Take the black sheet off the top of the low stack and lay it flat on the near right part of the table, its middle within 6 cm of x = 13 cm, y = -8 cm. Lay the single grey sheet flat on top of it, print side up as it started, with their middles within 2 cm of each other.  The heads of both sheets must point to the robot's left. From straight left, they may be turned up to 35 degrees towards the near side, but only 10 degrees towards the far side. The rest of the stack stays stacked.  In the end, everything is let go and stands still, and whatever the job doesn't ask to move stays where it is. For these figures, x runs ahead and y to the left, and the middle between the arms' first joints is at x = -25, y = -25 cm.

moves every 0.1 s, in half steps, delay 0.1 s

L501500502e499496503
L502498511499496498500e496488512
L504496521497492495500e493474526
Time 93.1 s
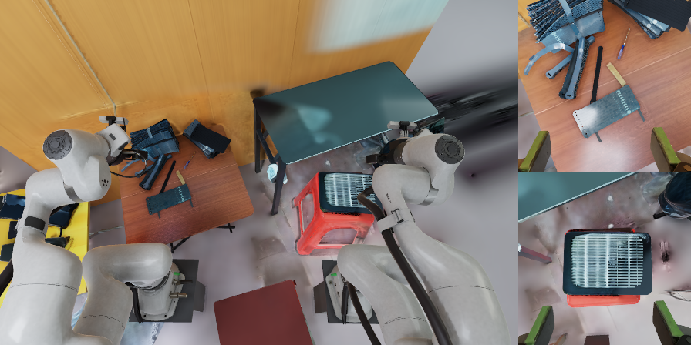C561 R613704376501589547600499500090e596657227 L393701378502588547600499497090e406657228

L510494537493484493500e486454545
L515492559491478489500e481434570
L524492580487474487500e477414596
L531494602484468487500e476402623
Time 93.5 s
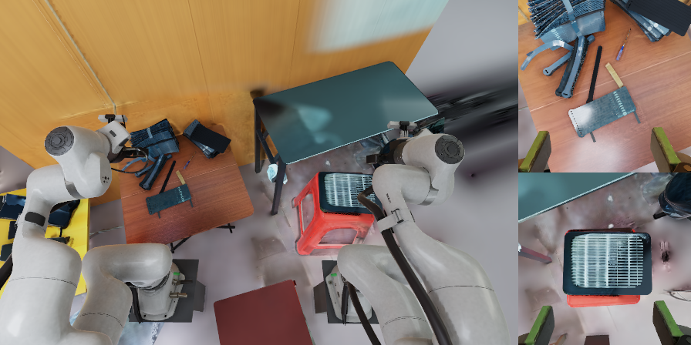C561 R613704376501589547600499500090e596657227 L393701380503589546600495504090e406653232

L538502621481464486500e476394650
L547512637481460486500e480394671
L557526649478458485500e485400692
L565540658477456486500e493412708
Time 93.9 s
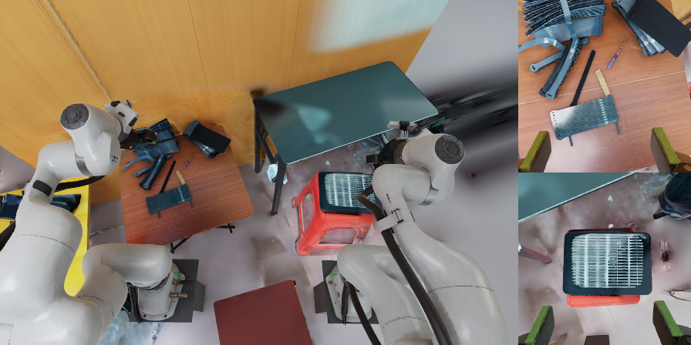C561 R613704376501589547600499500090e596657227 L399702393503592540597488521090e403642247

L577556665478454488500e501428721
L587572670479452490500e512446731
L599588669480452492500e523466736
L610606665480450492500e535488735
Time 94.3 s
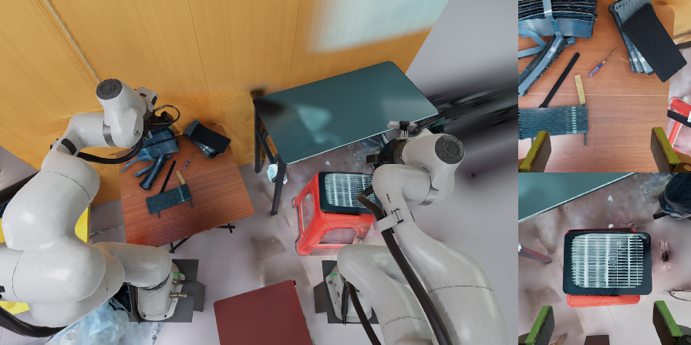C561 R613704376501589547600499500090e596657227 L410711412502595530589484543090e402632274

L617622657481450493500e545510733
L624636649482452495500e552532726
L626648635483452497500e556550714
L627654620485454495500e561566699
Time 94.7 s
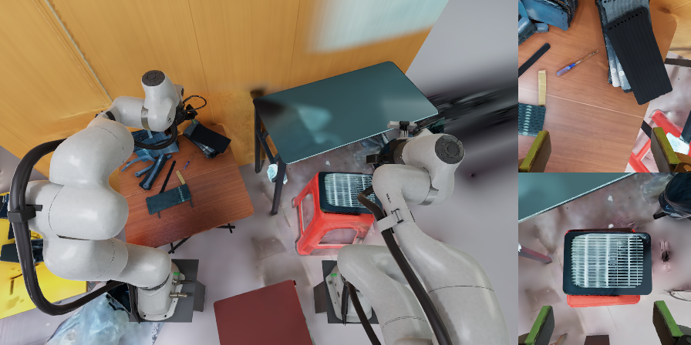C561 R613704376501589547600499500090e596657227 L427729430501598520575486565090e408632303

L624658605486456497500e565578680
L617656591490458499500e566588660
L605650577491462501500e565592639
L595638565494464502500e561590618
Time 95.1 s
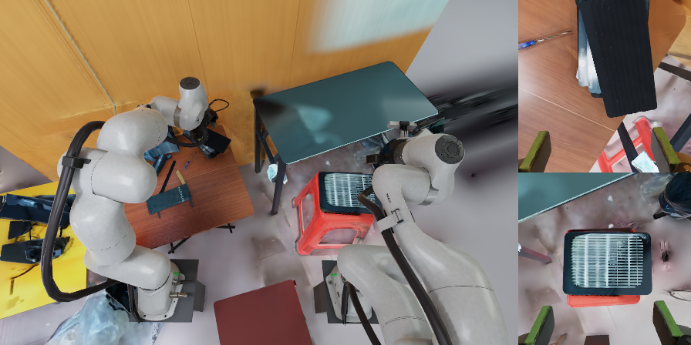C561 R613704376501589547600499500090e596657227 L445754440500599511560492580090e416641327

L583622553494470502500e554586596
L570602545497474502500e546576577
L556576538498480501500e536562558
L538548532501484502500e524546540
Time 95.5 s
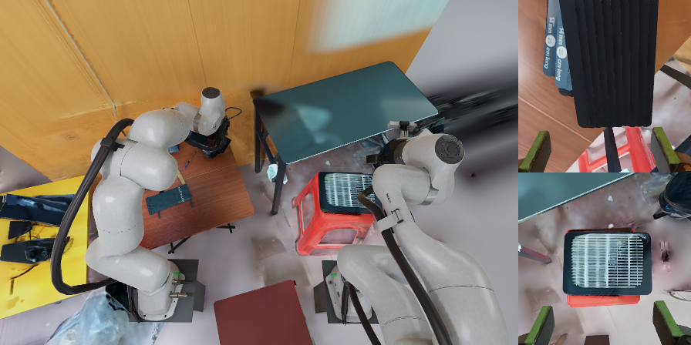C561 R613704376501589547600499500090e596657227 L457773444498600505548497588090e423652341

L524522530503490501500e514528525
L515504526506494501500
L510496522506496501500
L508494519
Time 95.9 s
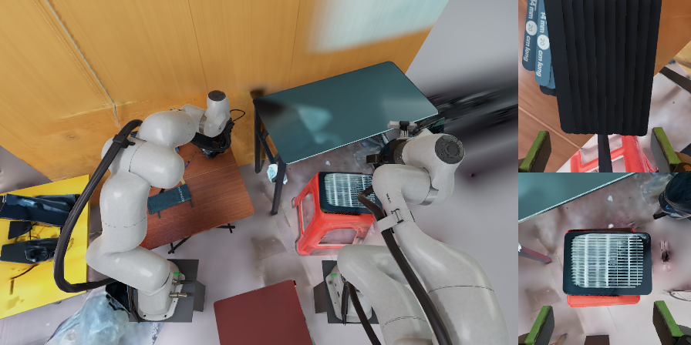C561 R613704376501589547600499500090e596657227 L460778445497600504544497590090e425656345

L507496517
L507496514
L507498514
L507500510
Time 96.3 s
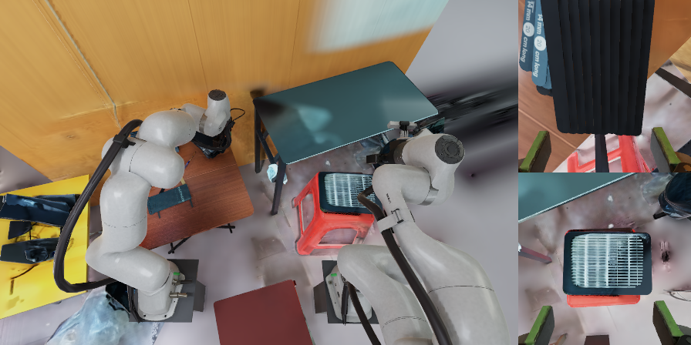C561 R613704376501589547600499500090e596657227 L460777447497600506543496590090e425656345

L503502505
L501504502
hold
hold
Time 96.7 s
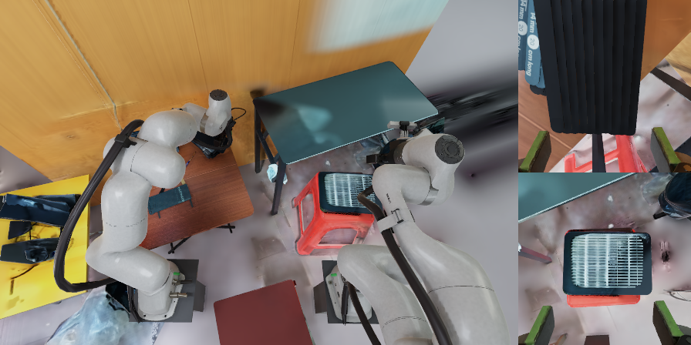C561 R613704376501589547600499500090e596657227 L461778448497600506543496590090e426657345

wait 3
L499504498497502499500
L501510497496502501500
L501514494492504503500
L501514494492504503500
L501516494492506503500
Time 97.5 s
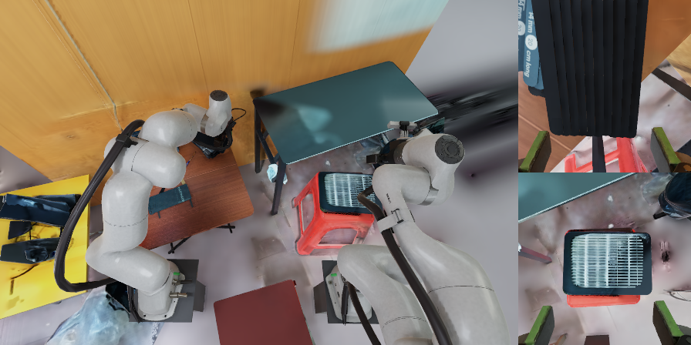C561 R613704376501589547600499500090e596657227 L461779448497600506543496590090e426657346

L501516494491506504500
L500510493492506503500
L501506494492506503500
L500502493494504502500
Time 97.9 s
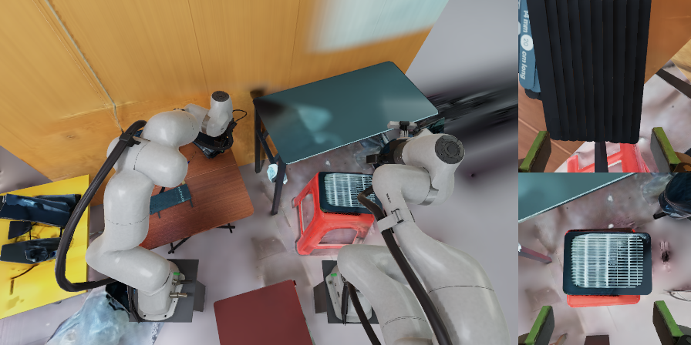C561 R613704376501589547600499500090e596657227 L461781448496600504543498590090e427659347

L500500493494504502500
L500498493494504502500
L500498493494504502500
L499498496
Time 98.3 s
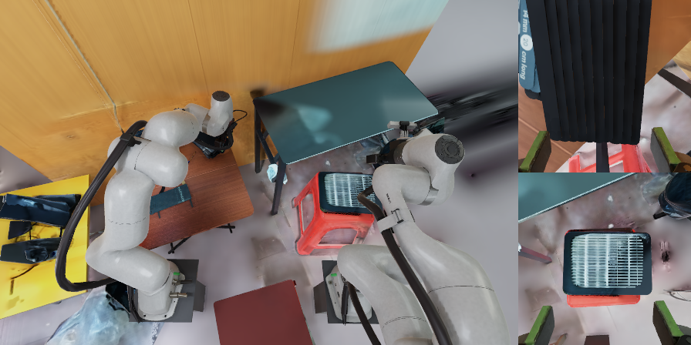C561 R613704376501589547600499500090e596657227 L461781448495600503544499590090e427659347

hold
hold
hold
hold
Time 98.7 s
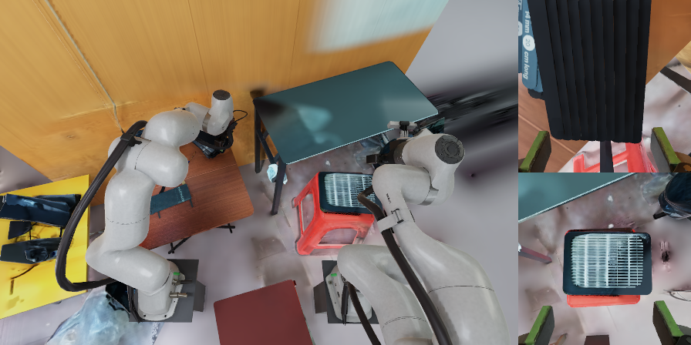C561 R613704376501589547600499500090e596657227 L461781447494600502545501589090e427660348

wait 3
L499508496
L497516492497500499500
L498522489
L498524489
L498520489497500499500
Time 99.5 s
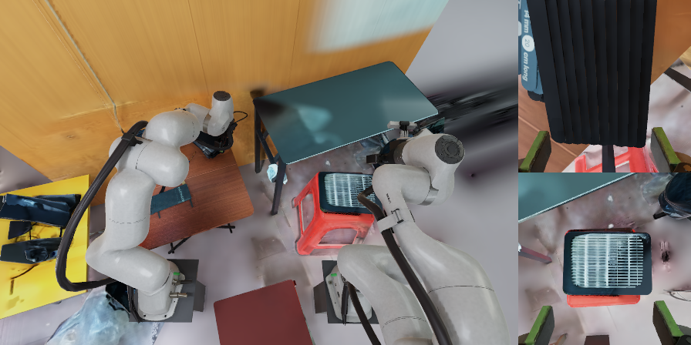C561 R613704376501589547600499500090e596657227 L461783446494600500545502589090e427660348

L499518491
L499518491497500499500
L499518491
L498512494
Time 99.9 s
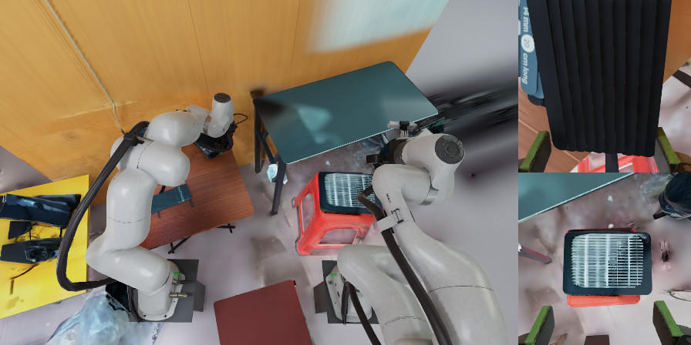C561 R613704376501589547600499500090e596657227 L460786445493600499545504589090e427661349

L499508496
L501502497
hold
hold
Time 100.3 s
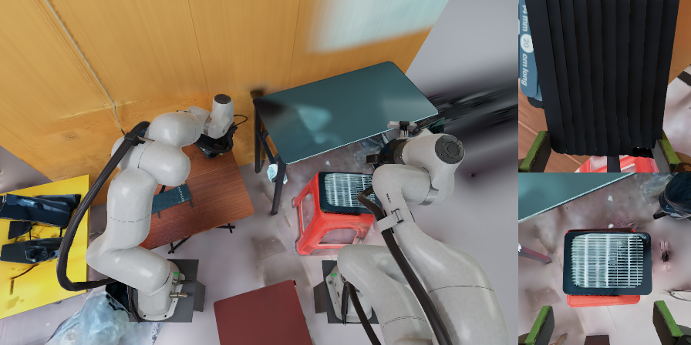C561 R613704376501589547600499500090e596657227 L460787445493600498545505589090e428662349

hold
hold
L501500497501498497494
L501500497501498497494
L499500498500500500495
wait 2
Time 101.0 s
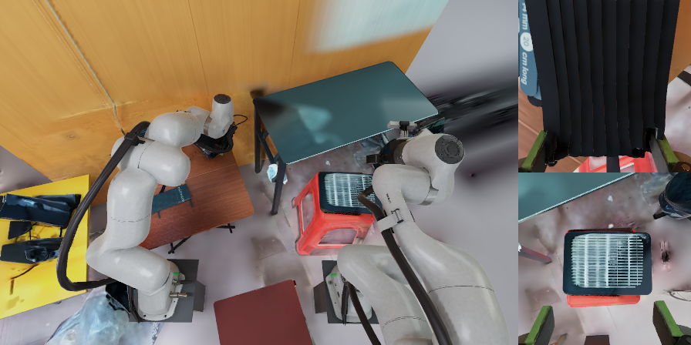C561 R613704376501589547600499500090e596657227 L460787445494600498545505589088e428662349

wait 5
L499480498
L499460498
L503420486500500500460
L506384472
L513372432499490498490
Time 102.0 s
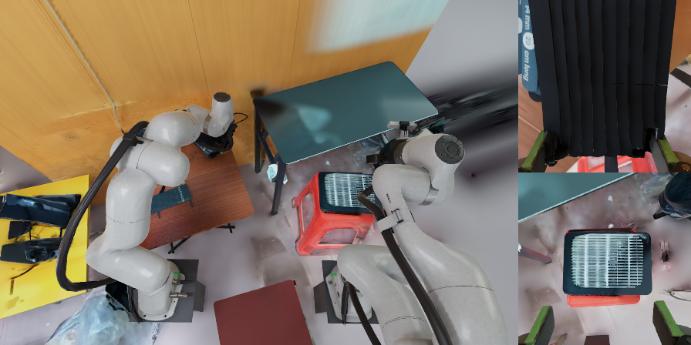C561 R613704376501589547600499500090e596657227 L461783445494600499545503589088e427660347

L518374400499482498490
L521410379499470498490
L522442369496464498490
L518468378496462498490
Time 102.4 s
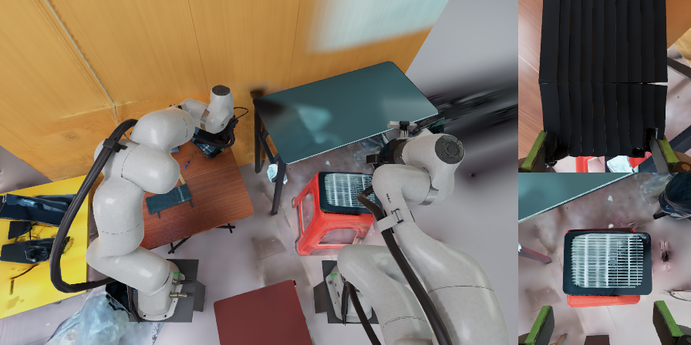C561 R613704376501589547600499500090e596657227 L464767436496600500539502592088e425649337

L518490385498458497490
L518500393502454496490
L517504412502460496490
L520510413504460495490
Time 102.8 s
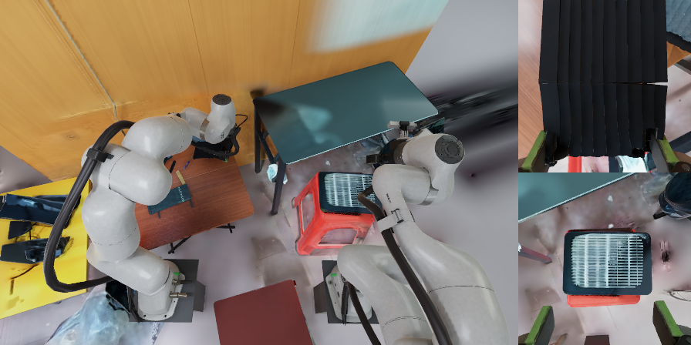C561 R613704376501589547600499500090e596657227 L468766421498600498521503598088e423643328

L521514415504456495490
L518512426504462495490
L520522425502462496490
L523530425503460493490
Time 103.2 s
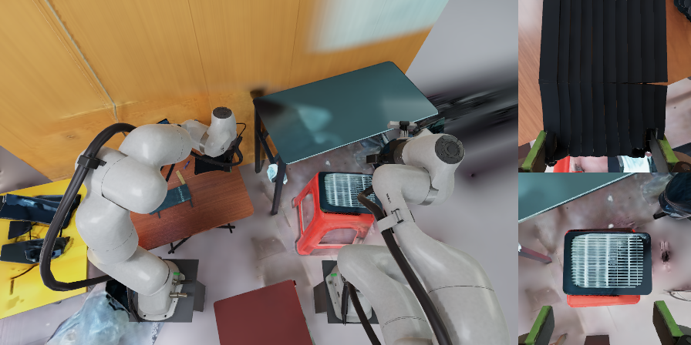C561 R613704376501589547600499500090e596657227 L470770409500600499504501600088e423640323

L524532427503462493490
L525544429502464496490
L526552433502468496490
L528558436502470496490
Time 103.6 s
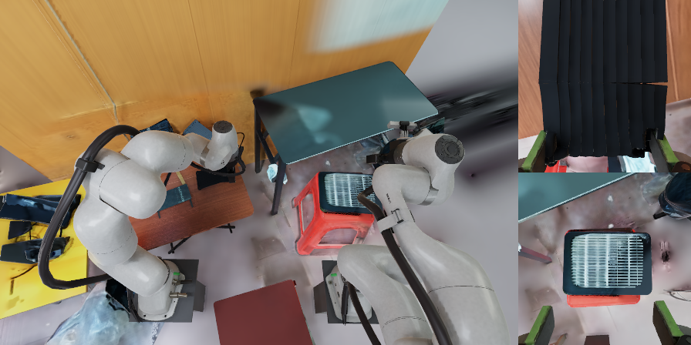C561 R613704376501589547600499500090e596657227 L473776399502600500487501599088e424639321

L530568447502478496490
L529570460501484497490
L527570472500490500490
L523552485500492500490
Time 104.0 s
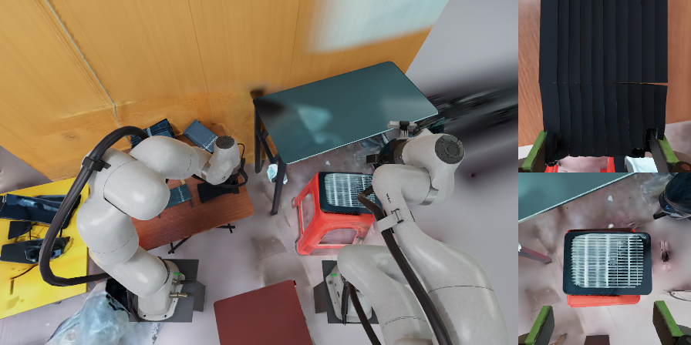C561 R613704376501589547600499500090e596657227 L476785391504600501479500598088e426640321

L522546493500494500490
L519540500
L517536501
L518534502
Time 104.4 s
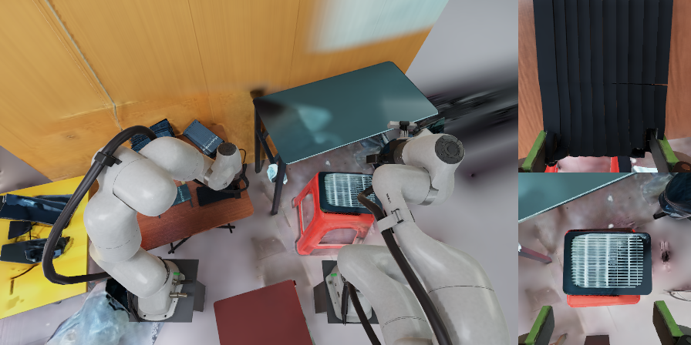C561 R613704376501589547600499500090e596657227 L477792389504600501478500598088e429643324

L520530501
L519522504
L520520506
L520520508
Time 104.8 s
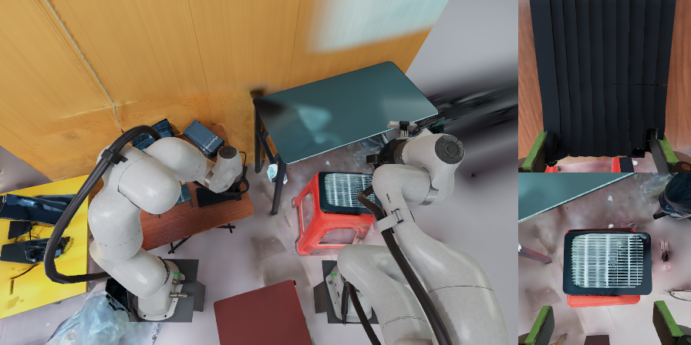C561 R613704376501589547600499500090e596657227 L478795388504600501478500598088e431644326

L520522508
L520522508
L520518508
L519514511
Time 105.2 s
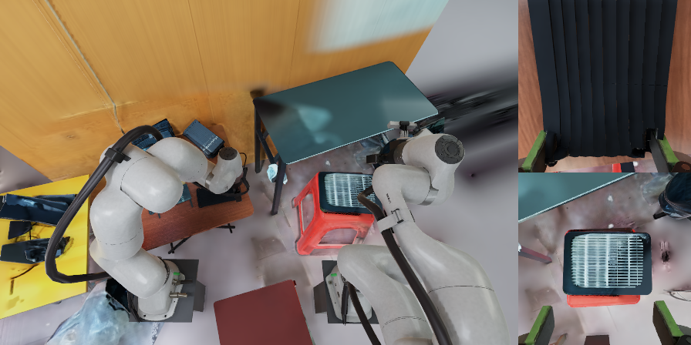C561 R613704376501589547600499500090e596657227 L478797388504600501478500598088e432645327

L519510511
L519506511
L518506510500494500514
L518506510
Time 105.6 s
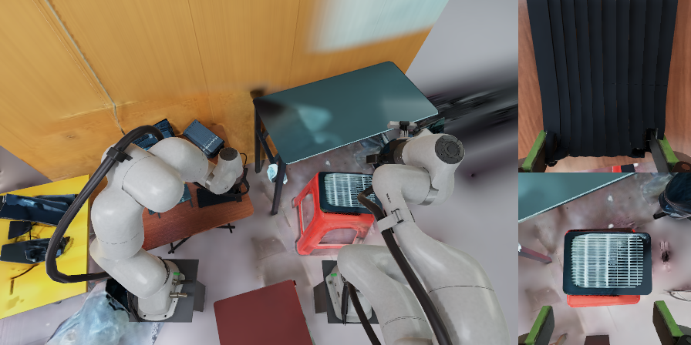C561 R613704376501589547600499500090e596657227 L478798388504600501478500598088e432646328

L514506507
L509506506
L502504503
L497502502
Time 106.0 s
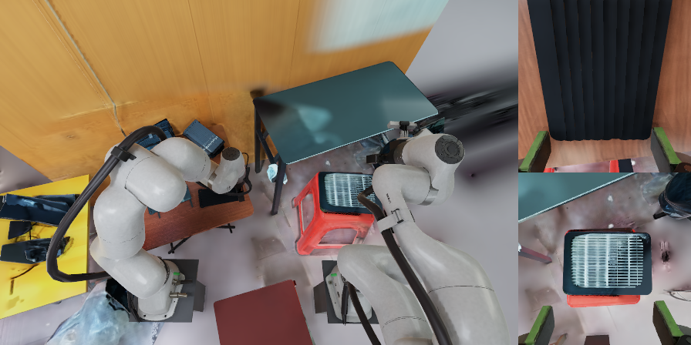C561 R613704376501589547600499500090e596657227 L481799389504600501476500597090e433647329

L494500502
L496498501
L496496498
L498496497
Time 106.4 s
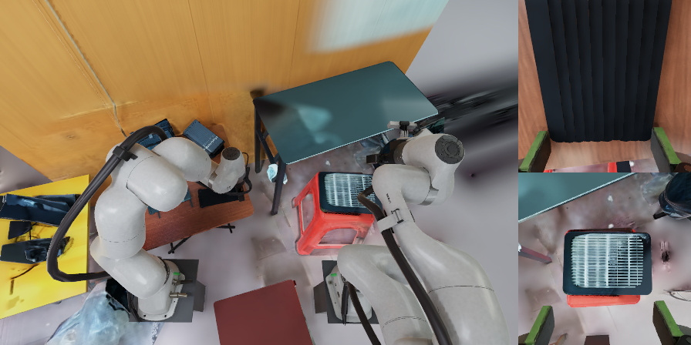C561 R613704376501589547600499500090e596657227 L480799389504600501476500597090e434647329

L498496497
L498496497
L498496497
L498496497
L499496498
L499496498
L499496498
L499496498
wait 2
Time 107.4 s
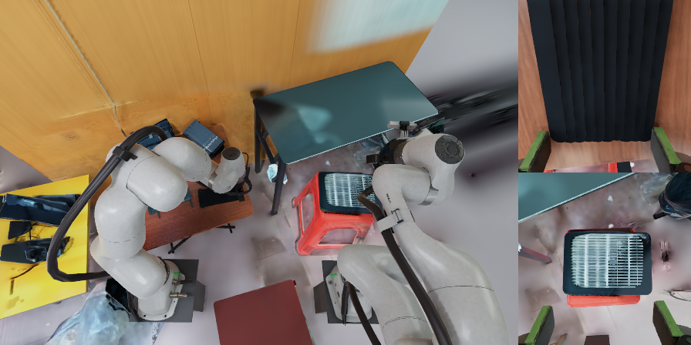C561 R613704376501589547600499500090e596657227 L480799389504600501475500597090e434647329

hold
hold
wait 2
L489482498
L482464498
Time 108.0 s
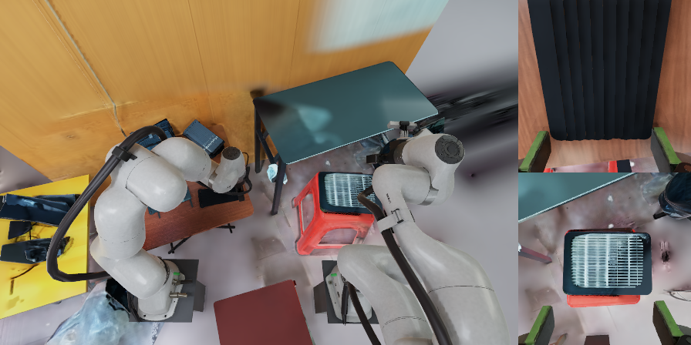C561 R613704376501589547600499500090e596657227 L480799389504600501476500597090e433646329

L455450494
L434442491
L417444487
L404452484500498500500
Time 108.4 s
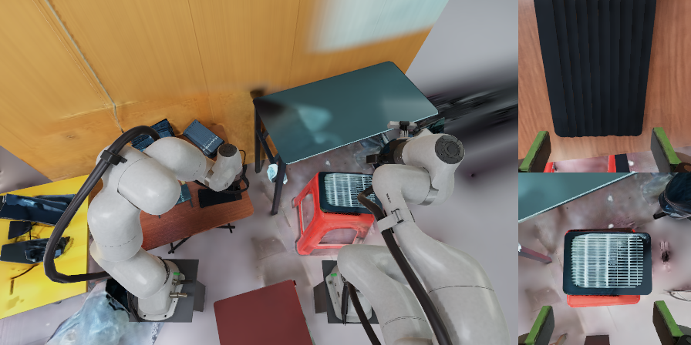C561 R613704376501589547600499500090e596657227 L476793389504600501476500597090e430643325

L398462483500494500500
L395468482501494502500
L422478484
L422482484500494500500
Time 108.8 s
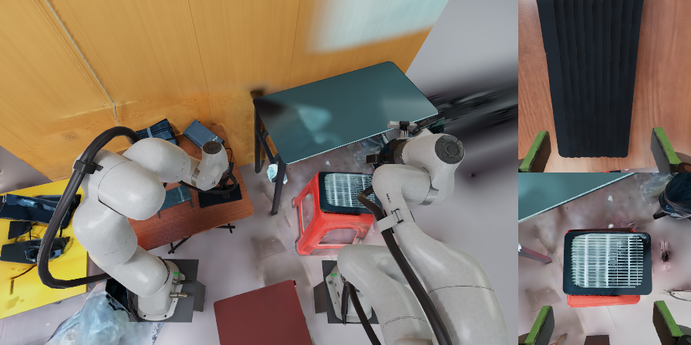C561 R613704376501589547600499500090e596657227 L462788387503600500474500596090e423638319

L419486486500492500500
L406488488501490502500
L424490490501492502500
L421490489501492502500
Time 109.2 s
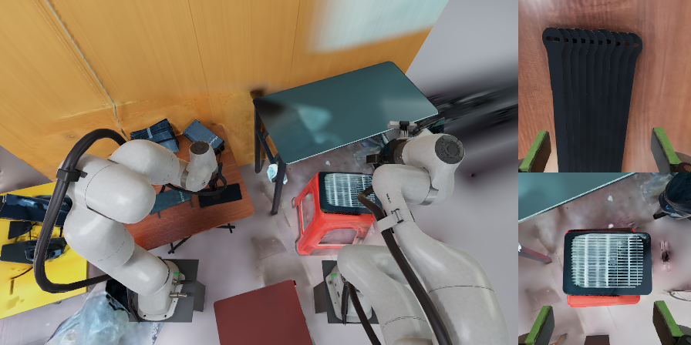C561 R613704376501589547600499500090e596657227 L451786385502600500469501595090e418636315

L417492490503494501500
L405492490501492502500
L424494493503494501500
L422496494504494502500
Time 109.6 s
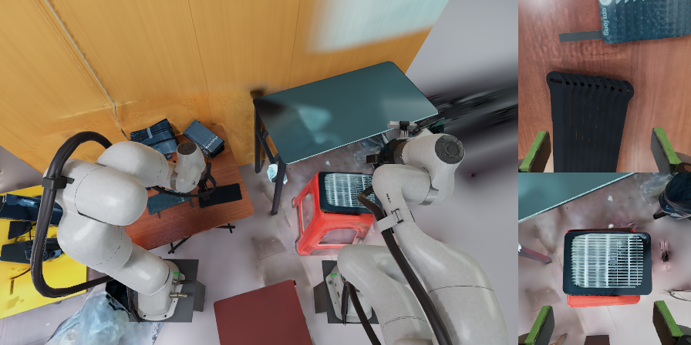C561 R613704376501589547600499500090e596657227 L439785383502600499465502594090e414634312

L417500494504494502500
L406502495504492502500
L422502498504494502500
L421506499507496503500
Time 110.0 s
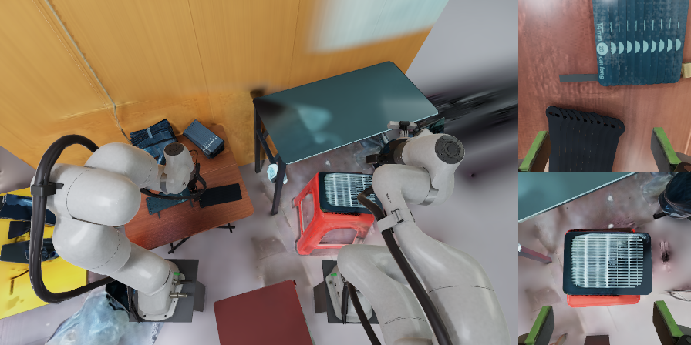C561 R613704376501589547600499500090e596657227 L428786381502600498461503592090e410633310

L416510500507498503500
L405514498507498503500
L423510500507498503500
L423516500507500503500
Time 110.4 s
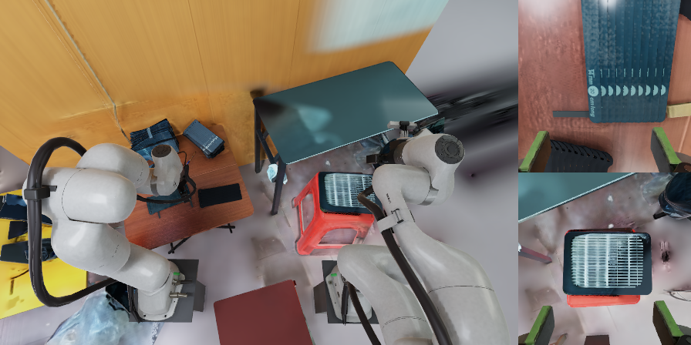C561 R613704376501589547600499500090e596657227 L416787380502600497458503591090e408633310

L429520501507502503500
L430524503505502504500
L443524504505502504500
L452530507505502504500
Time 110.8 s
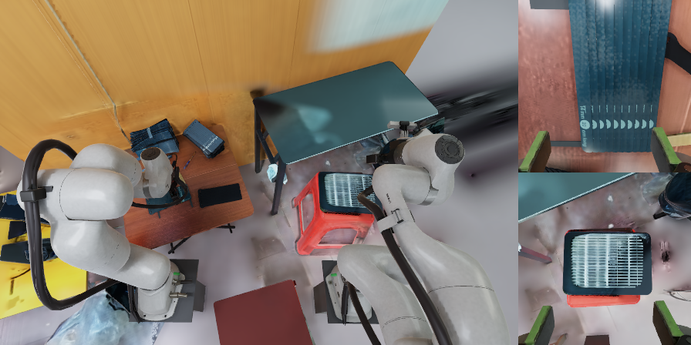C561 R613704376501589547600499500090e596657227 L407789378502600498458502591090e406633310

L461534509
L465536509
L467536507
L469534508
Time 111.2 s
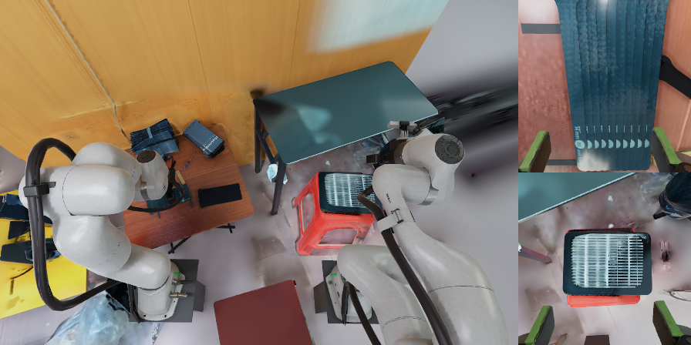C561 R613704376501589547600499500090e596657227 L403791378501600499459502591090e406634313

L476526511
L480526513
L484526513
L485530514
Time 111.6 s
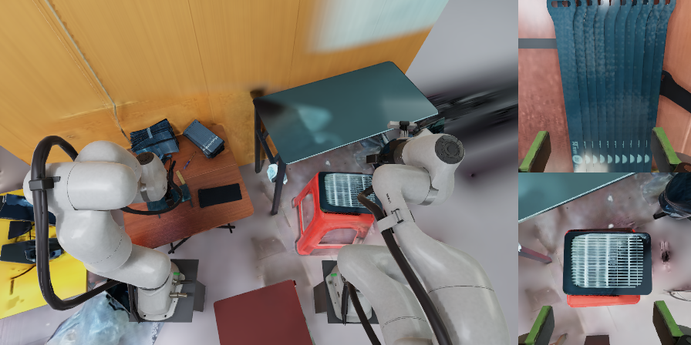C561 R613704376501589547600499500090e596657227 L400794377501600498458502591090e406635316

L488530515
L488524515
L489520517
L490516518
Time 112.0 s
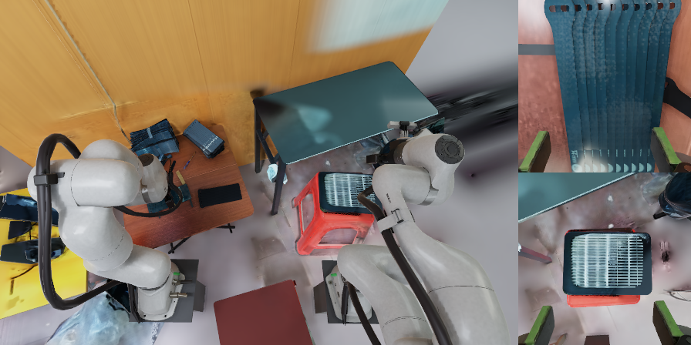C561 R613704376501589547600499500090e596657227 L400796377501600498459502591090e406636318

L492512520
L493512519
L494512516
L495510510
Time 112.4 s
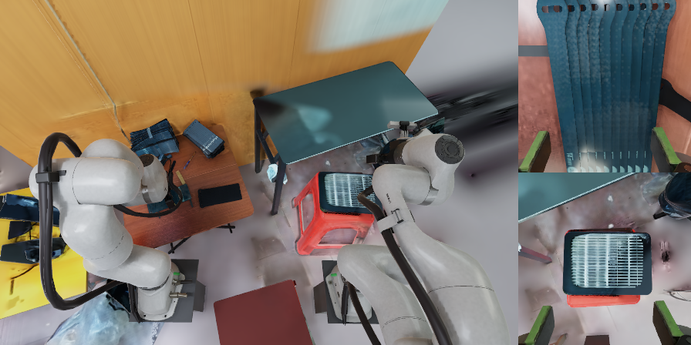C561 R613704376501589547600499500090e596657227 L399797378501600500459500591090e406636319

L497506507
hold
hold
hold
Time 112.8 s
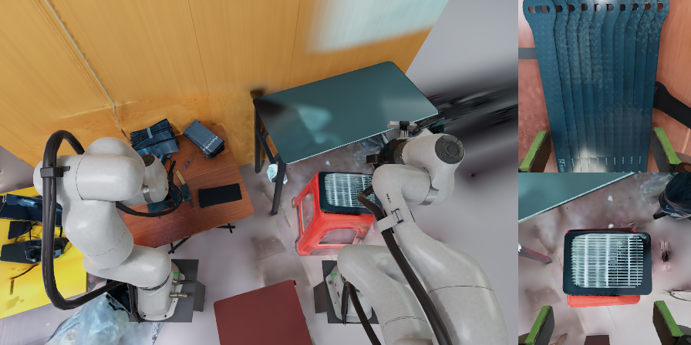C561 R613704376501589547600499500090e596657227 L399798379500600500459500591090e407637322

L501496497
L501496497
L501496497
L501496497
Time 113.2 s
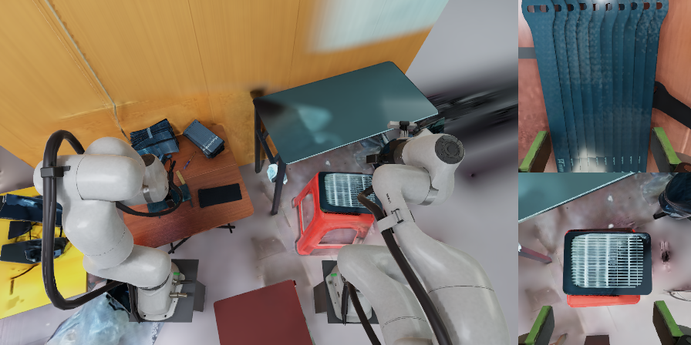C561 R613704376501589547600499500090e596657227 L399798379500600500459500591090e407637322

L501496497
L501496497
L501496497
L501496497
L501496497
L501496497
L501498497
L499498496
L499500496
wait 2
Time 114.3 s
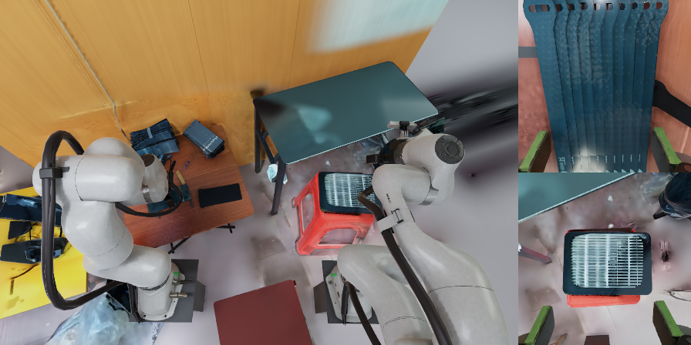C561 R613704376501589547600499500090e596657227 L399798379500600500459500591090e407637321

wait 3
L499504503
L499506503
L499510503
L499512503
L499512503
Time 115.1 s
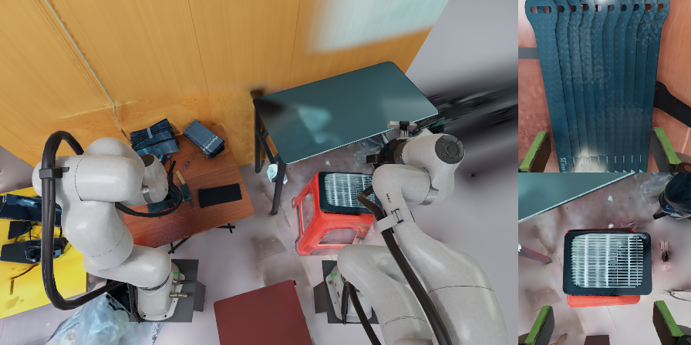C561 R613704376501589547600499500090e596657227 L399798379500600500459500591090e407637321

L501512504
L502512503
L502512503
L501512504
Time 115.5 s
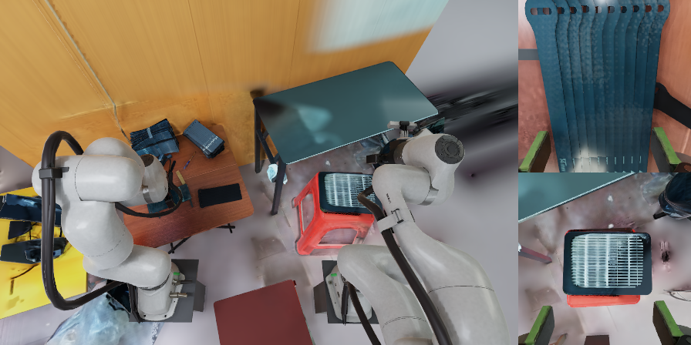C561 R613704376501589547600499500090e596657227 L398798379500600500459500591090e406637321

L501510504
L499508506
L499504506
L499500506
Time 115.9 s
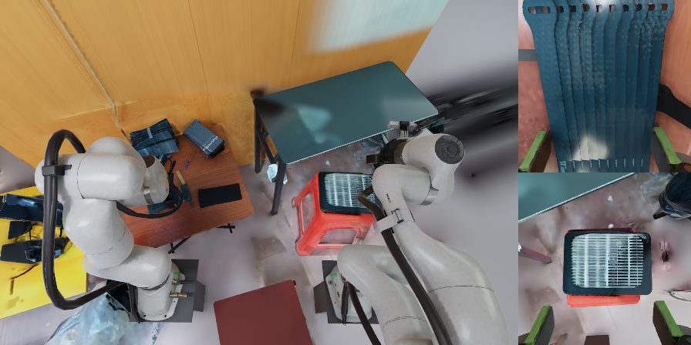C561 R613704376501589547600499500090e596657227 L399799379500600500459500591090e407638323

L499498506
hold
hold
hold
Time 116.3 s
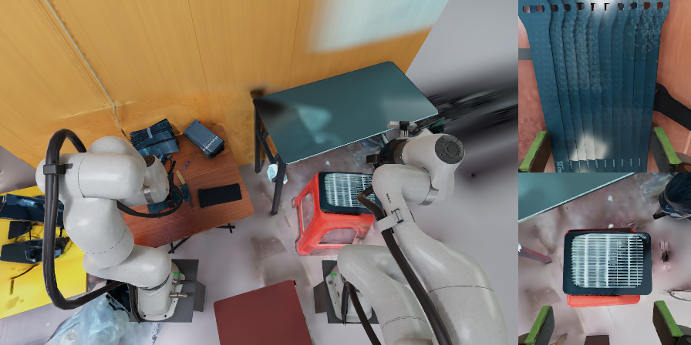C561 R613704376501589547600499500090e596657227 L399799380500600500459500591090e407638323

hold
hold
L501494497
L501488497
L501486497
L501486494
L501490494
L503494493
L503498493
L503500493
L503500493
L503500493
L503500493
L503500493
L503500493
L503500493
L504500495
L502500496
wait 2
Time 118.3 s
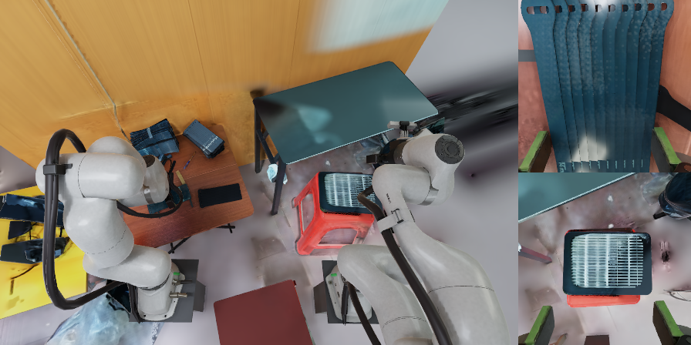C561 R613704376501589547600499500090e596657227 L398799379500600500459500591090e407638323

hold
hold
L501496502
L501496502500500500494
L501498502500500500494
L501498502500500500495
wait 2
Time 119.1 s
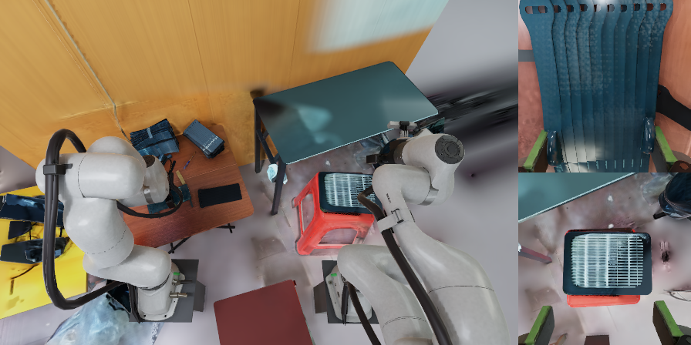C561 R613704376501589547600499500090e596657227 L398799379500600500459500591087e407638323

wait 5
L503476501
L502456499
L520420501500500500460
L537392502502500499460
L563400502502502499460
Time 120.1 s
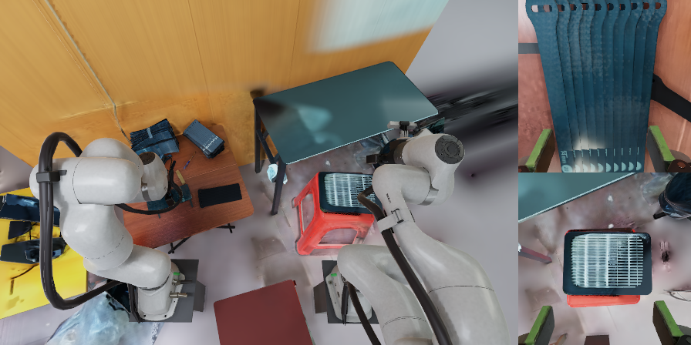C561 R613704376501589547600499500090e596657227 L400794380500600499460501592082e406636317

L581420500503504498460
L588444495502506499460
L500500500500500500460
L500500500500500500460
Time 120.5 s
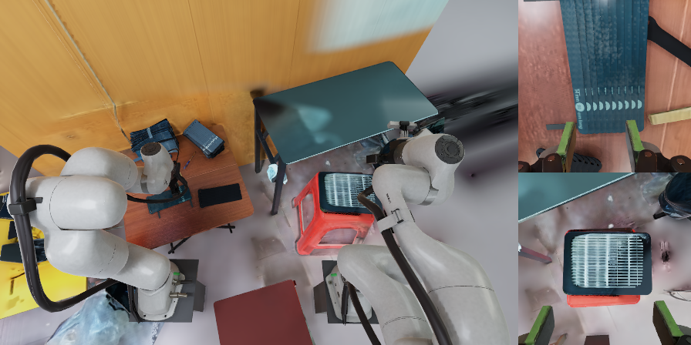C561 R613704376501589547600499500090e596657227 L411782382501600500463500593045e404632304

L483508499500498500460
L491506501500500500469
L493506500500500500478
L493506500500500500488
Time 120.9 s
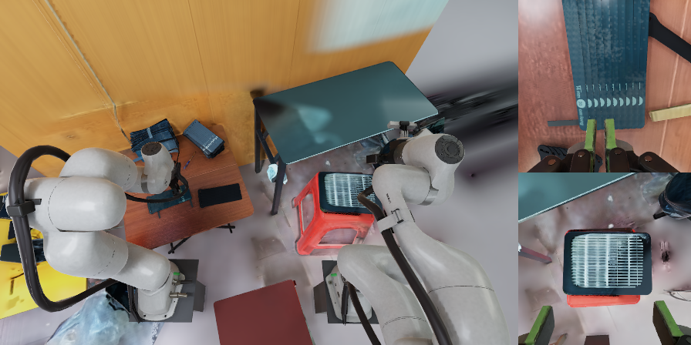C561 R613704376501589547600499500090e596657227 L411782381501600500463500593007e404631303

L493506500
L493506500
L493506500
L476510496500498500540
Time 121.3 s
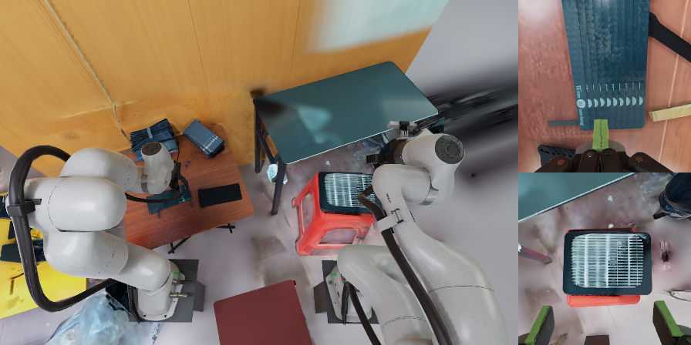C561 R613704376501589547600499500090e596657227 L411782381501600500463500593000e404631304

L461514495501498502540
L445522493501496502540
L436530494501494502540
L442544495502494503540
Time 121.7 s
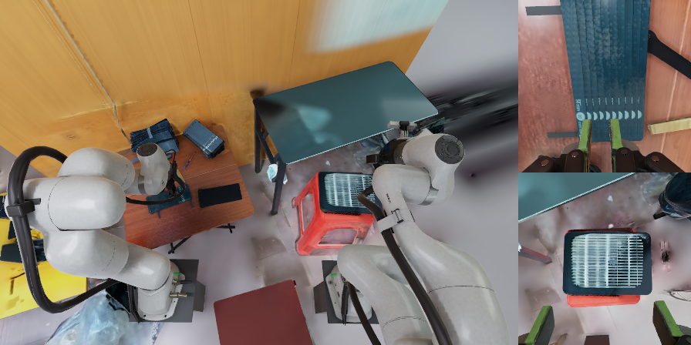C561 R613704376501589547600499500090e596657227 L406783380501600499462501592025e404632305

L453552497502496503540
L468548499501498502540
L482548502501498502540
L487544506501500502534
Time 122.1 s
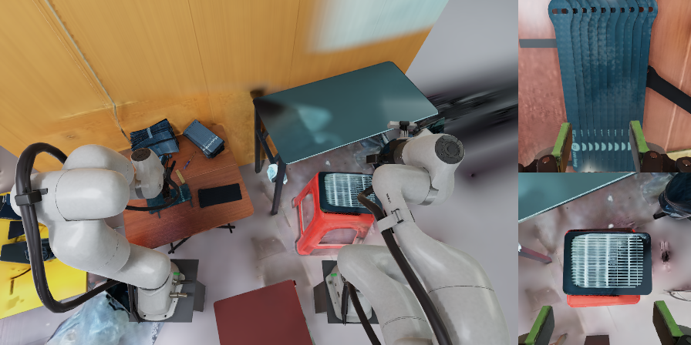C561 R613704376501589547600499500090e596657227 L399789378501600499460501591061e404633310

L491538508502500503525
L495534510502500503516
L499530513502500503507
L500528514
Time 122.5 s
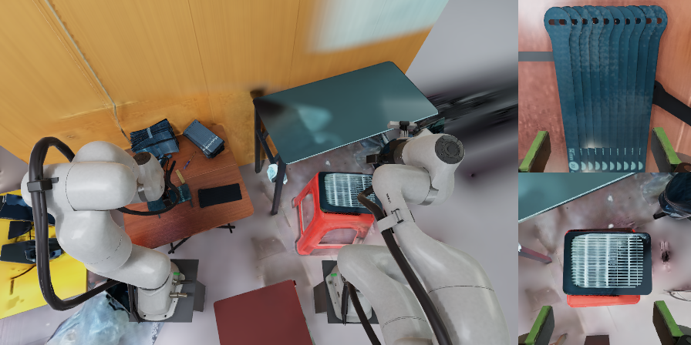C561 R613704376501589547600499500090e596657227 L398794377501600499459501591090e405635315

L501526516
L499526517
L498522516
L498516516
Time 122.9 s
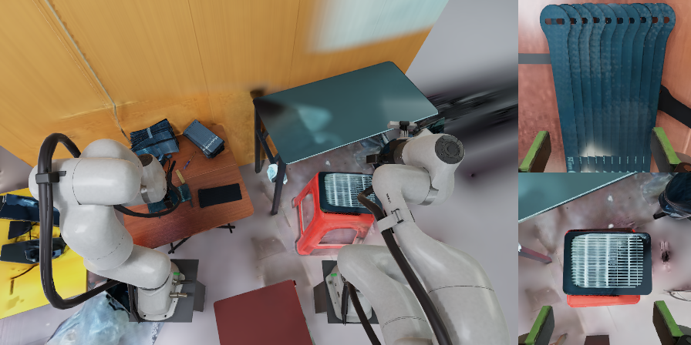C561 R613704376501589547600499500090e596657227 L398797377500600499459501591090e407636319

L498510516
L499506517
L501506516
L500504514
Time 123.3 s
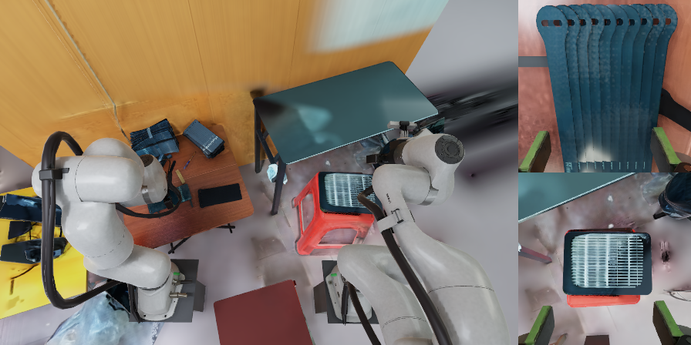C561 R613704376501589547600499500090e596657227 L398798378500600499459501591090e407637321

L500506512
L500504507
L501504504
hold
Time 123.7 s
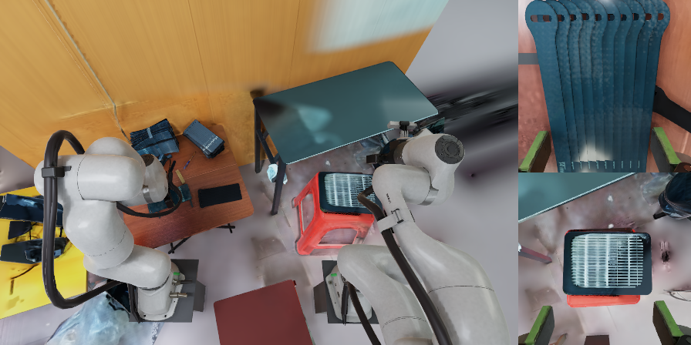C561 R613704376501589547600499500090e596657227 L398798379500600500459500591090e407637322

hold
hold
hold
hold
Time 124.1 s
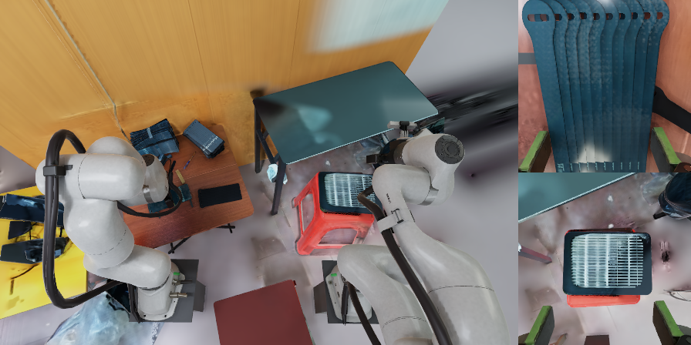C561 R613704376501589547600499500090e596657227 L398799379500600500459500591090e407638323

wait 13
L499500498
L499502498
L501504497
L501504497
L502506499
L501506497
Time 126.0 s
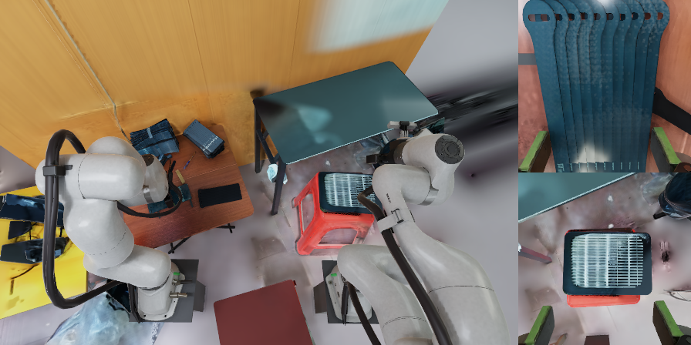C561 R613704376501589547600499500090e596657227 L397799379500600500459500591090e407638323

L501506497
L501508497
L501508497
L501508497
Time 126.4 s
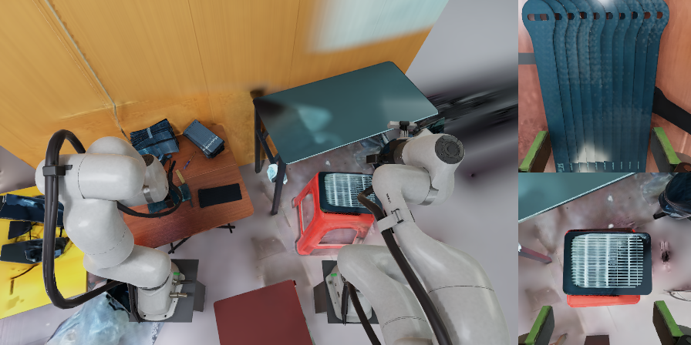C561 R613704376501589547600499500090e596657227 L398799380500600500459500591090e407638323

L499508496
L499508496
L499508498
L499506498
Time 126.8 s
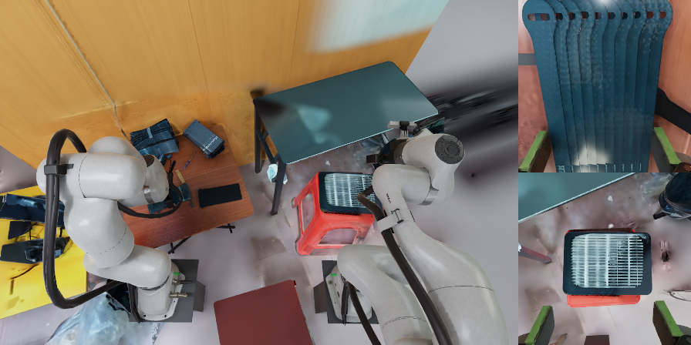C561 R613704376501589547600499500090e596657227 L398799379500600500459500591090e407638323

hold
hold
hold
L501500502
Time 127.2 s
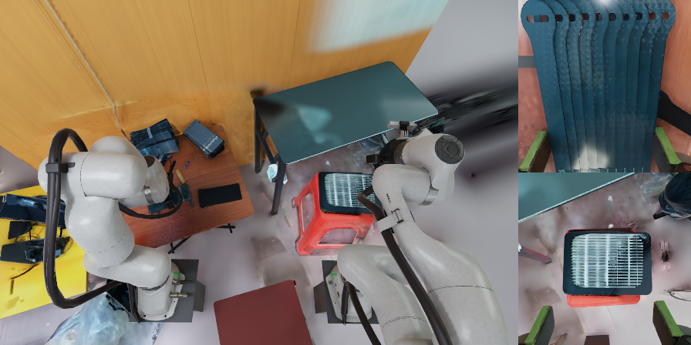C561 R613704376501589547600499500090e596657227 L398800379500600500459500591090e407638324

hold
L501502502
hold
hold
L500500500
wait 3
L500498500
L500496500
L500496500
L500496500
L500496500500500500494
L500496500500500500494
L500496500500500500495
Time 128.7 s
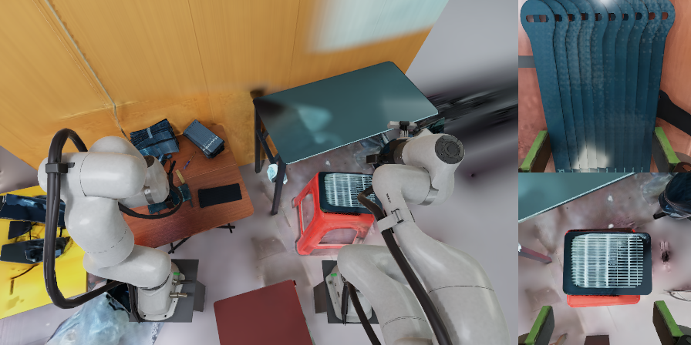C561 R613704376501589547600499500090e596657227 L398800379500600500459500591088e407638324

hold
hold
hold
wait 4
L502500499500500500460
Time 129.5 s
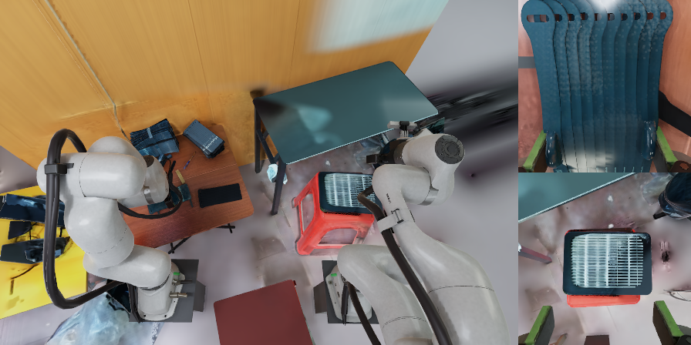C561 R613704376501589547600499500090e596657227 L397800379500600500459499591087e407638324

L502500499500500500460
L502500499500500500460
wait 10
L500484500
L501468502
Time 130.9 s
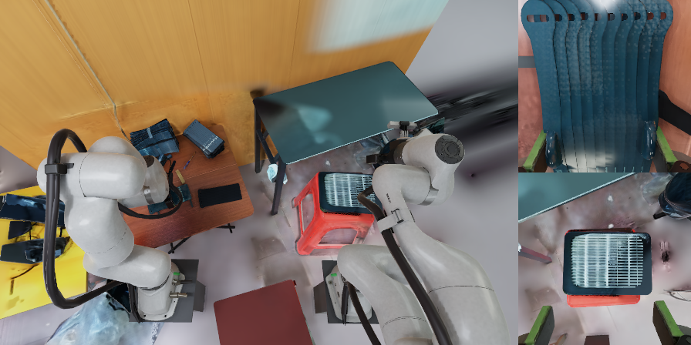C561 R613704376501589547600499500090e596657227 L397800379500600500459500591087e407638323

L510438501
L519412500
L556398502501502497490
L587394501501506494490
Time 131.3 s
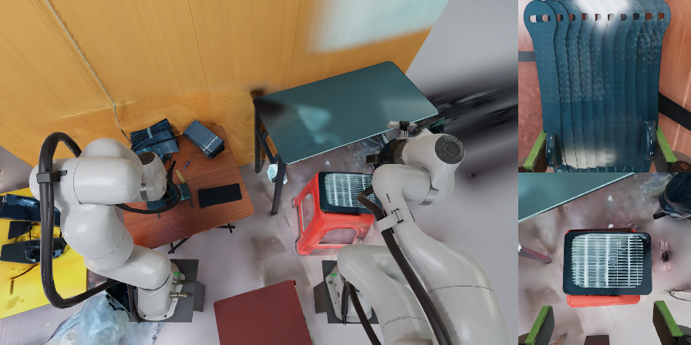C561 R613704376501589547600499500090e596657227 L398794380498600500460499592087e406635317

L604418499501508494490
L609442498501510497490
L602464495499510498490
L599482498499510498490
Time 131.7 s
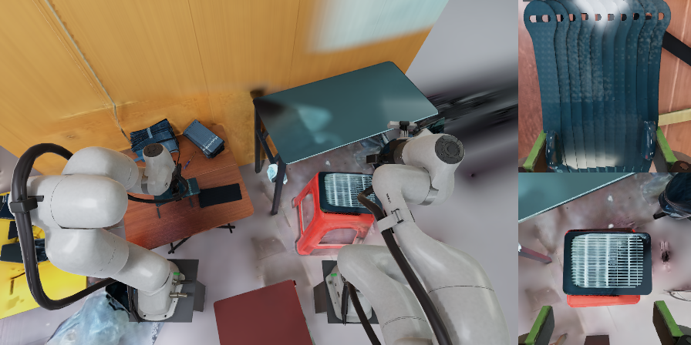C561 R613704376501589547600499500090e596657227 L412783381500600501464499593087e405632305

L598490503499510498490
L594494508499510498490
L597500513497510499490
L601508515497510499490
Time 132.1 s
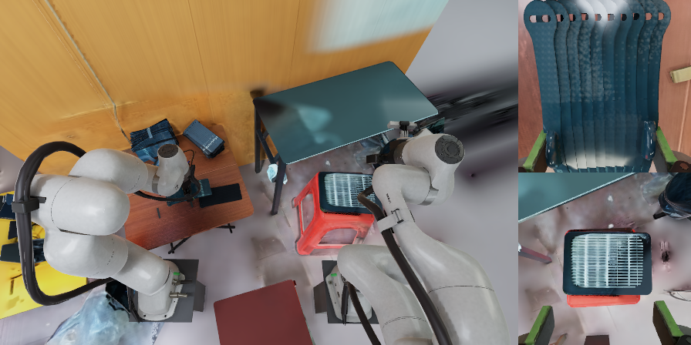C561 R613704376501589547600499500090e596657227 L426781380500600502469498595087e407632304

L599514516497508499490
L600524518496508501490
L601530520496506501490
L597534520497506499490
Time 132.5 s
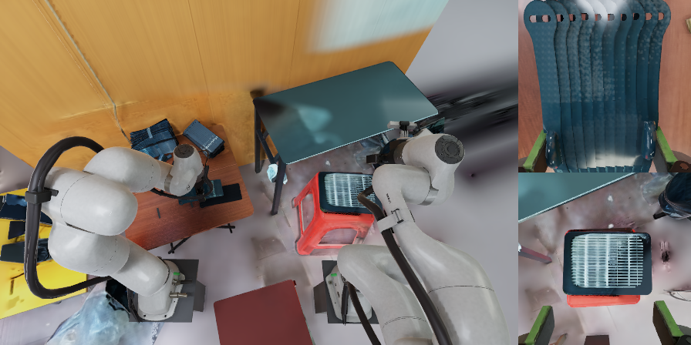C561 R613704376501589547600499500090e596657227 L440782381500600502475498597087e412632307

L590542520
L580548520
L569548522
L554540520
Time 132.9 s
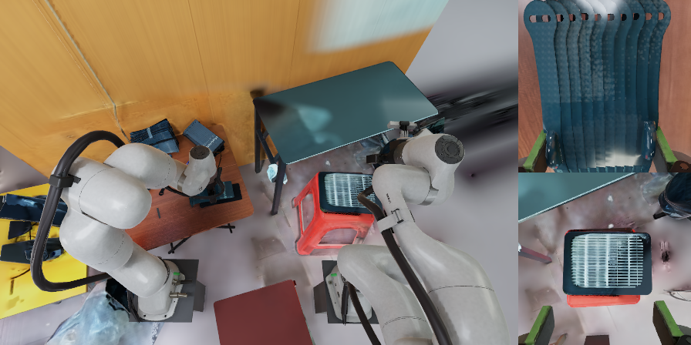C561 R613704376501589547600499500090e596657227 L451787381499600501478499597087e418635313

L541538519
L533536517
L529534515
L528530513
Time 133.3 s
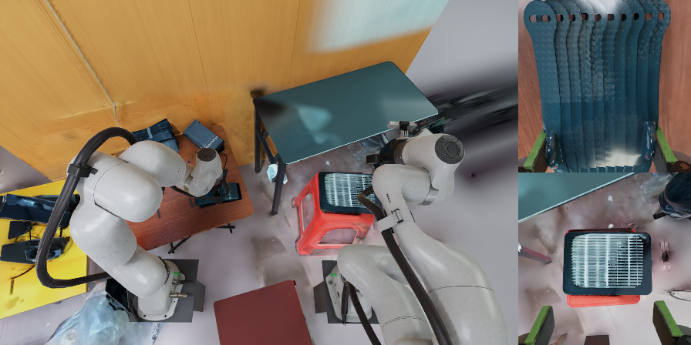C561 R613704376501589547600499500090e596657227 L455791382499600501478499597087e422638318

L528528513
L525526512
L522526512
L519526511
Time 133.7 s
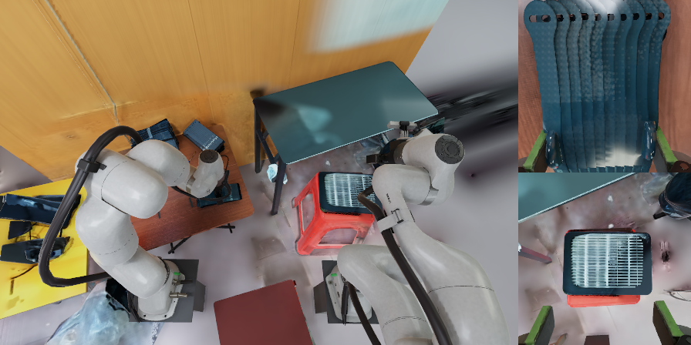C561 R613704376501589547600499500090e596657227 L456795382498600501478499597087e424639321

L519522511
L518516512
L518510512
L517506511
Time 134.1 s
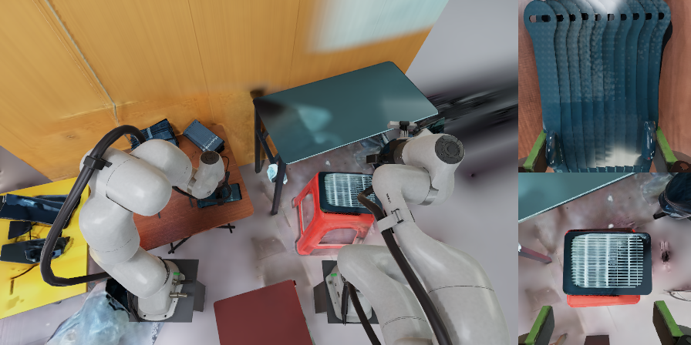C561 R613704376501589547600499500090e596657227 L456797383498600500478499597087e426640323

L517506511
L517506511
L514506507
L509506506
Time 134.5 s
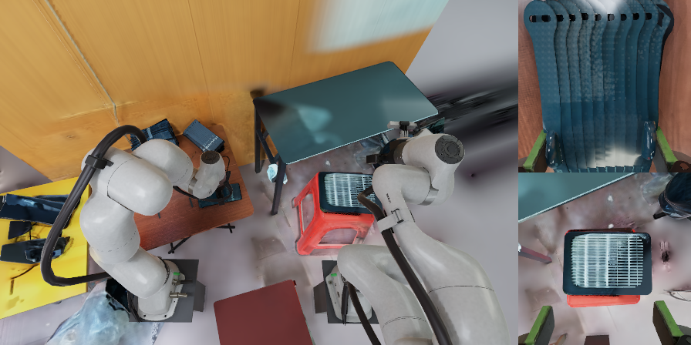C561 R613704376501589547600499500090e596657227 L458797383499600501476499597087e426641323

L503504505
L498502504
L497498502
L496498501
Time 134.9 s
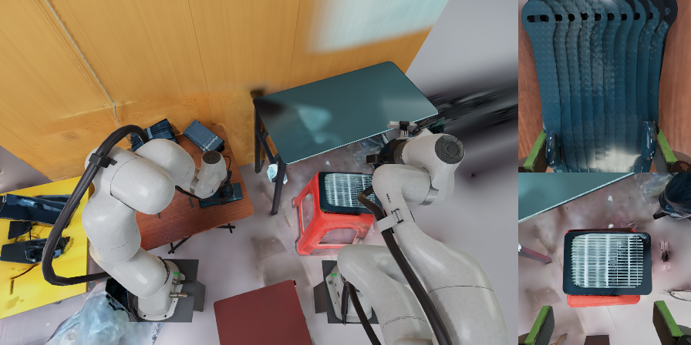C561 R613704376501589547600499500090e596657227 L459798384500600501476499597087e427642324

L496496501
L497496499
hold
hold
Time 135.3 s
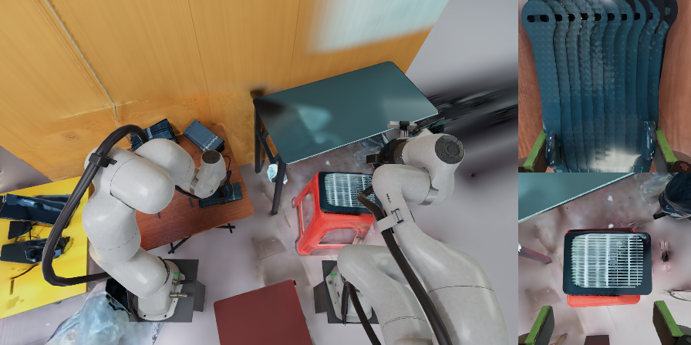C561 R613704376501589547600499500090e596657227 L459798384500600501477499597087e427642324

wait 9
L498500497
L498500497
L498500497
L498500497498500501514
L498500497
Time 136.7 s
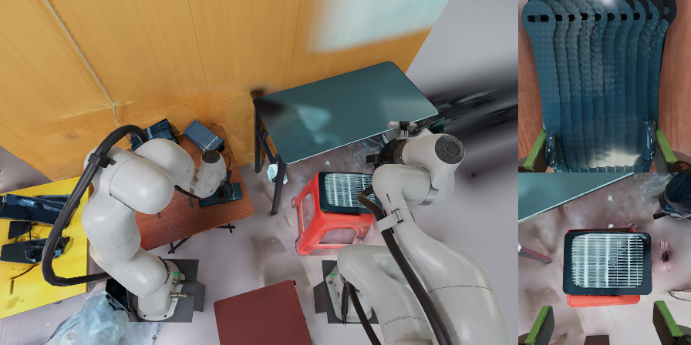C561 R613704376501589547600499500090e596657227 L459798384500600501477499597087e427642324

L498500497
hold
hold
hold
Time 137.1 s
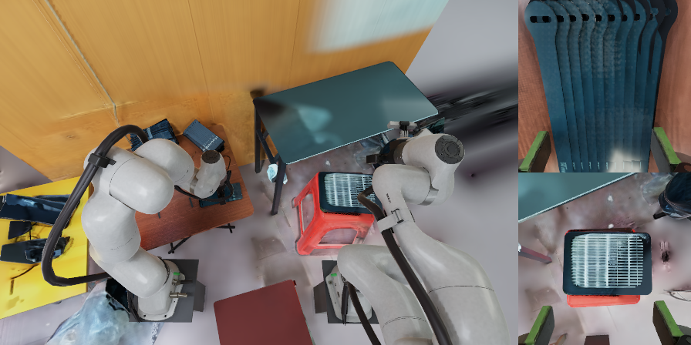C561 R613704376501589547600499500090e596657227 L459798384500600501477499597090e427641324

hold
hold
hold
hold
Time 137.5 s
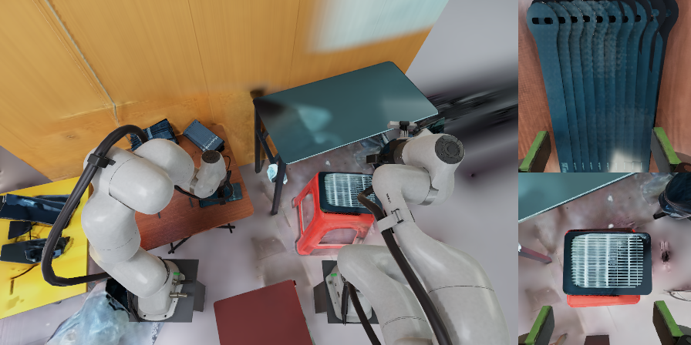C561 R613704376501589547600499500090e596657227 L459798384500600500477500597090e426641324

hold
L498486501
L498470501
L496436501499500506500
L490408499498500511500
L481386500496500524500
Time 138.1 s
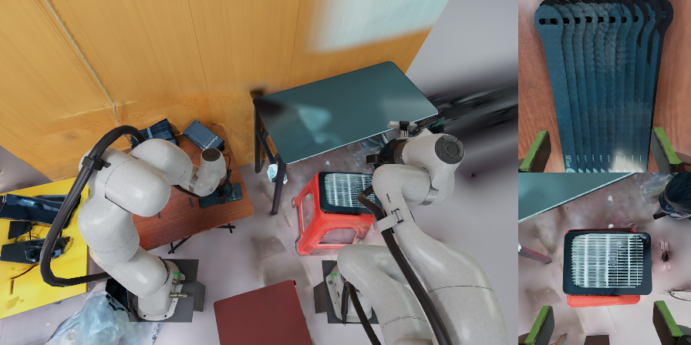C561 R613704376501589547600499500090e596657227 L458794383499600499477501597090e424639321

L476374499495500532500
L473382499496498534500
L471396500498498533500
L475424502499498524500
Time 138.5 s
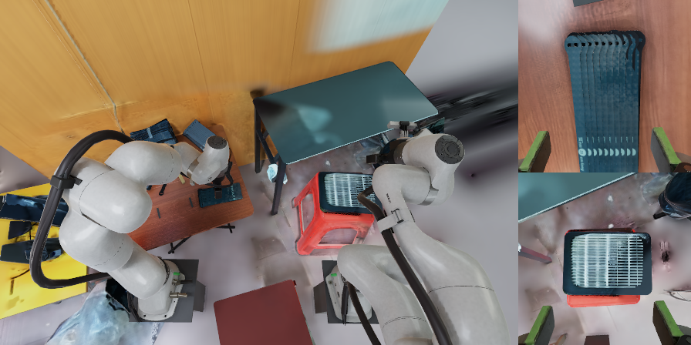C561 R613704376501589547600499500090e596657227 L454776382485599494478502598090e418634310

L479448504502498518500
L488474508502498511500
L495490508503498508500
L501498509503498505500
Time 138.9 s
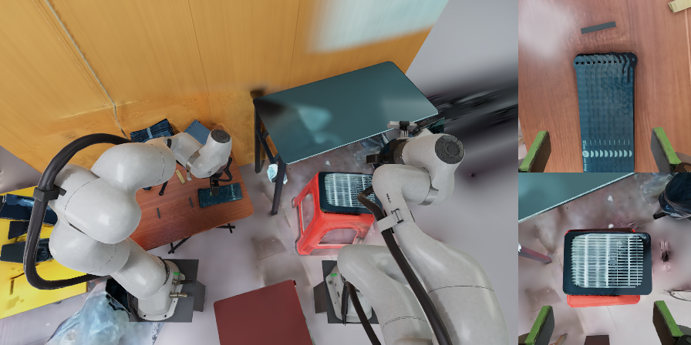C561 R613704376501589547600499500090e596657227 L450768381477597493478502597090e415632305

L504502509
L505502511
L505502511
L507502510
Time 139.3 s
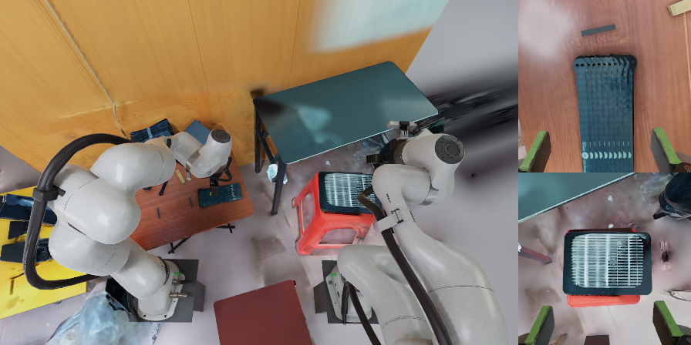C561 R613704376501589547600499500090e596657227 L450767381476597494477501597090e414632305

L505502508
L504504507
L501506504
L499506503
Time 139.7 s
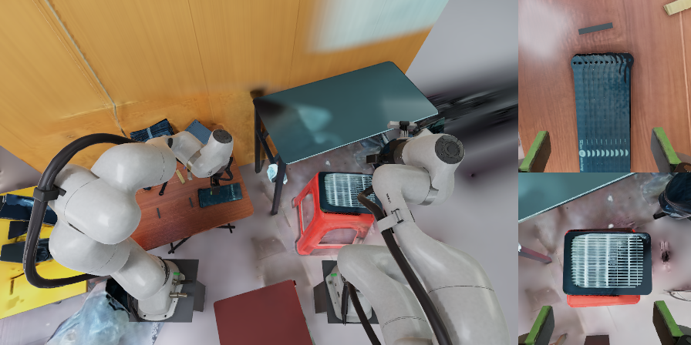C561 R613704376501589547600499500090e596657227 L451767382475597495477499597090e415632305

L499504503
hold
hold
hold
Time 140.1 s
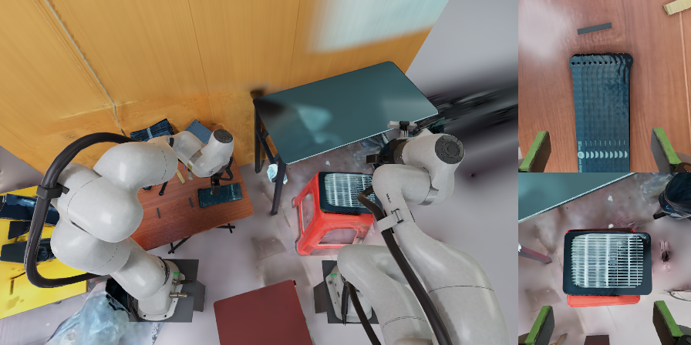C561 R613704376501589547600499500090e596657227 L451768382475597494477500597090e415633306

hold
hold
hold
hold
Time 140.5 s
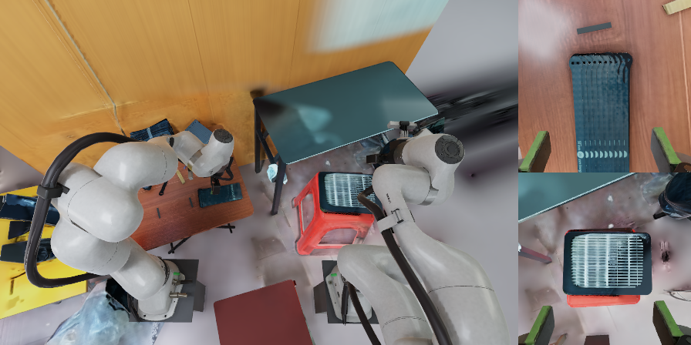C561 R613704376501589547600499500090e596657227 L451768382475597495477500597090e415633306

hold
hold
hold
hold
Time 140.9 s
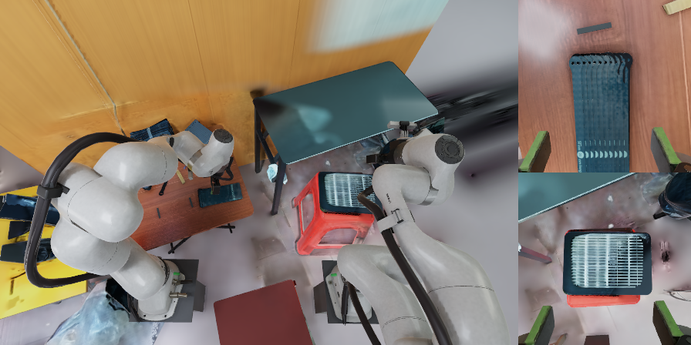C561 R613704376501589547600499500090e596657227 L451768382475597494477500597090e415633306

hold
hold
hold
hold
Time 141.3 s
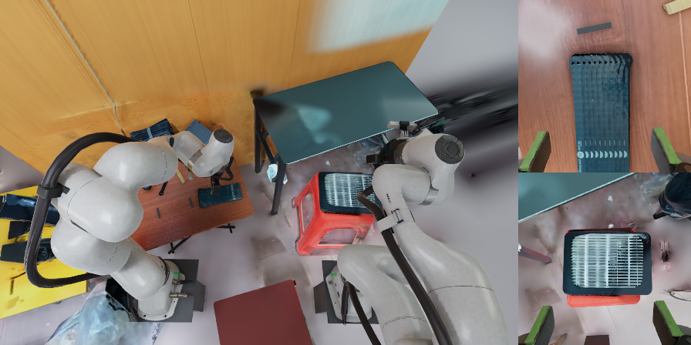C561 R613704376501589547600499500090e596657227 L451768382475597494477500597090e415633306

done
